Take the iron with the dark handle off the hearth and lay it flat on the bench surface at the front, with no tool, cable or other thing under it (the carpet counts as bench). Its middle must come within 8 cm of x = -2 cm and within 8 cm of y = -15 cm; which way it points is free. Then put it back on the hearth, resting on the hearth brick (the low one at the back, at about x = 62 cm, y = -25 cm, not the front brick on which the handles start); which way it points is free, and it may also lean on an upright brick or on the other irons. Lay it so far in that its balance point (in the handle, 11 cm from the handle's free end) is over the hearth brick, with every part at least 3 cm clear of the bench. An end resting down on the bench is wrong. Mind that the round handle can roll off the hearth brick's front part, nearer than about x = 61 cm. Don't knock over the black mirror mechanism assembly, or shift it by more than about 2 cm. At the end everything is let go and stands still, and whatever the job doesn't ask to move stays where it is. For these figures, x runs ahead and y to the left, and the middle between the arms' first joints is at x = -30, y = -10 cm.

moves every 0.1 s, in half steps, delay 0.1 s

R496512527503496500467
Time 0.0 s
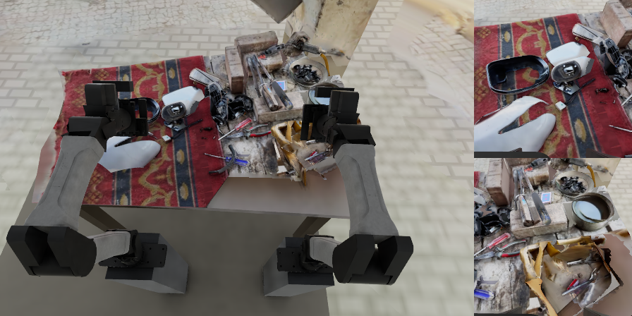C560 R559663370502567574600499498073 L421664373502567574600500498075

R493524555503492500467
R490542572500490500481
R486560574493488501500
R485558575496486501500
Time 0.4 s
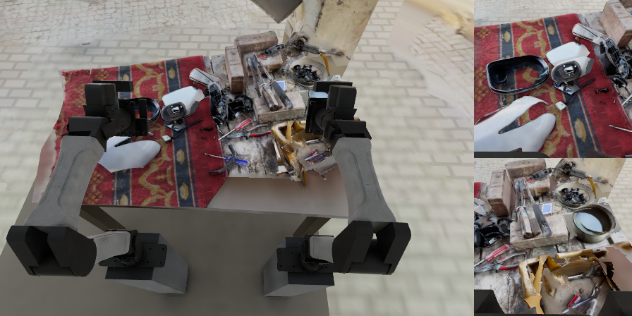C560 R559664379501562578600499499040 L421664373502567574600500498075

R483550576499484501500
R486536554499486501500
R485538552497486500500
R483540562499486501500
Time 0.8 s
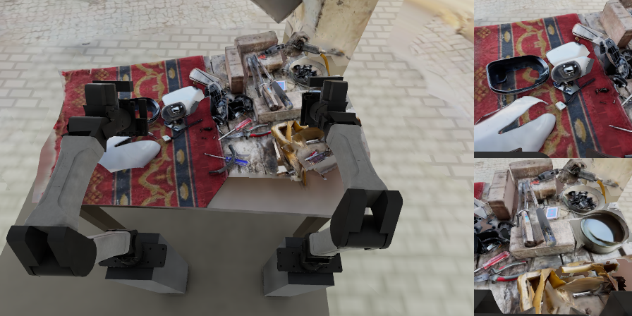C560 R558670390497561579600500505040 L421664373502567574600500498075

R483546576500486500500
R481556576497484500500
R481558576497484500500
R479556578499482501500
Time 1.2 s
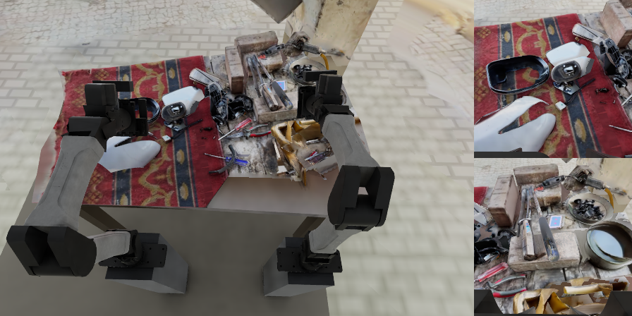C560 R557674403493559581600499509040 L421664373502567574600500498075

R480544554499486501500
R479546552496486501500
R481546562499486501500
R479552578500484500500
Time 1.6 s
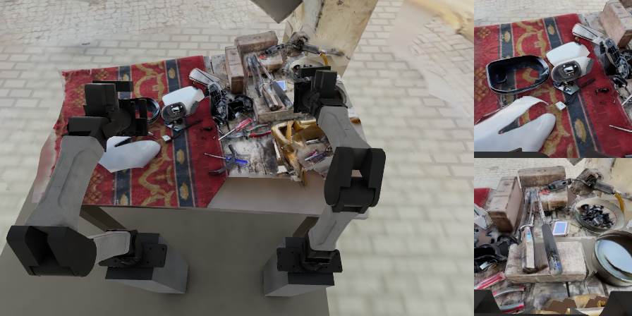C560 R556678414488557581599500514040 L421664373502567574600500498075

R476562575497482500500
R476566575497482500500
R475562576499482501500
R478552554499486501500
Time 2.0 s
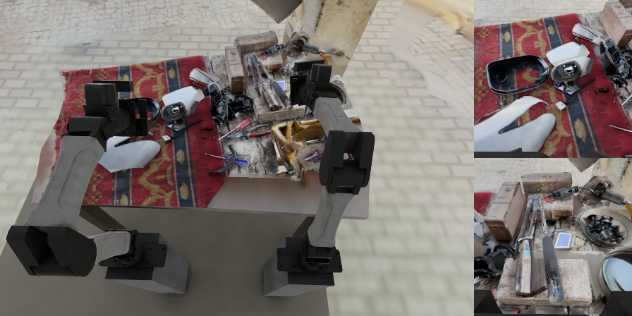C560 R555684427483555582598499520040 L421664373502567574600500498075

R478552554499486501500
R476554558499484501500
R478556565500484500500
R479560547497486500500
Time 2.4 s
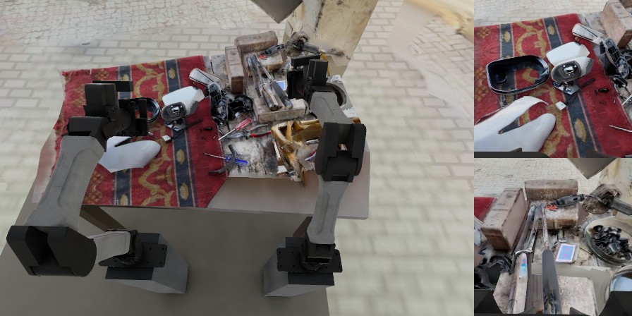C560 R553687438479552583597499525040 L421664373502567574600500498075

R480560537494488500500
R482552533494488500500
R482548530494490500500
R482550521494490500500
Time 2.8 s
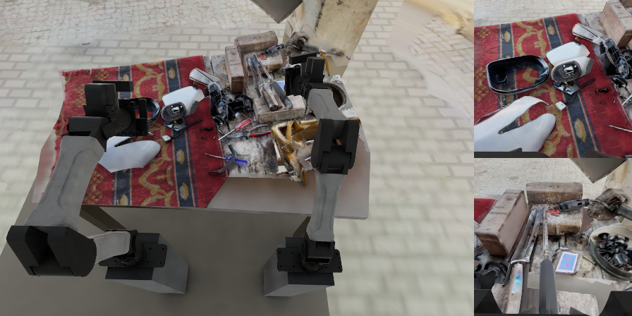C560 R552690445476550583596499529040 L421664373502567574600500498075

R483554517493492501500
R483556511492492500500
R483556511492492500500
R484554510492492500500
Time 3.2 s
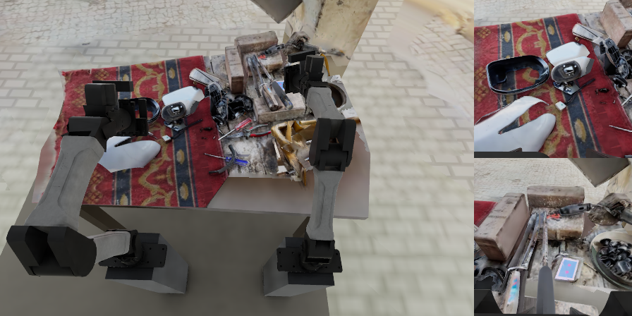C560 R552691449474549583595498530040 L421664373502567574600500498075

R483554511492492500500
R484554507492494500500
R484552501492494500500
R486550497489494500500
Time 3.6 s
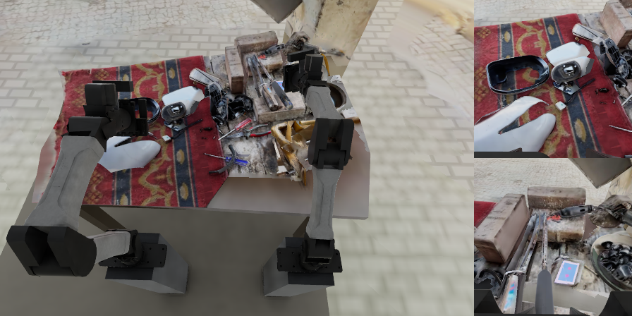C560 R552691451473548583595498531040 L421664373502567574600500498075

R486548497490494501500
R486546497492494500500
R487550496492496500500
R487544496492496500500
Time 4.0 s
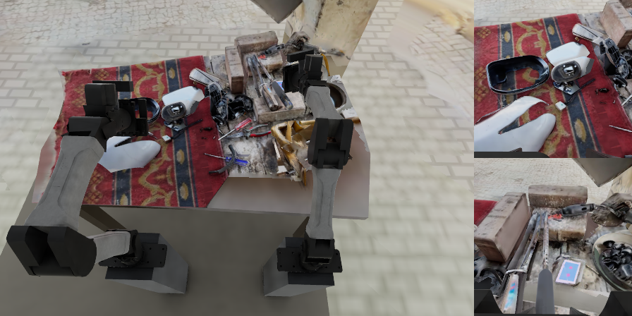C560 R551693452472549583595499532040 L421664373502567574600500498075

R490530496494496500500
R493514496
hold
hold
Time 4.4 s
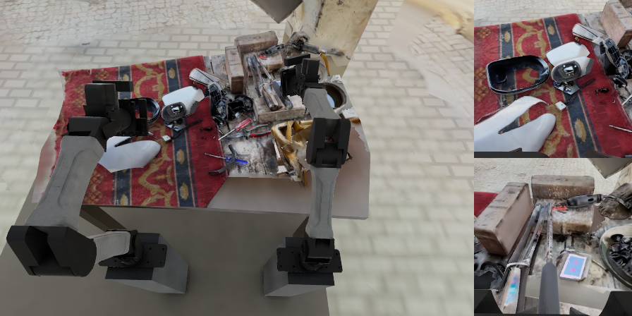C560 R550698451471551581594500534040 L421664373502567574600500498075

hold
R493510513
R485518527
R486518526
R485524524
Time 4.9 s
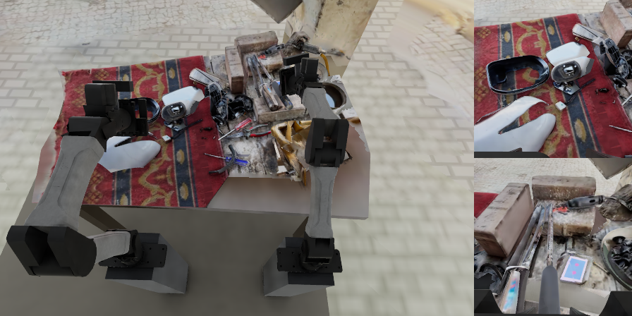C560 R549699453470551580594499535040 L421664373502567574600500498075

R490520524
R494512525
R499514521
R501514516
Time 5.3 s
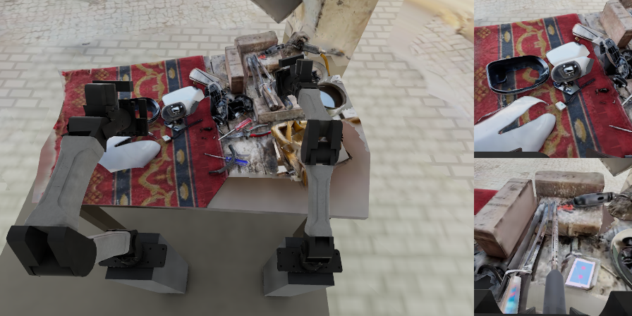C560 R546703456469552580593500537040 L421664373502567574600500498075

R503514514
R503514511
R504514513500506500500
R504514513500506500500
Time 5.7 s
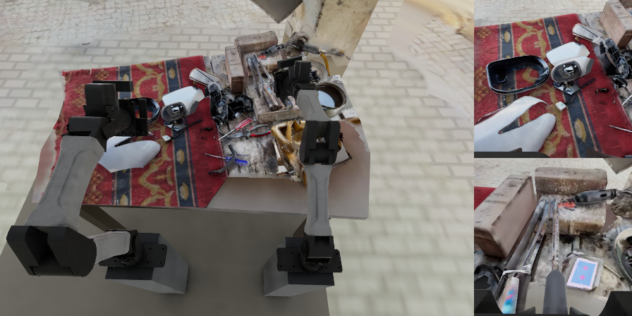C560 R545706457469552579593500537040 L421664373502567574600500498075

R504510513501506499500
R504506510500506500500
R503500508503506500500
R504496507503506500500
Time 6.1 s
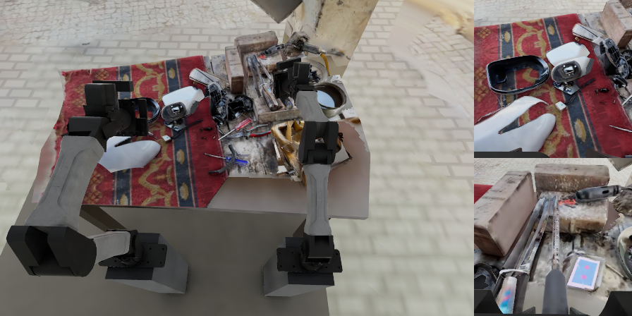C560 R545708458468552579593500537040 L421664373502567574600500498075

R506498506500506500500
R506502503499506501500
R506500503
R504498504
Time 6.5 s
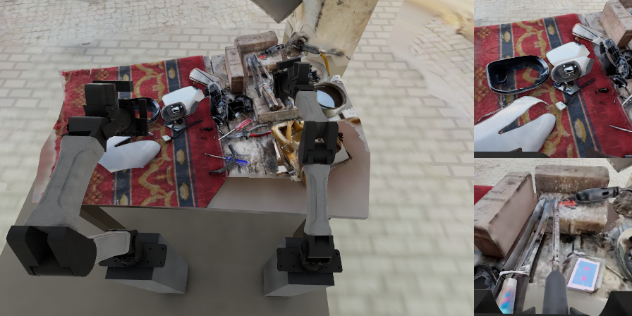C560 R545708458469552579593500537040 L421664373502567574600500498075

R504498504
R503498503
R501498504
hold
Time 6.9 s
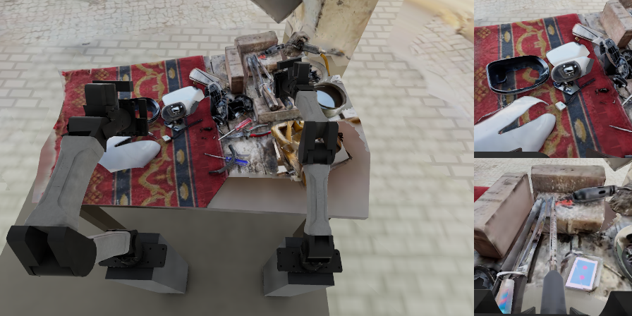C560 R545708459470552580594500535040 L421664373502567574600500498075

hold
hold
hold
R500500500500500500460
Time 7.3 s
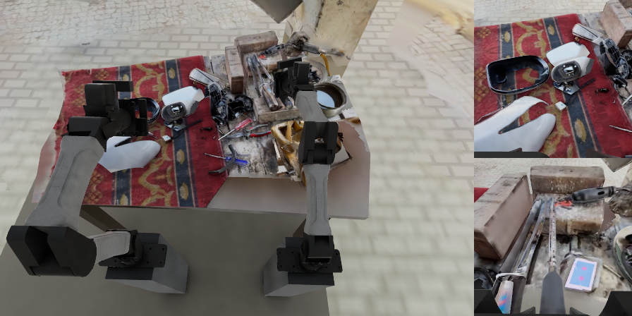C560 R545708459470552580594500535040 L421664373502567574600500498075

R500500500500500500460
R500500500501500499472
R500500500501500499473
R501500499499500499473
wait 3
R501494499
R500488500
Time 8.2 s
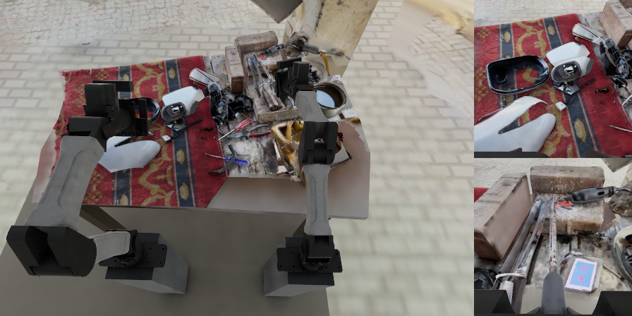C560 R545708459470552580594500534028 L421664373502567574600500498075

R501474499
R503460497
R503444494
R506428491506500500490
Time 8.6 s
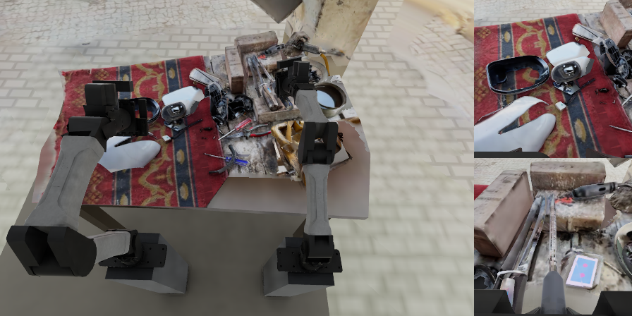C560 R545708458470554579594501534028 L421664373502567574600500498075

R508412483508500500490
R513396473508500500490
R517382463510500499490
R522368460513500499490
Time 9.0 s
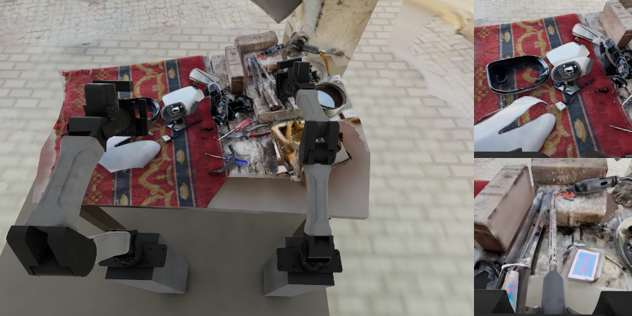C560 R545708455470557577594502534028 L421664373502567574600500498075

R528356455517498500490
R524362470520498500490
R528356469523498500490
R523372480521498501490
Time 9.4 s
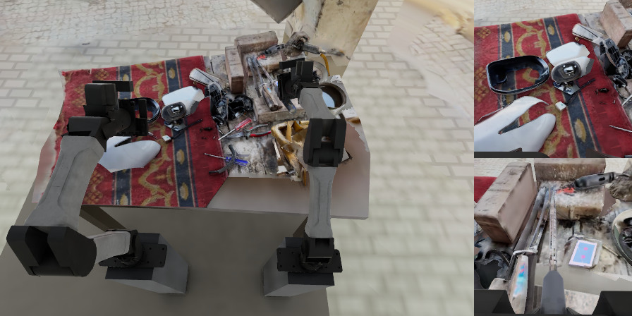C560 R547702448472559575594502534028 L421664373502567574600500498075

R515388484518498501490
R507400493518496501490
R504410493518496501490
R504410493517496500490
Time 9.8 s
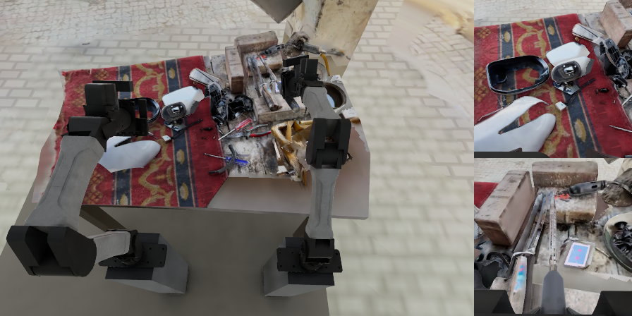C560 R549699446472558576594502533028 L421664373502567574600500498075

R504406496518496501490
R504400499518496501490
R503410500517496503490
R503434500513498501490
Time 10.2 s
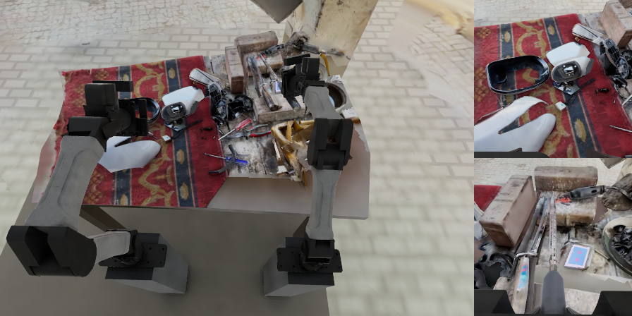C560 R549694446471556578594501534028 L421664373502567574600500498075

R500468500507498501490
hold
R499518499
R500522500
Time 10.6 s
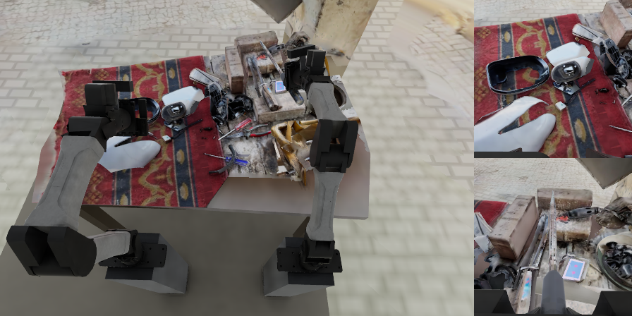C560 R549685446470551581594499535028 L421664373502567574600500498075

R500518500
R500518500
R500518500
R500518500
R500516500
R500516500
R500516500
R500514500
R500514500
R500514500
R500514500
R500512500
R500508500
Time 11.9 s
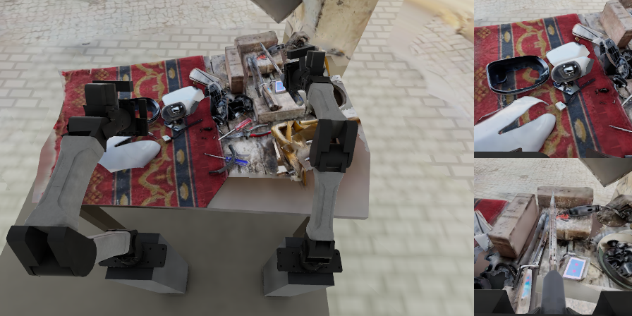C560 R549686446470551580594500535028 L421663373502567574600500498075

hold
hold
hold
hold
R490498473501496499490 L508502497501508499466
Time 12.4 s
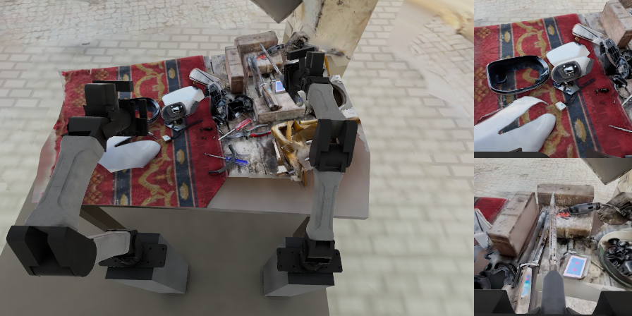C560 R549687446470552580594500535028 L421663373502567574600500498075

R480500444501488499490 L516502496506516497466
R473490417500484500490 L521502493507522496481
R476442442511484500490 L520510486503522497500
R471396452523482500490 L520524483500524497500
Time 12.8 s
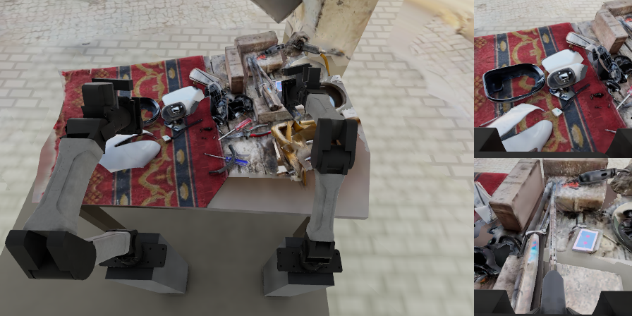C560 R548701435468560573593504537028 L422660374506563578600499493040

R463386446527478501490 L521530484500526497500
R457402427521476501490 L524532481500528494500
R462422445517480503490 L520528483499522496500
R457438444514478503490 L523526483499524496500
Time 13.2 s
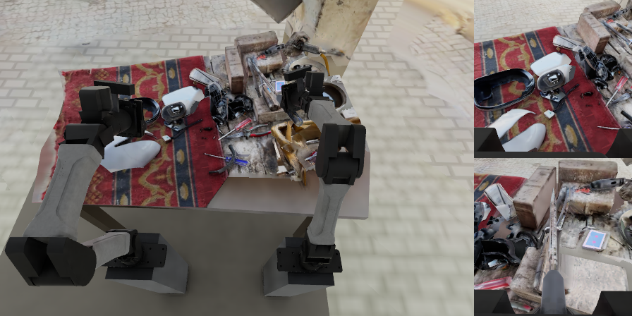C560 R546695426463556574590502544028 L425661373516560579598498482040

R456444437516476501490 L524526484501526496500
R452444418513472501490 L527528481501528496500
R457436444516476501490 L521528482500524497500
R457434446518474501490 L523528483500524497500
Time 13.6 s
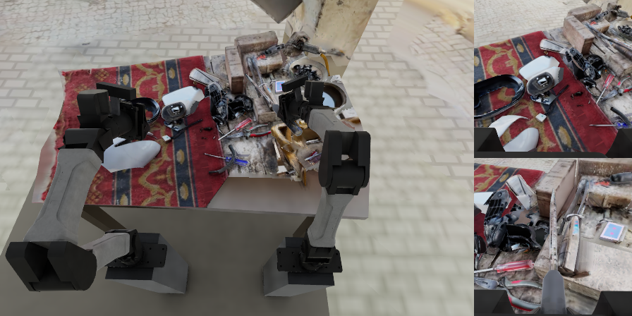C560 R542696414456557569586504551028 L428661372525557579596497472040

R457440438518472501490 L523526483501526496500
R453448420516468501490 L527528481503530494500
R447452417514462503490 L530528479503534494500
R447454417514460503490 L532528479503536494500
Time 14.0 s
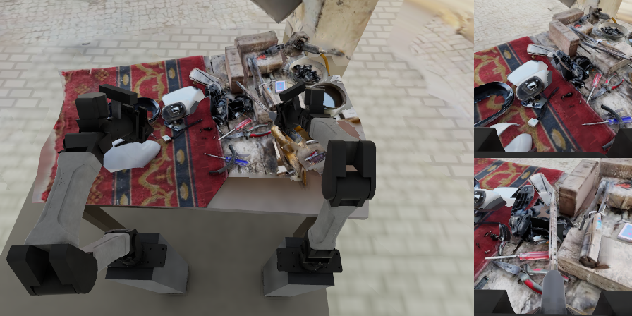C560 R538694404449556565580503560028 L431661371535553577592496461040

R453454428514462503490 L531526480503532494500
R453460425514460503490 L531524480506534494500
R452464421514458503490 L532524479506534494500
R454466427513460501490 L530524479503532494500
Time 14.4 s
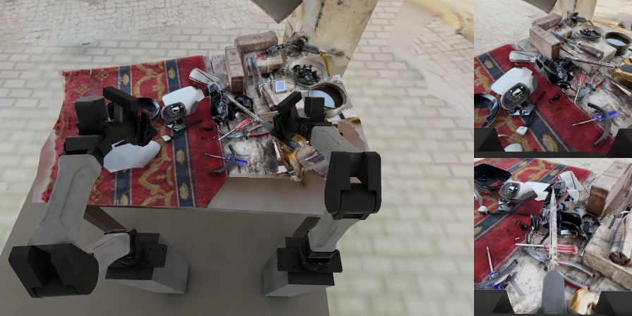C560 R533694391439556556569503572028 L435662370547548574585496448040

R452468424513458501490 L531526477504532493500
R452468424516454501490 L531526477506534494500
R456470428514458503490 L528528477503532494500
R454470427516456504490 L530524479504532493500
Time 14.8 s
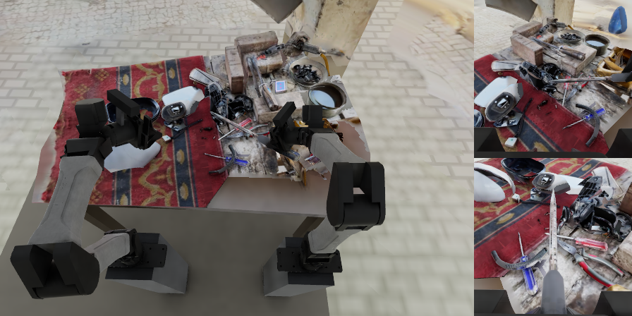C560 R528695379430557543555504583028 L439662368559544568576497436040

R453472422516454504490 L530524479506534494500
R456474425514456506490 L528530480503532494500
R454480427514456506490 L530532479504534493500
R456486425514456506490 L531534480503536492500
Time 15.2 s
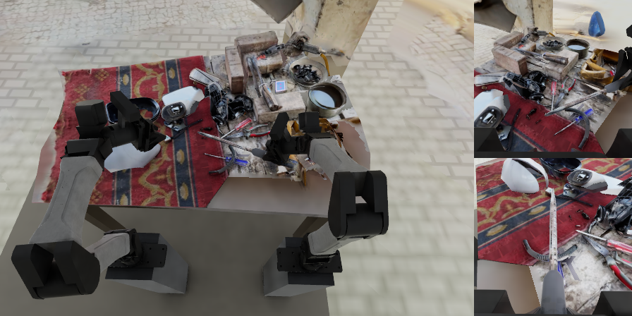C560 R523695367424557529538504592028 L443661367569538561566500425040

R461486437513462507490 L527536481500530494500
R463500441513466507490 L528534480501532493500
R464512442513466507490 L530532479504536493500
R469510449510472507490 L525534480501530493500
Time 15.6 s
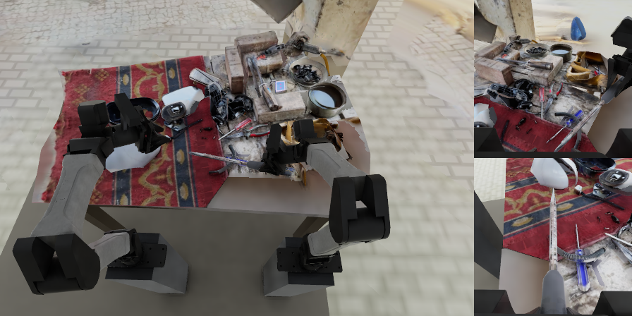C560 R519699357420558517523503597028 L446662365579533552554503416040

R473524462510478507490 L518532484497520494500
R479538473510484510490 L513528484493512496500
R480552472506488508490 L507530487492508497500
R483562469499490507490 L506532489492506497500
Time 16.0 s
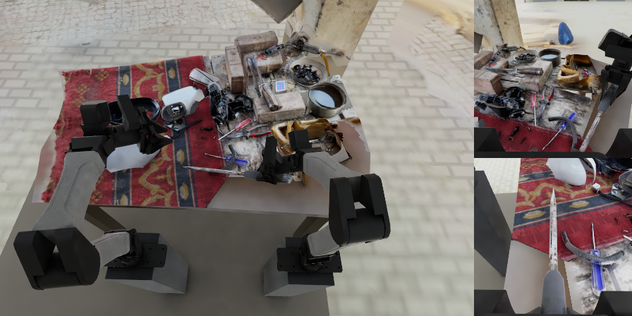C560 R517706352419557513514498599028 L448662364583530546547505412040

R484560473496492507490 L504530490492504497500
R486552477496492507490 L504530490490504499500
R486538480496492507490 L503526492492502497500
R486528483496494507490 L503518494
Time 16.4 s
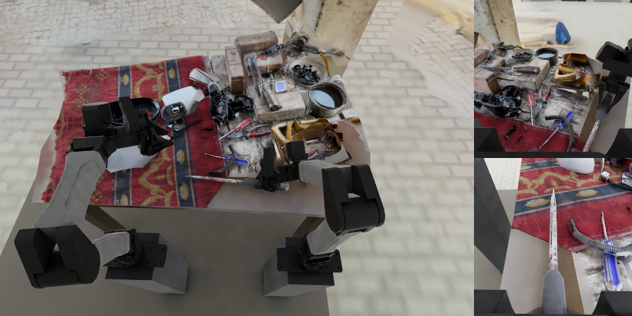C560 R517717350419557512513498599028 L449664364584531544545503411040

R486516486499494507490 L501510496
R484512487499494507490
R484510487497494508490
R486512486496494507490
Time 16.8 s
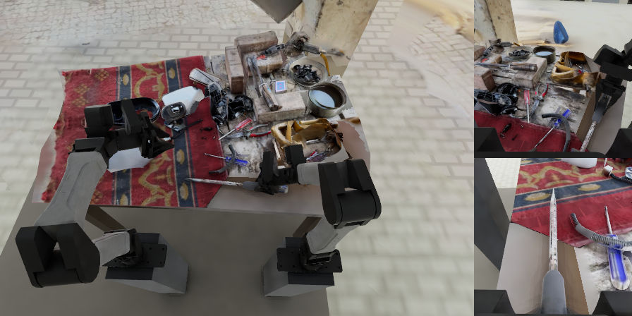C560 R517721350419557512513497599028 L449666363585531543545501411040

R486512486496494507490
R486512486496494507490
R486512489497494508490
R487508487497494506490
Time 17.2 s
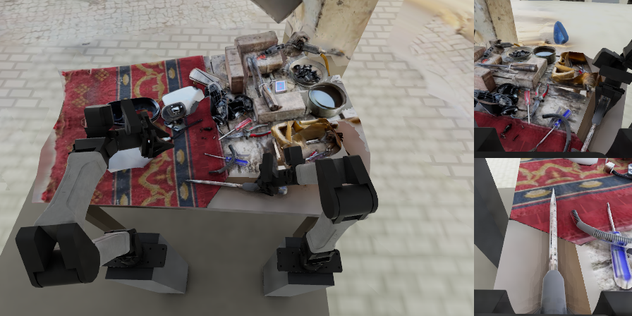C560 R517724350418556512513498599028 L449666363585531543545501411040

R489504486497494506490
R490502484496496504490
R490502484496496504490
R490502484496496504490
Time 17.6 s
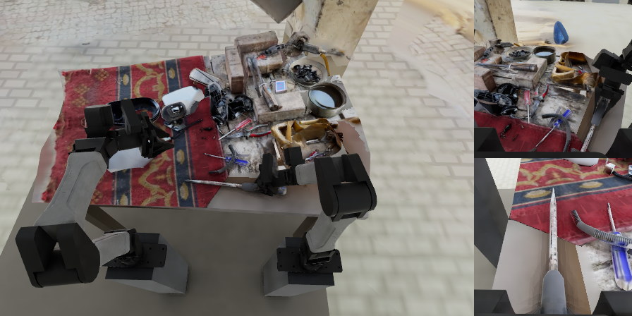C560 R516724350418555512512498599028 L449666363585531543545501411040

R490502484496496504490
R491502486496496504490
R493502487
R494502489
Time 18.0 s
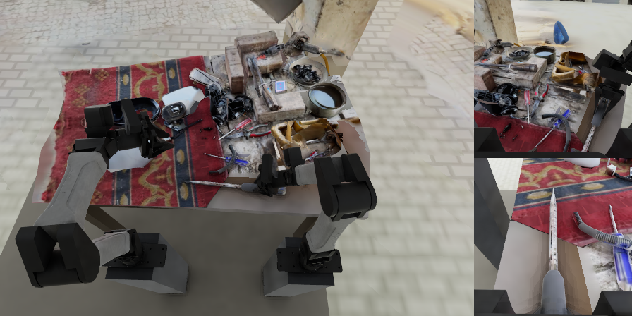C560 R516724349417555511511498599028 L449666363585531543545501411040

R496502490
R499502493
R500502497
hold
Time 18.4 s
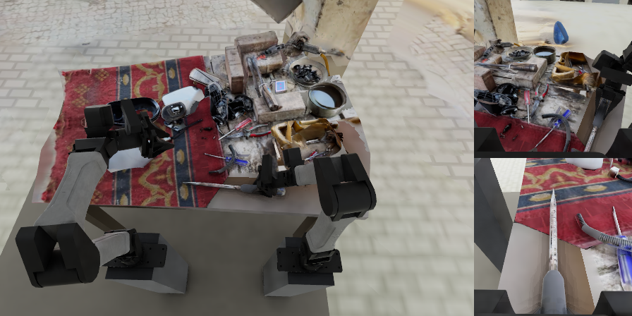C560 R515724348416554509510499599028 L449666363585531543545501411040

R501502499499500499537
R501502499499500499537
R501502499499500499534
R503502503500502497513
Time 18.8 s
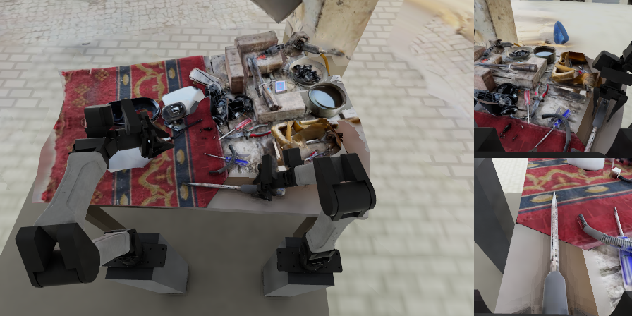C560 R515724348416553508510500600059 L449666363585531543545501411040

R504502504
R504502504
R504502504
R504502504
R504488504
R504476504
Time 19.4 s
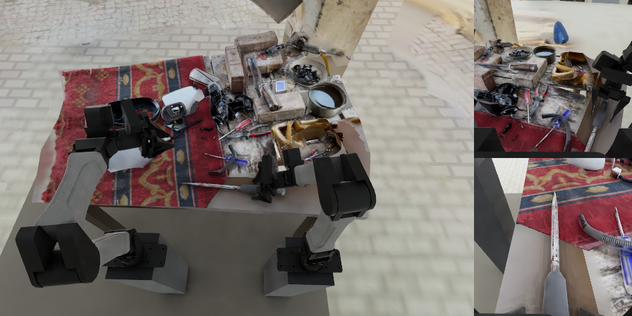C560 R515724347416553508510501600064 L449666363585531543545501411040

R503460508
R500444523511500500500
R510424530516500501500 L511526494501510499500
R521408532517500503500 L521552490501518496500
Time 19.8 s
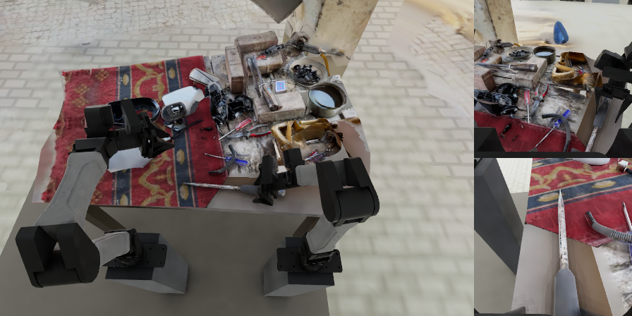C560 R516722343417555504510507599064 L449666363585531543545501411040

R517420537520500503500 L521550487500518494500
R527418547525504503500 L525556486499522493500
R536414541521506504500 L532556484503526492500
R534422537520506503500 L532550484501524493500
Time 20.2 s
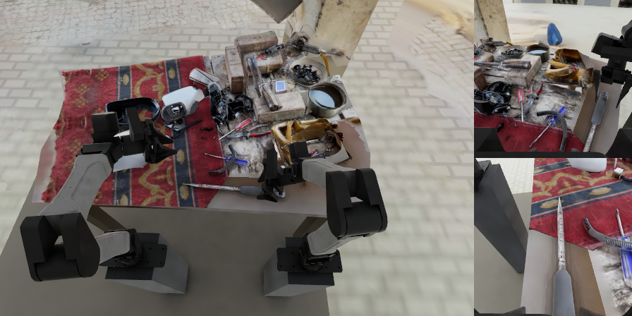C560 R519713343418556505511509599064 L451674362588528538539500408040

R541420549524512504500 L531550480500524492500
R553422546521518504500 L530544484503524492500
R564420546520524503500 L532550484503526492500
R567418549521528501500 L532556481503526492500
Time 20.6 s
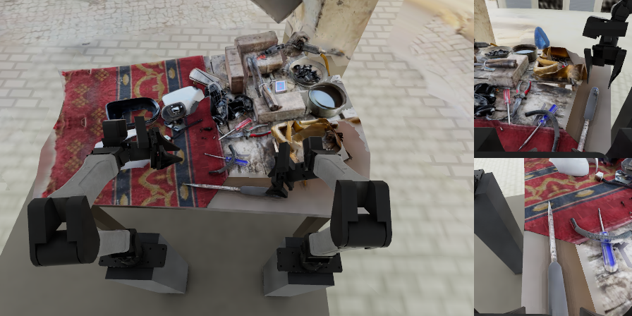C560 R527704345418557512520508598064 L455683360592525529530499405040

R568418548520528500500 L532554481504526490500
R571420545517530500500 L532552481504526490500
R574422545516530499500 L532552481504526490500
R577422542516532499500 L534552483507526490500
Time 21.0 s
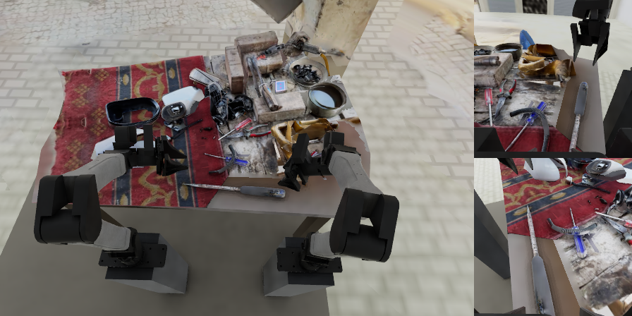C560 R538696349422556527536506593064 L458693358596522518519497402040

R578422541514532497500 L532552484507524490500
R578420538514532497500 L531552483507524490500
R578420538513534496500 L531552483507524490500
R575424532511532494500 L528546486508524489500
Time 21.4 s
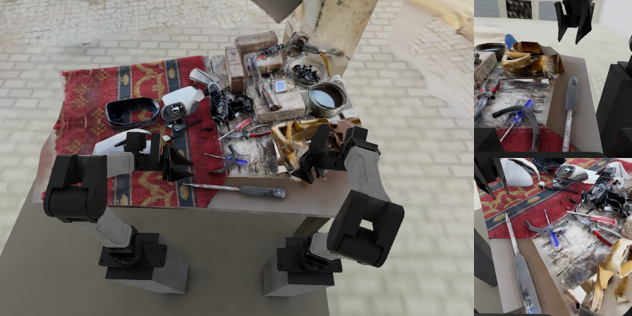C560 R550688354428556541552504586064 L462702355598518508508496400040

R555438524510524496500 L523528494511518491500
R548446520507522496500 L521516510520516491500
R545452517507520496500 L521506518520514491500
R545450517507520496500 L521510515514514491500
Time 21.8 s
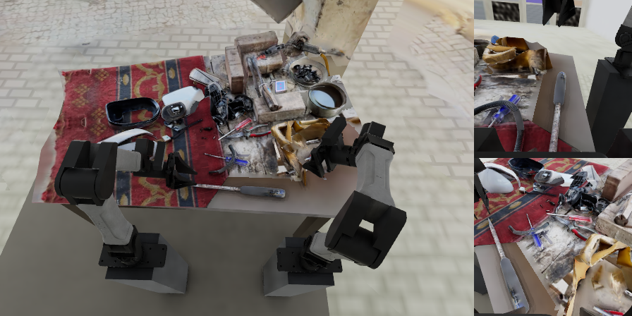C560 R558682357434556550562503579064 L465709351599516499500495400040

R541454515507518496500 L518510513513512493500
R537458514506516494500 L517508514514510494500
R533462513506514494500 L516504515514510494500
R530464513506512494500 L514504514511508494500
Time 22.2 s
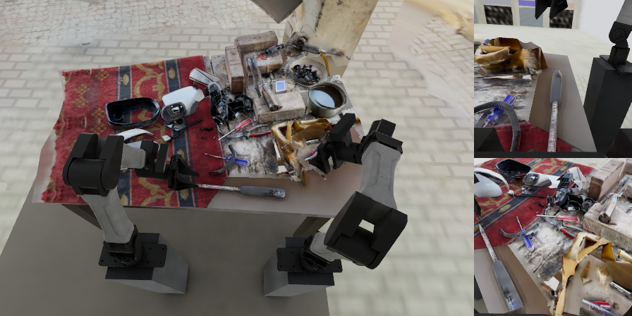C560 R562678358438556555567502574064 L466712350599514495496495400040

R528466511504512496500 L514504517514508494500
R531466511504512496500 L514504517513508496500
R531468511506512497500 L514502517511508494500
R526472511506510497500 L513500515511506494500
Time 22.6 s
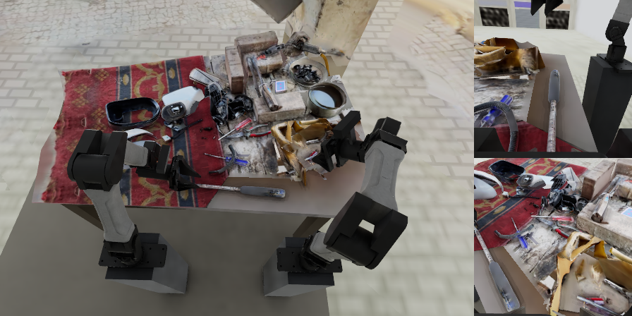C560 R565676359440556557570502572064 L467714350599513493493497400040

R518478510504508496500 L511498517511504494500
R516478510504506496500 L510496516508504497500
R516478510504504496500 L510496513506504497500
R516478510507504496500 L510496513506504497500
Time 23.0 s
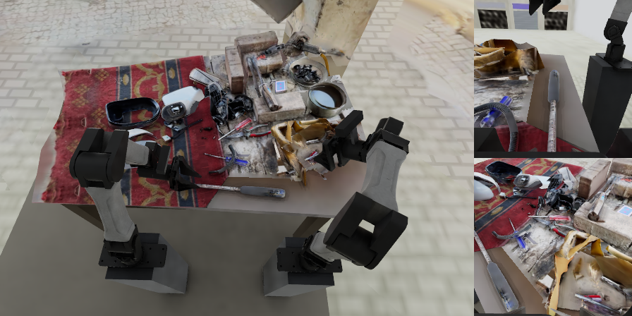C560 R566676359441556558571502570064 L467714351599512492492499400040

R516478510507504496500 L509496511
R513484507506504497500 L504498504
R509488506
R504492504
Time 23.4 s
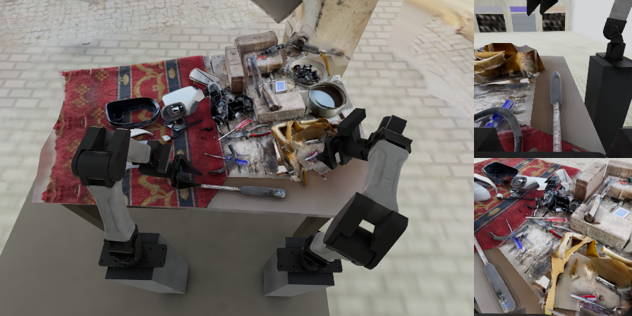C560 R567674360442556560572500569064 L468714352599511491490502400040

R501494501
R500496500
hold
hold
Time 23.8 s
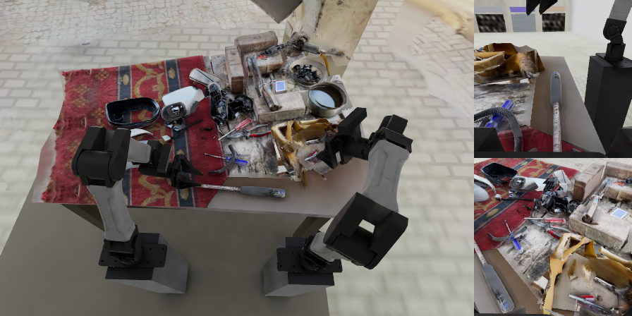C560 R567673360443556560573500569064 L468714352599511491490502400040

hold
hold
hold
hold
hold
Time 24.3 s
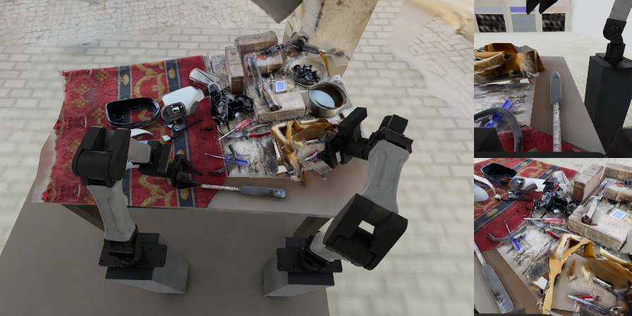C560 R568673360443555561573499569064 L468714352599511491490502400040

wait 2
L510516496
L520530491
L515530473483498500500
L508534452460496503500
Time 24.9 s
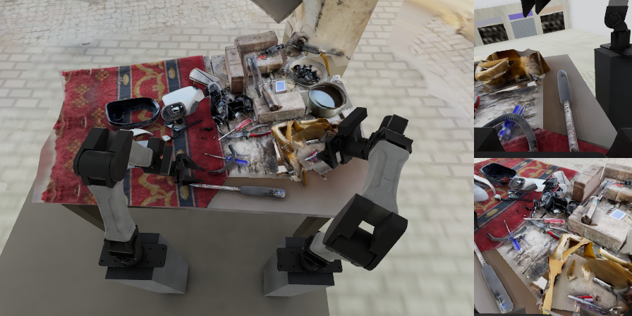C560 R568673360443555561573499569064 L471715356599511491490518402040

L503538458460496503500
L501532465465498504500
L498532467470498504500
L497528477483498503500
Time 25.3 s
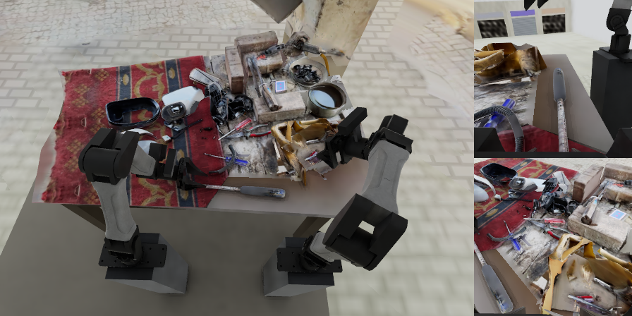C560 R568673360443555561573499569064 L472720354599510491491507401040

L496528482489498503500
L496522479489498503500
L496520482492498503500
L496520482493498501500
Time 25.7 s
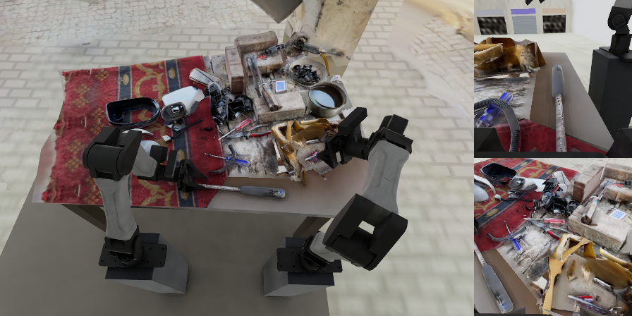C560 R568673360443555561573499569064 L472723353599510491491503400040

L496524482493500501500
L496524482492500503500
L497516486
L499508496
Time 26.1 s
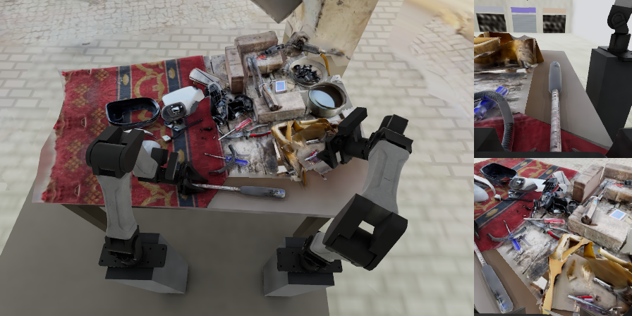C560 R568673360443555561573499569064 L472725351599510491491500400040

L497508497
L497506497
L497506497
L497508497
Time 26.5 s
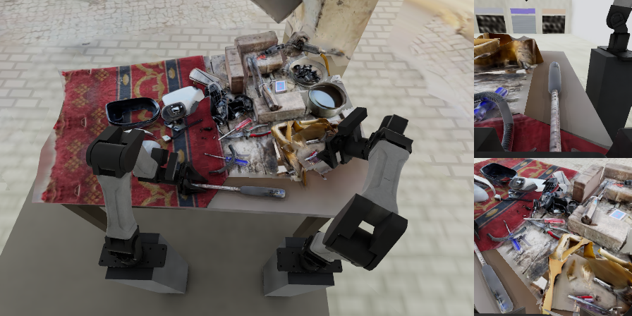C560 R568673360443555561573499569064 L472725351599509490490500400040

L497508497
L497508497
L497506497
L497506497
L497506497
L497506497
L497506497
L497506497497498503460
L497506497497498503460
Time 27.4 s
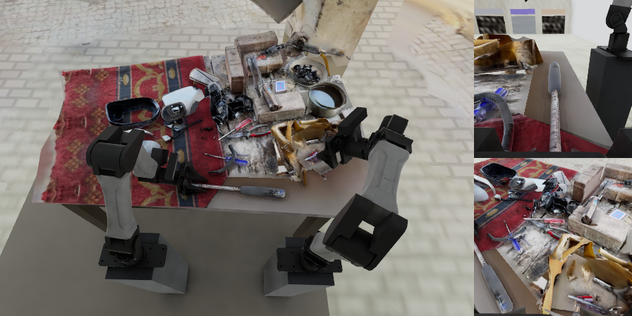C560 R568673360443555561573499569064 L472725351599509490490501400033

L497506500500498503475
L497506500499498504490
L497506500499498504490
L499506499499498501490
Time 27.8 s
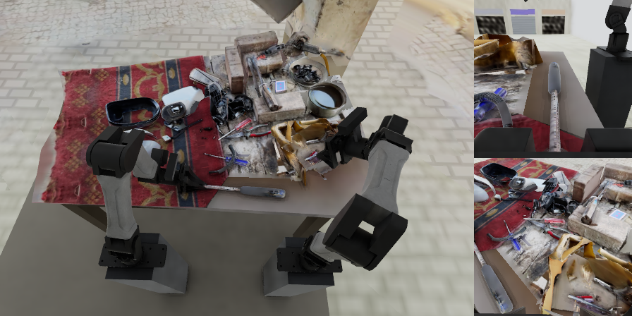C560 R567673360443555561573499569064 L472725351599509490490501400011

L499504499
L499504499
L499492499
L499480499
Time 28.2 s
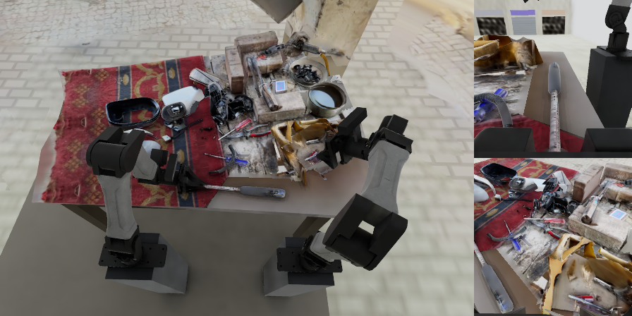C560 R567673360443555561573499569064 L472725351599509491490502400011

L499470499
L499458501
L500448506
L503438508507502496490
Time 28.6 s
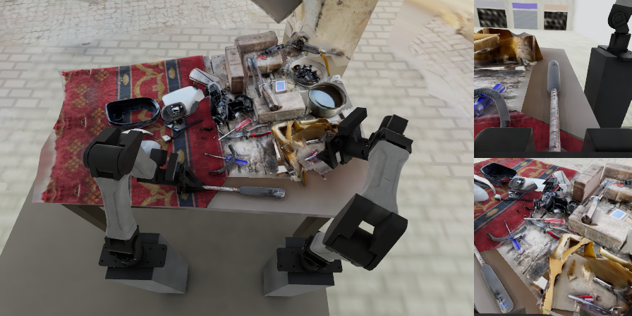C560 R567673360443555561573499569064 L471725349599513492492496400011

L503416514510502493490
L502394521514504489490
L503376531520506486490
L507364544528506480490
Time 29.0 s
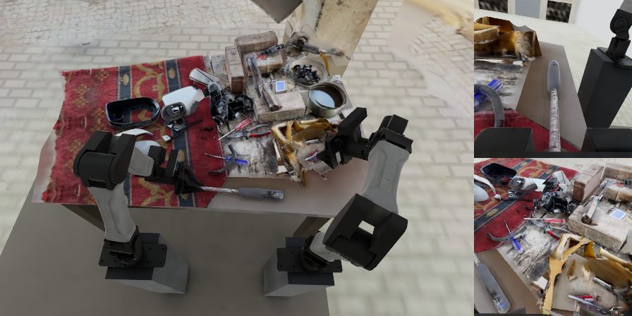C560 R567673360443555561573499569064 L470720346598519491494485401011

L510382552538504476490
L514400545535504473490
L517412531525506469490
L517414525521506467490
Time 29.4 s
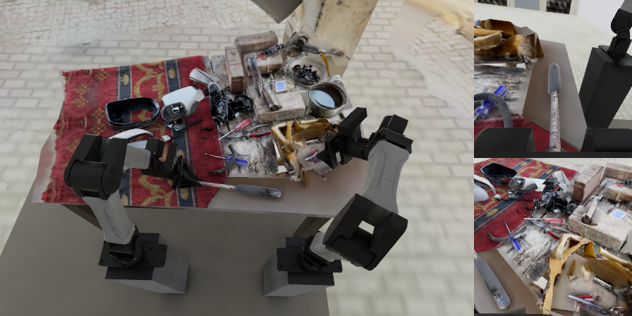C560 R567673360443556561573499569064 L469715349597524492494490401011

L519414527520506469490
L520416525520506469490
L518418521515506467490
L518428510510508467490
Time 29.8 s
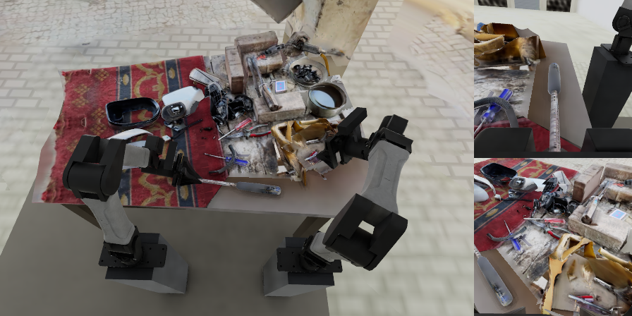C560 R567673360443556561573499569064 L469712352597525493494496400011

L518444496503508469490
L518456490503508472490
L515464487498506476490
L513470482494506480490
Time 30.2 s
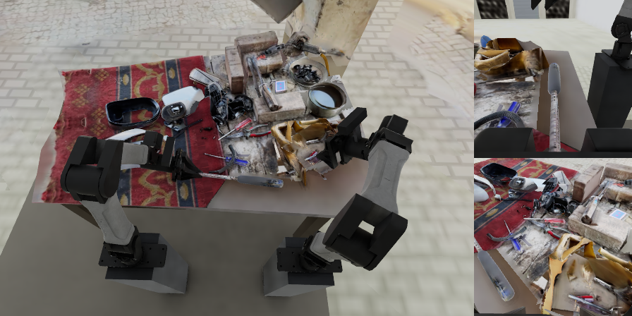C560 R567673360443556561573499569064 L469708355598519493493502400011

L510478484494504483490
L508484486494504489490
L506490486493502490490
L503494486493502493490
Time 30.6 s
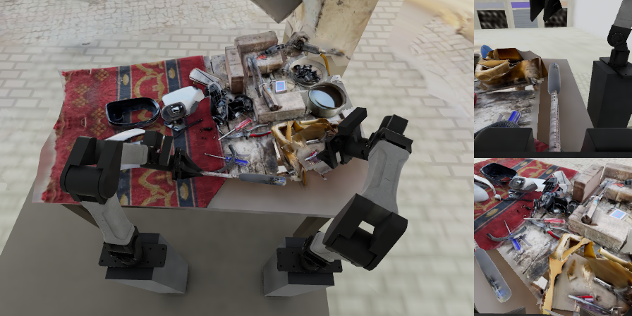C560 R567673360443556561573499569064 L470705354599514492492503400011

L501496487494502494490
L503494492497502494490
L504492499501502493490
L504492499501502493490
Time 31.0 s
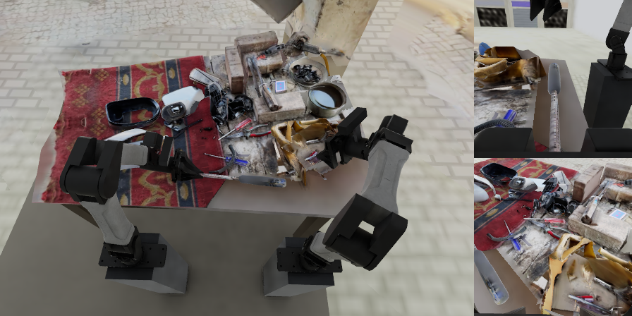C560 R567673360443556561573499569064 L470705353599514492492500400011

L504492496500502494490
L503492497500502494490
L503492497499502493490
L503492497499502493490
L503492497499502493490
L504456510499492493490
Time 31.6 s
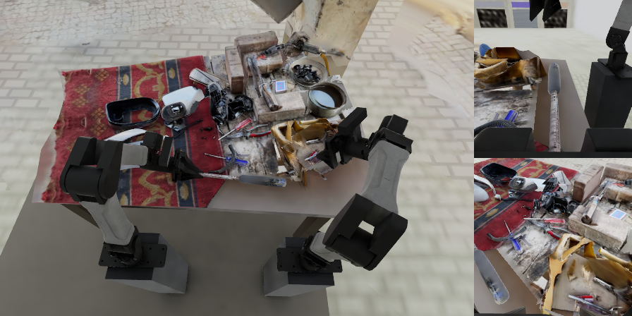C560 R567673360443556561573499569064 L470705353599514492492500400011

L503420523499482493490
L500392520479472496490
L500396514458468497490
L497430534453460502490
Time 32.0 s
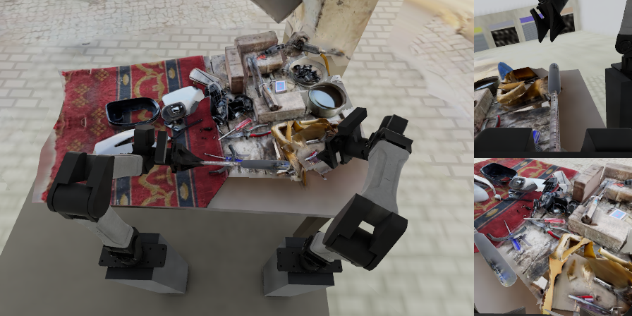C560 R567673360443556561573499569064 L472690358600507499497519402011

L495456565459446507490
L495474599468434510490
L495476627480426511490
L495474650490422510490
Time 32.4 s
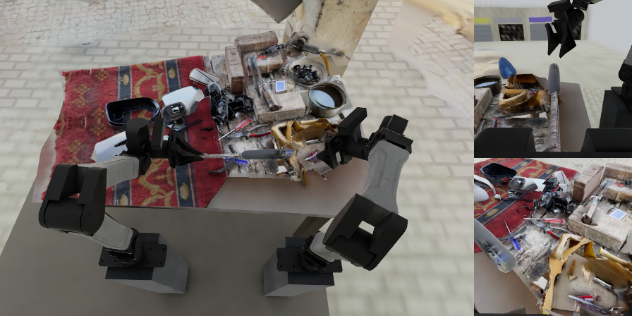C560 R567673360443556561573499569064 L472682359600506505505500400011

L492468667499420510490
L488478646500430508490
L485492620500438508490
L485492626501436507490
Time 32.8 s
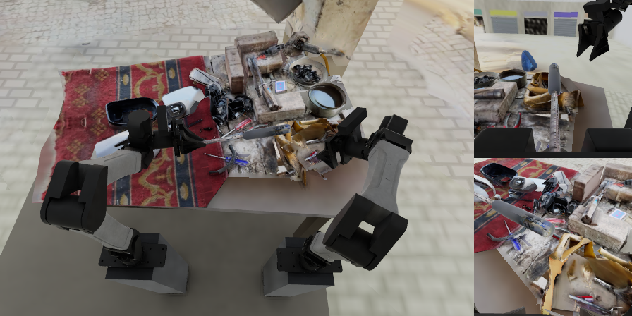C560 R567673360443556561573499569064 L473679370597509522522497402011

L488484646504430507490
L487480644506432506490
L480476657507426507490
L477474663507424507490
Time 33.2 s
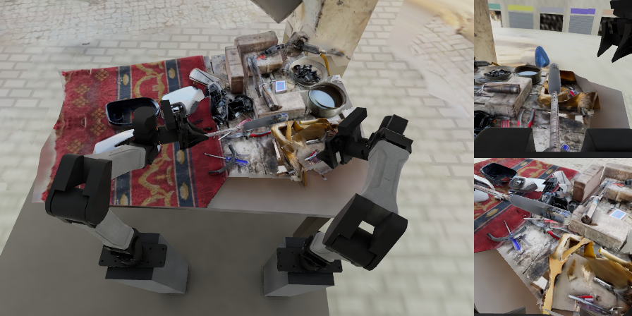C560 R567673360443556561573499569064 L475679378594512532533495406011

L477474643509432506490
L472478619509438506490
L474478626507436504490
L480476646507432504490
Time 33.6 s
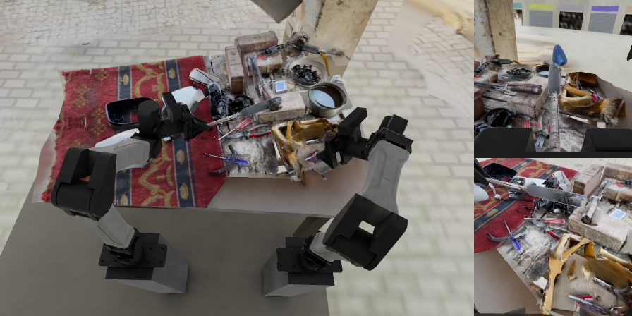C560 R567673360443556561573499569064 L476679388588514544545495411011

L479472640507436504490
L474472646510432504490
L472472653510432504490
L475472644510434504490
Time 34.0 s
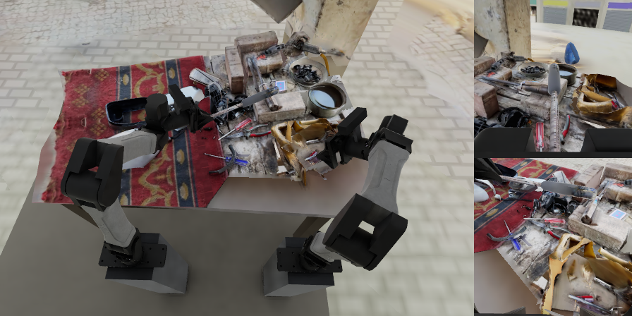C560 R567673360443556561573499569064 L478680399583516553555495416011

L477476646510436504490
L480476649510436504490
L481474647511438503490
L481474647513440504490
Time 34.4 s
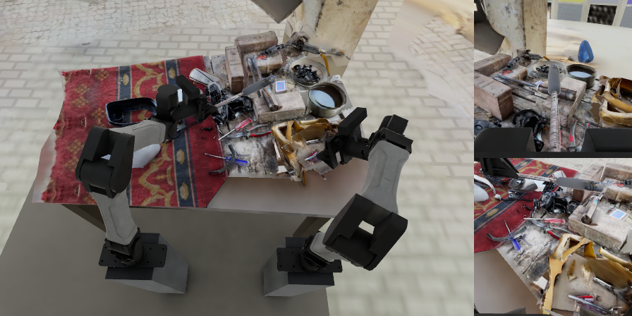C560 R567673360443556561573499569064 L481682412577519561563495422011

L481474647513442504490
L482474646513444504490
L484476644513444504490
L487476644511446503490
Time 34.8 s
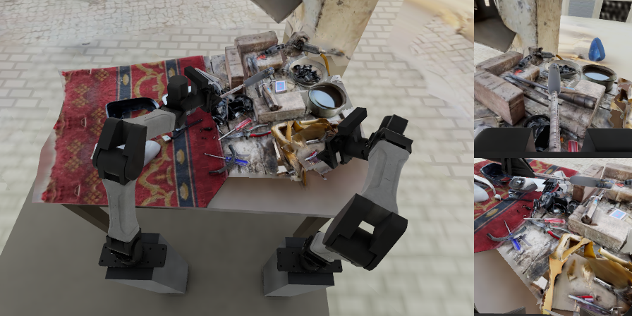C560 R567673360443556561573499569064 L485685425572522566568495427011

L484474630514448503490
L484472630514448503490
L484470627514450503490
L479466615516450501490
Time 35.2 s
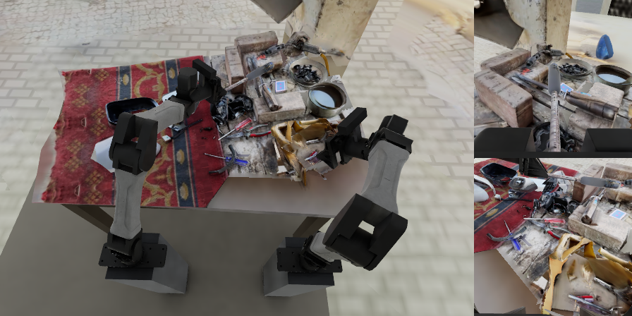C560 R567673360443556561573499569064 L489688437569525568572495430011

L476466606517452503490
L474464601514452503490
L474464598517452503490
L472464591517452503490
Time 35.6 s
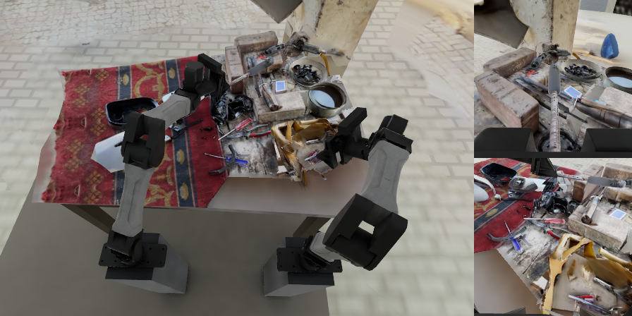C560 R567673360443556561573499569064 L491690446566526570574495432011

L466462577517454503490
L466462571516456501490
L466460571516456501490
L466460574516456501490
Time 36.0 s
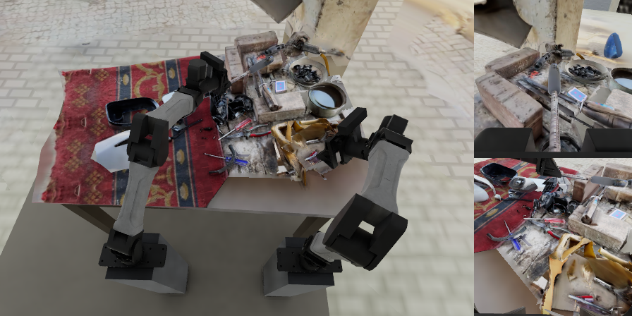C560 R567673360443556561573499569064 L493691450565527571575495434011

L466462574517456503490
L466464571517454503490
L466464568517454503490
L464462562516456501490
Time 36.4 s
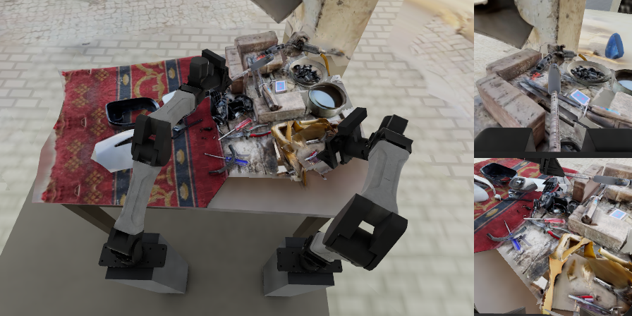C560 R567673360443556561573499569064 L494691453564527572575495434011

L462460558516456501490
L459458555516458501490
L461458554517458503490
L461458554518458501490
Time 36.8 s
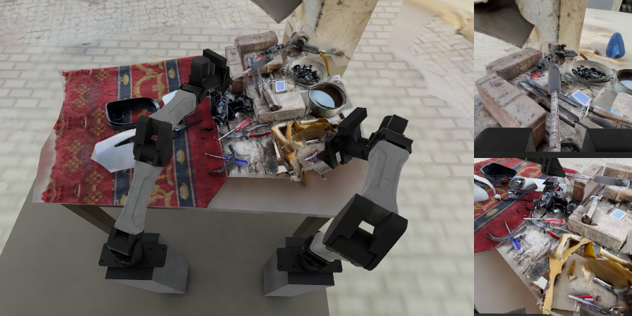C560 R567673360443556561573499569064 L494691454564527572576495435011

L461460554517458503490
L459464550516458501490
L456470544511460503490
L456484536507464504490
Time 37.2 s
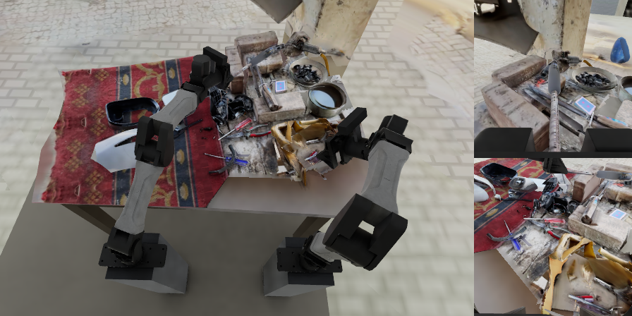C560 R567673360443556561573499569064 L495688456562523575578497437011

L458494531504468504490
L462502524503472506490
L468502521501476504490
L472504517501480504490
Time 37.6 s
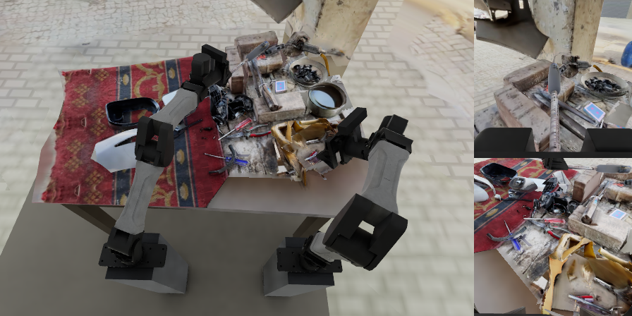C560 R567673360443556561573499569064 L492686459556522580582499443011

L479502513500486503490
L484502510500490503490
L492502506501494501490
L494502503
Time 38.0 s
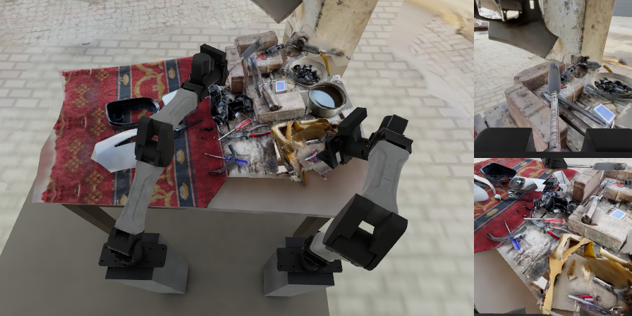C560 R567673360443556561573499569064 L490686460550522583586500448011

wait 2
L500504497
L501504499
L501504499
L500504497
L499506499
L499506499
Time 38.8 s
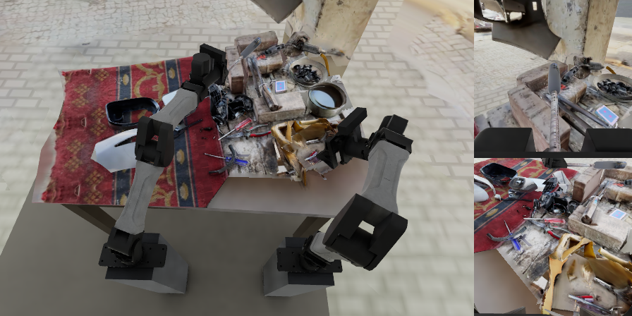C560 R567673360443556561573499569064 L489686461549521584586500449011

L499508499
L499508499
L500508497
L501518501494500503490
L506530506493500504490
L507534510493500504490
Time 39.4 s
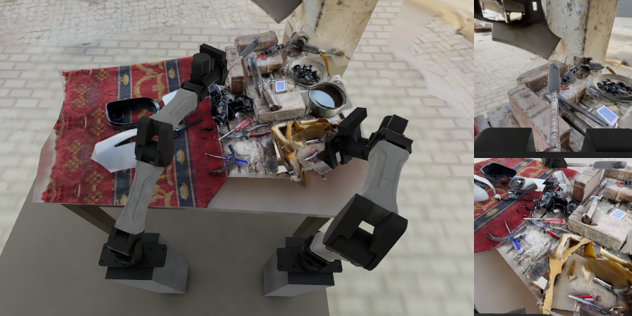C560 R567673360443556561573499569064 L489687461549523584586500449011

L510528513496500504490
L511510511
L513492513504500501490
L510496510
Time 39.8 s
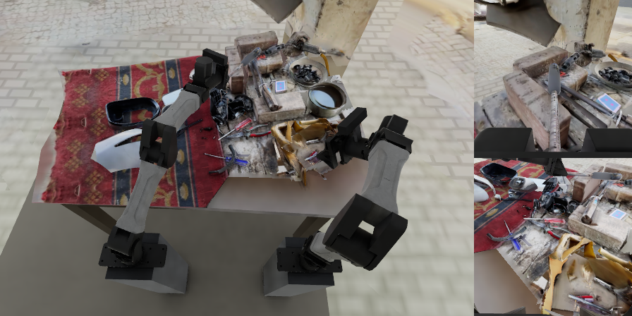C560 R567673360443556561573499569064 L490694461549528582586499449011

L509500508501502501490
L506504506
L506508506
L501510504
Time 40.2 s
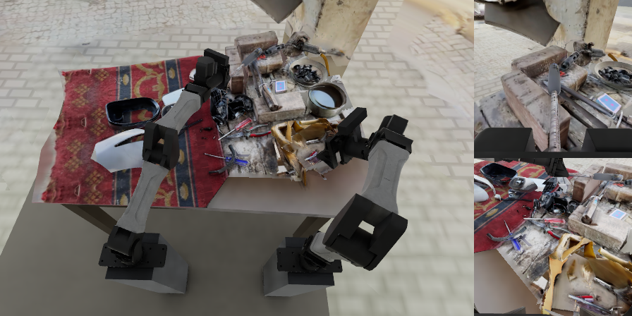C560 R567673360443556561573499569064 L491695462550529582586499449011

L500510506
L499504504
L497504506
L497504506
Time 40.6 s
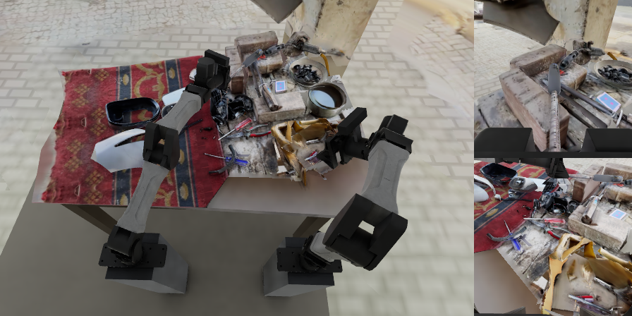C560 R567673360443556561573499569064 L492696462550529582586499448011

L497504506
L499504504
L497502506
L499502504
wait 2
L497504500
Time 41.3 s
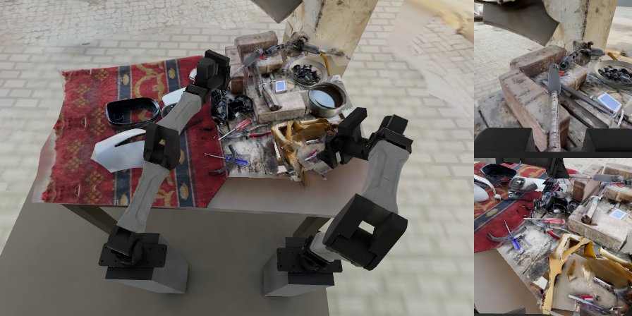C560 R567673360443556561573499569064 L492697463550528582585500448011

L499506499
L499510499
L499514499
L499514499
L497516497
L497518497
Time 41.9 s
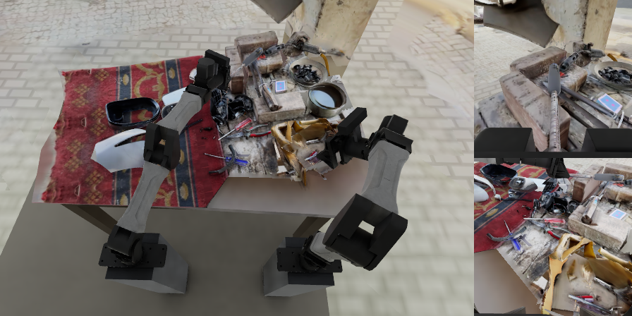C560 R567673360443556561573499569064 L492696463550527582585500448011

L497518497
L499518496
L499516496
L499514496
L499510496
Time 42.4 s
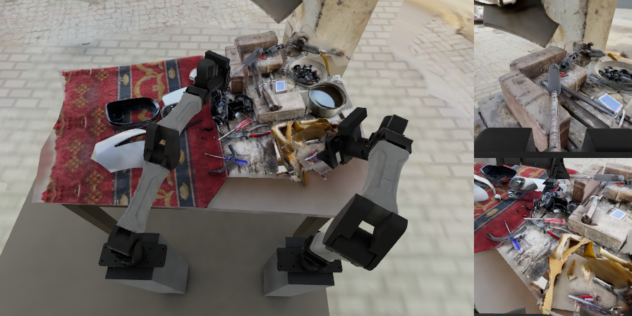C560 R567673360443556561573499569064 L492697463550526582585500448011

L497508494
L499508496
L497508494
L497506494
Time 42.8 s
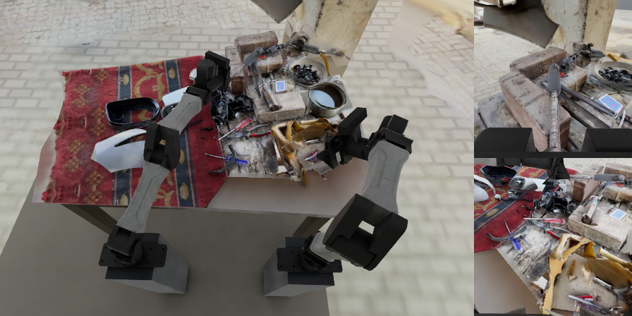C560 R567673360443556561573499569064 L492697463550526583585501448011

L497506494
L499506496
L500506497
L499506499
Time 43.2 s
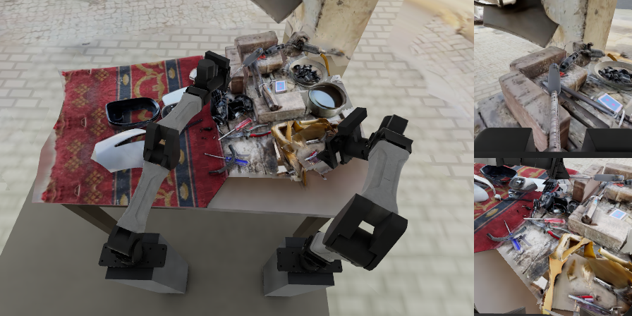C560 R567673360443556561573499569064 L492697463550526582585500448011

L499506499
L500506500
L500506500
L500506500
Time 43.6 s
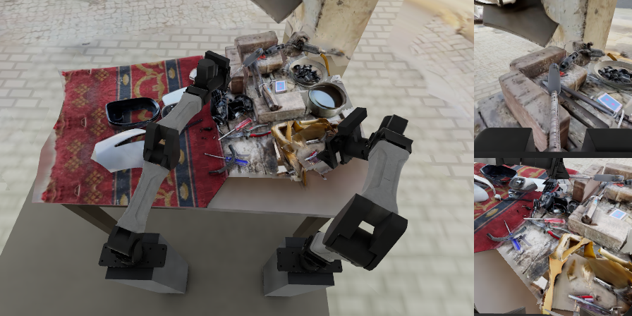C560 R567673360443556561573499569064 L492697463550527582585500448011

L500504500
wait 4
L501500501500498500505
L501496504
L501496504500498500514
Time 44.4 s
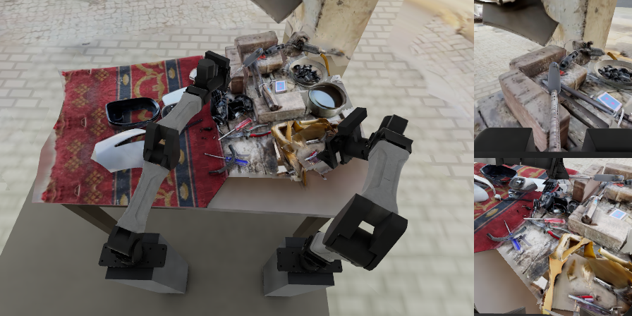C560 R567673360443556561573499569064 L492697462550528582585500448011

L501500507503498500514
L501508507504500499510
L503512506
L503514506
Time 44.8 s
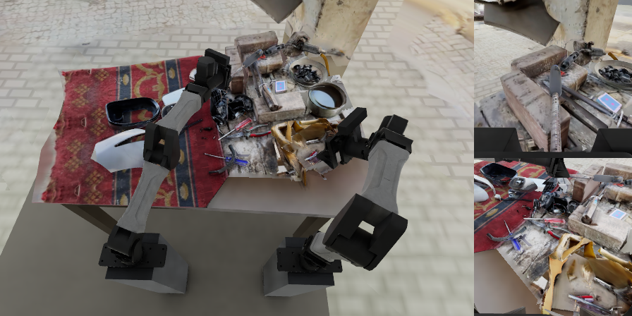C560 R567673360443556561573499569064 L491695462549529582586500448023

L503514506
L504516504
L503514500
L500508497
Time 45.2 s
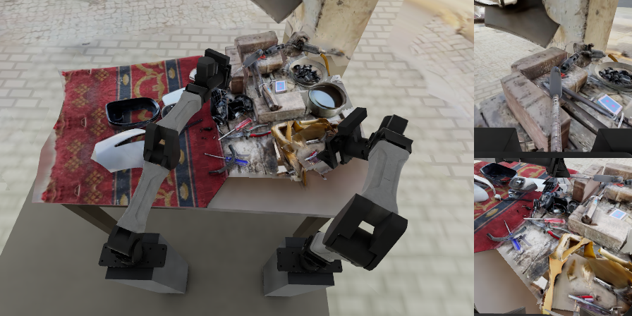C560 R567673360443556561573499569064 L492695463549527582586500448023

L499500496
L496502490
L494492492
L494482489
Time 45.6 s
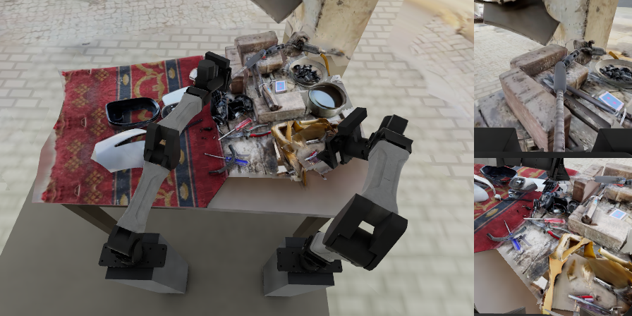C560 R567673360443556561573499569064 L492700463549528582586500448024

L494462489
L494454489
L494448489
L494448489
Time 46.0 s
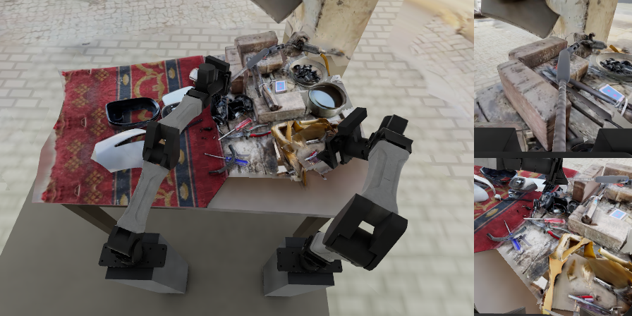C560 R567673360443556561573499569064 L491702461549530582586500448024

L493452487
L493456487
L493460487
L493462487
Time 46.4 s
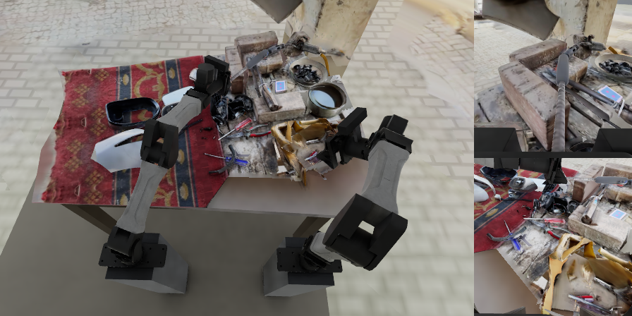C560 R567673360443556561573499569064 L491701460549529582586500448024

L491462486
L489462486
L490450487506500497500
L490432490508500497500
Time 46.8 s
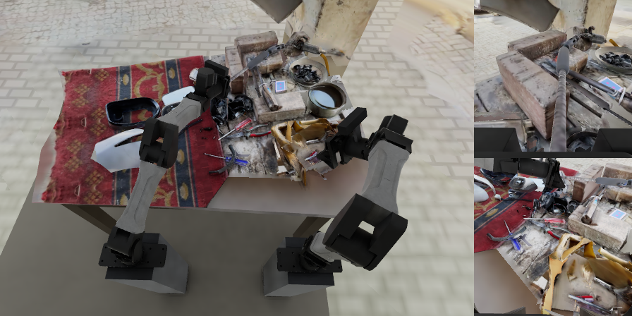C560 R567673360443556561573499569064 L490706458549532581586500448024

L487426490510502496500
L486428489510504496500
L484432487508506497500
L482434487508510497500
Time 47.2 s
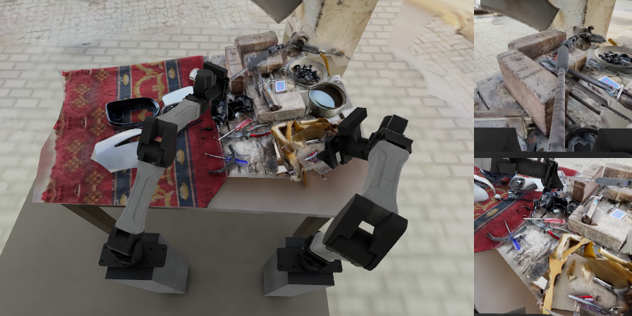C560 R567673360443556561573499569064 L489706456549532581586499448024

L487432490510508496500
L491432494508506497500
L496434496510506499500
L497432497510506499500
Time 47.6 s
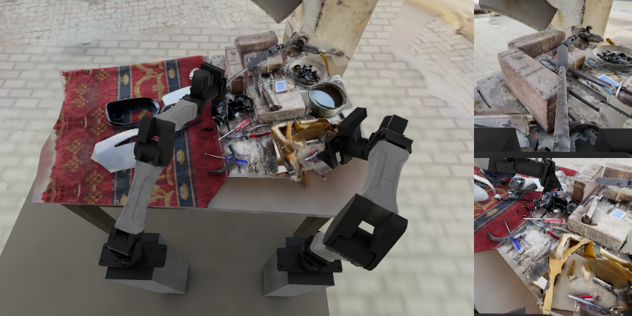C560 R567673360443556561573499569064 L487706455551532580585499447024

L497434497510504499500
L497434497508504497500
L496438499508502497500
L496452499507502499500
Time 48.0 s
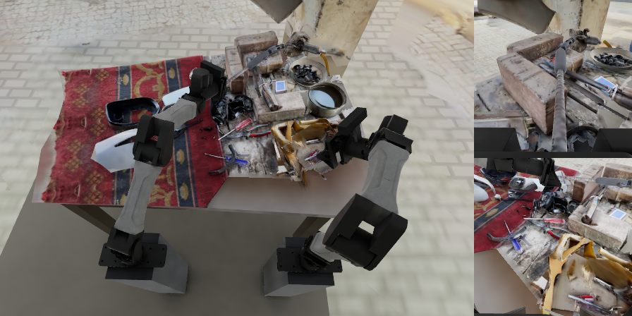C560 R567673360443556561573499569064 L487702455552530580584499445024

L499476499
hold
L499518499
L499520499
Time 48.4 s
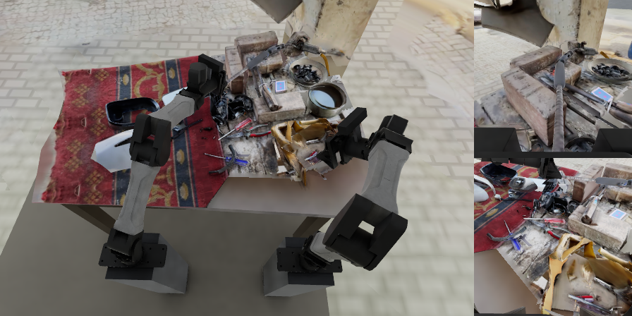C560 R567673360443556561573499569064 L487695455553526580583501445024

L499518499
L500514500
L500514500
L500512500
L500512500
L500512500
L500512500
L500512500
L500510500
L500510500
L500510500
L500510500
L500510500
L500510500
L500508500499500499476
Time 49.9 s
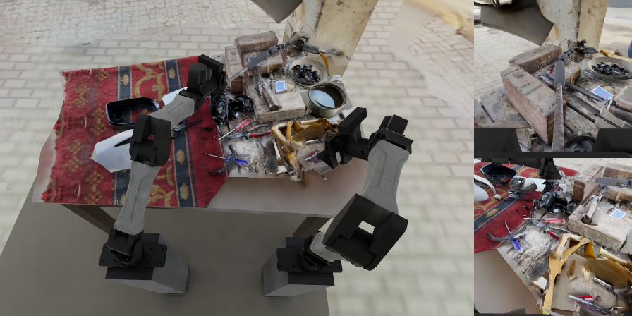C560 R567673360443556561573499569064 L487696455553527580583501445024

L500510500499500499476
L499508501500498500486
L492508506499494501488
L492508506499494501488
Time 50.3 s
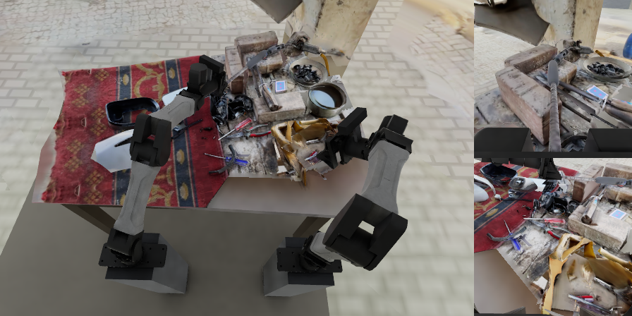C560 R567673360443556561573499569064 L488696454556527579582500442013

L492508506499494501488
L493506504
L492508506
L489504511499492501490
L486502517499490501490
L485498524500490503490
L482496527500488503490
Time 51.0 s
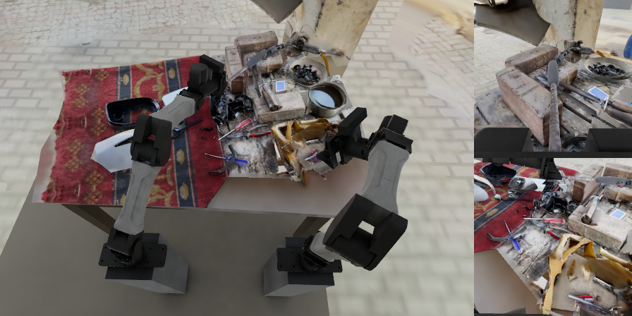C560 R567673360443556561573499569064 L489696455555527579582499443013

L483498526501490501490
L486500526501492501490
L487500524
L489502523499496501490
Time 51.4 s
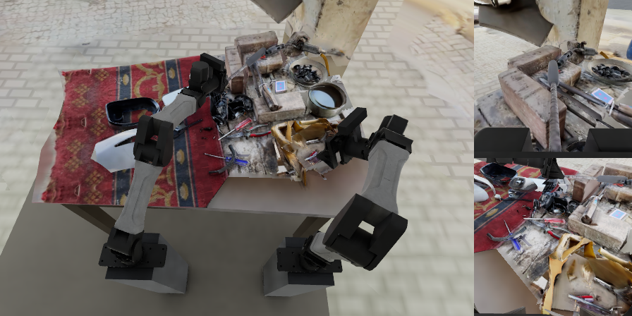C560 R567673360443556561573499569064 L489696458554526580583500444013

L492502520
L493504518499500501490
L493506516
L493504516501502501490
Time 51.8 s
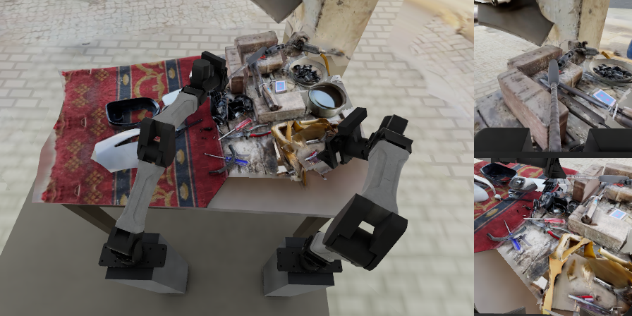C560 R567673360443556561573499569064 L490697460554527580583499444013

L492504514
L492504514
L489502511
L487502510
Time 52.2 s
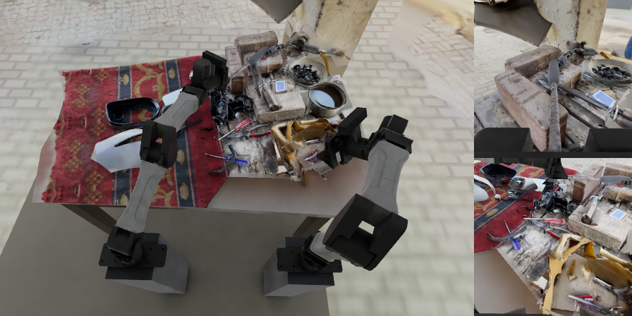C560 R567673360443556561573499569064 L491697462555527579582499443013

L486500509
L486500509
L484500507
L484500507
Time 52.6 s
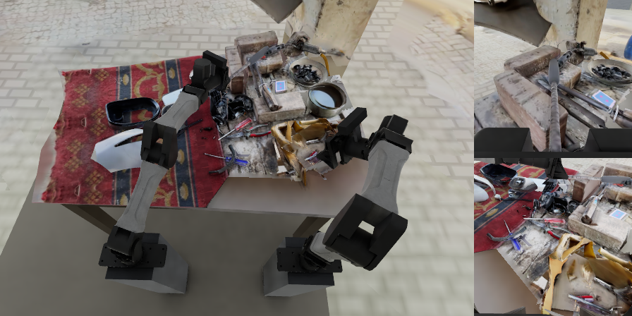C560 R567673360443556561573499569064 L491697462555527579582499443013

L486502506
L486500506
L486500506
L486500506
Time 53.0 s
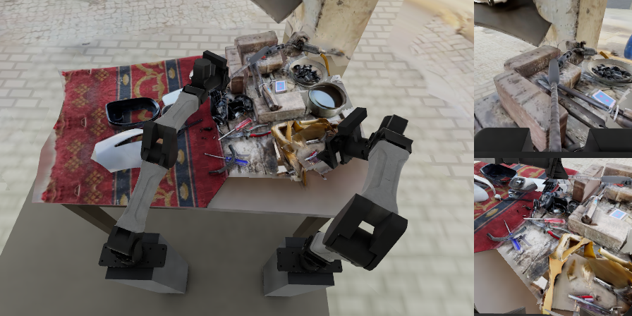C560 R567673360443556561573499569064 L491697462555527579582499443013

L489500506
L489500506
L490500504
L490500504
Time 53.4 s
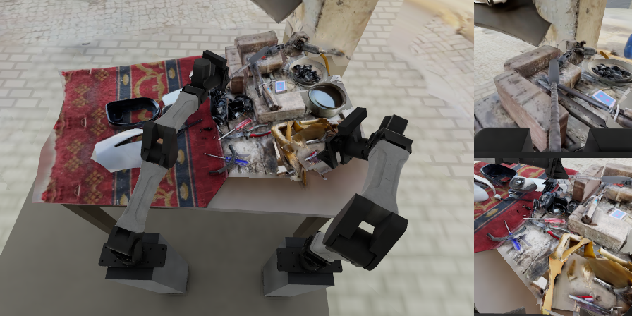C560 R567673360443556561573499569064 L491697462556527579582500442013

L492500503
L492502503500498500514
L492502503500498500510
L492502503500498500509
L516496493499506499495
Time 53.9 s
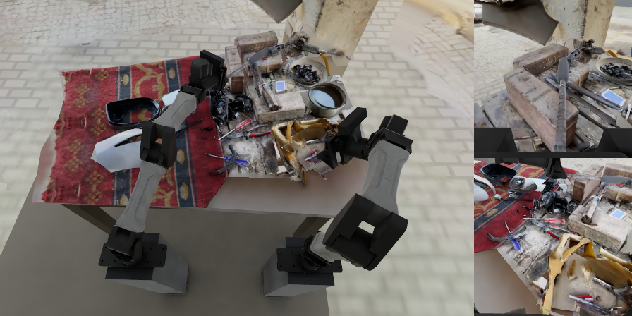C560 R567673360443556561573499569064 L485699465550528582585501447023

L551486477500514497500
L566480476503518494500
L564476478504518496500
L548478483503514494500
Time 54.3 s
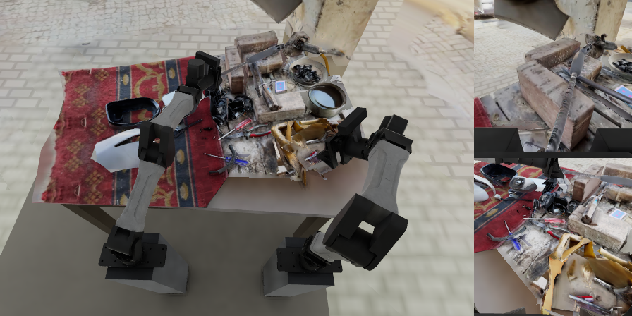C560 R567673360443556561573499569064 L483701465548530582586501449022

L524478490503510494510
L504480499503504497510
L494482503
L492484503
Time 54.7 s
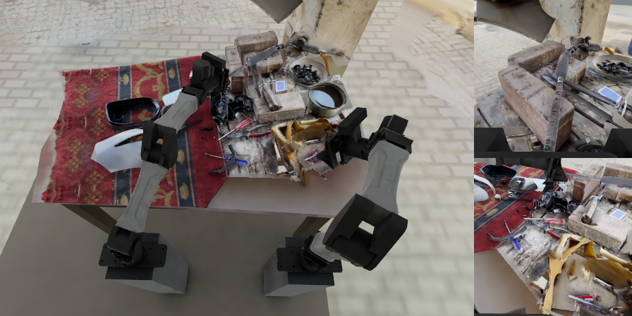C560 R567673360443556561573499569064 L489700463554529579583500444033

L492484503
L494484503
L496486501
L491466494
L486444489
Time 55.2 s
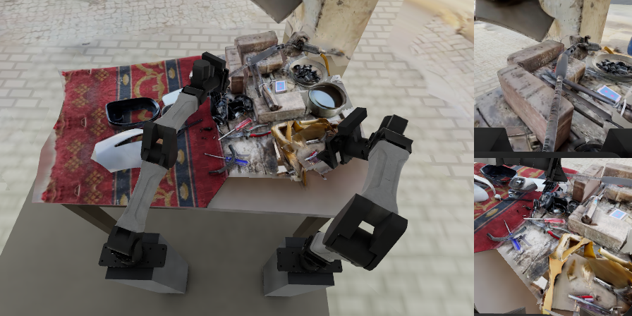C560 R567673360443556561573499569064 L489700463554529579583500444032

L480428480
L477410477506498497500
L472412469507498499518
L469426461504496499518
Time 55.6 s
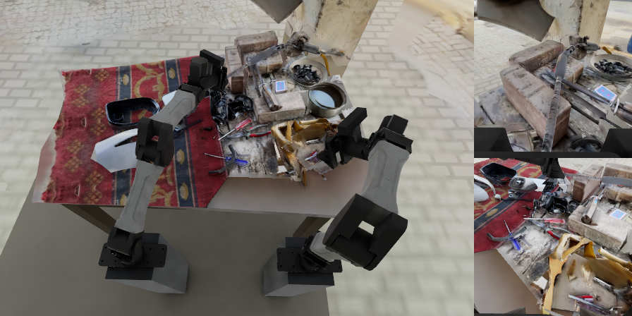C560 R567673360443556561573499569064 L487694459553531579583500444037

L463442452501494501507
L460454446499494501500
L453456439499492501500
L449454435500490503500
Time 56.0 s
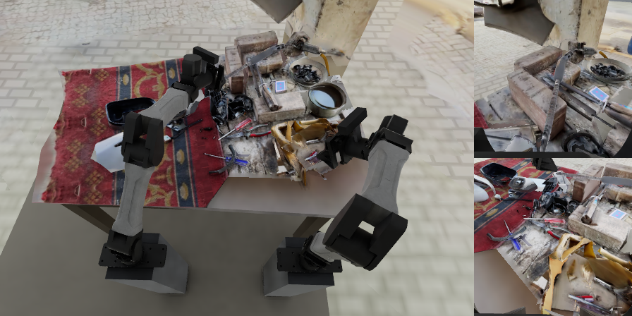C560 R567673360443556561573499569064 L482686450553532579583499445049

L456458454501490501500
L456454454501490501500
L453458448501488501500
L452464444500488503500
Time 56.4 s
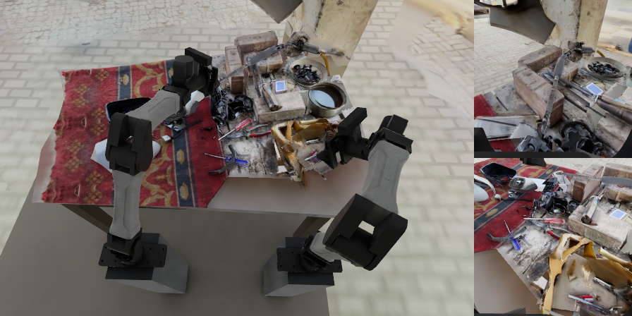C560 R567673360443556561573499569064 L477681441551533579584499446049

L449460444500486503500
L447458442500486503500
L447462442500486503500
L456474456499488504500
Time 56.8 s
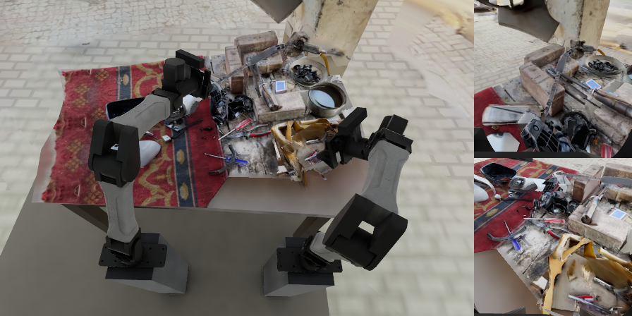C560 R567673360443556561573499569064 L470675430548534581586500449049

L462482462497490503500
L466492466497490503500
L466498466496490504500
L469496472497490503500
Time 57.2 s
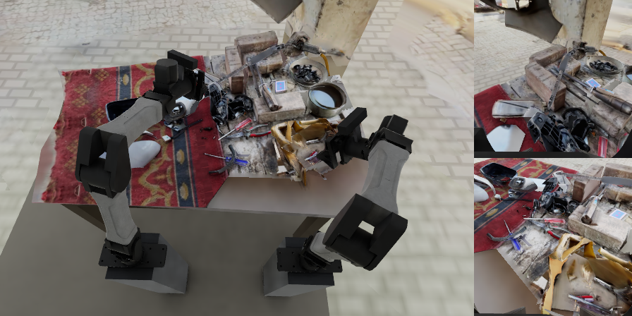C560 R567673360443556561573499569064 L466670424546535582587500451049

L472494478497492503500
L474494480497492503500
L476496482497492503500
L476498482499492501500
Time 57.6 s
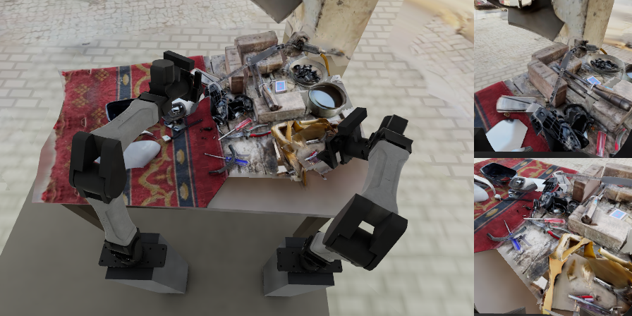C560 R567673360443556561573499569064 L464669421545536582588500452049

L476500482499492501500
L476500485497492503500
L482502490499492501500
L484502493500494503500
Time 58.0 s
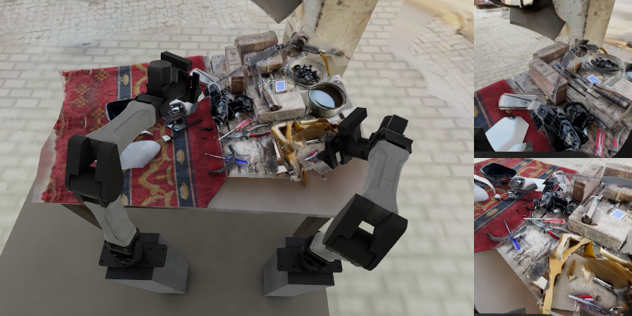C560 R567673360443556561573499569064 L463668419544537582588500453049

L486504494500494503500
L486504497499494501500
L486504497499494501500
L487504496500494503500
L487502496
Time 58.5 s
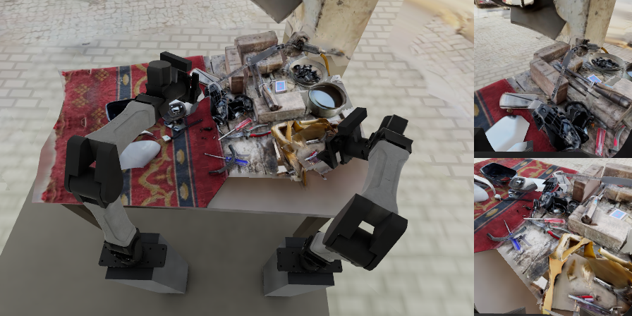C560 R567673360443556561573499569064 L462668418543537582589500454049

L492500497
L496500501
L497502500
hold
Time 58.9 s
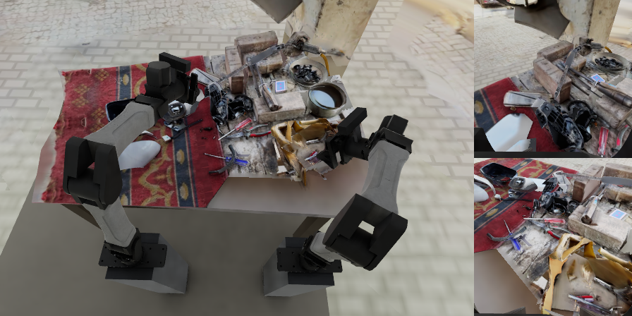C560 R567673360443556561573499569064 L461668418541537583590501456049

hold
hold
hold
hold
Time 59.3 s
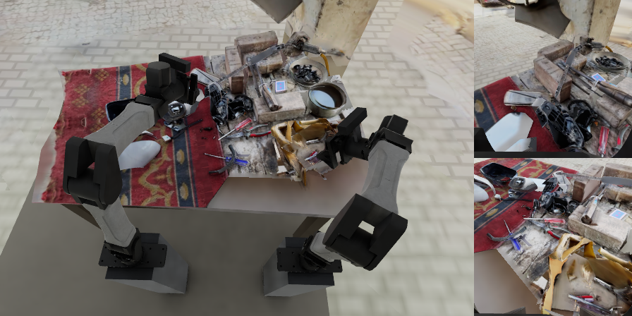C560 R567673360443556561573499569064 L460668418541538583590501456049

hold
hold
hold
hold
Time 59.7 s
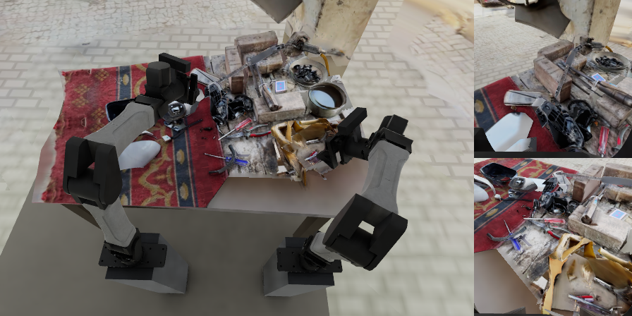C560 R567673360443556561573499569064 L460668418541538583590501456049

hold
hold
hold
hold
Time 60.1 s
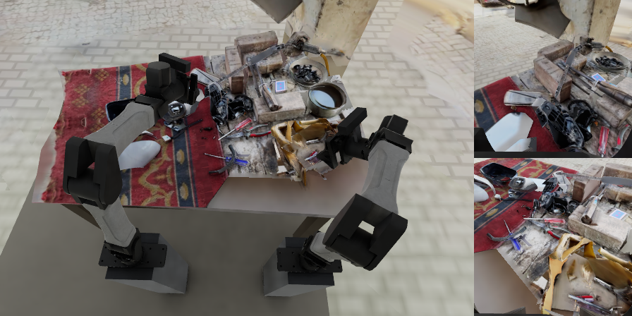C560 R567673360443556561573499569064 L460668418541538583590501456049

hold
hold
hold
hold
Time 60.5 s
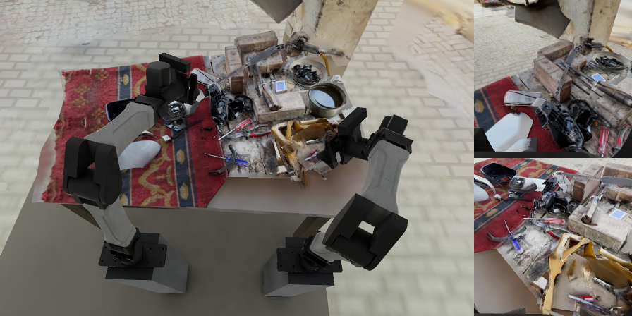C560 R567673360443556561573499569064 L460668418541538583590501456049

done
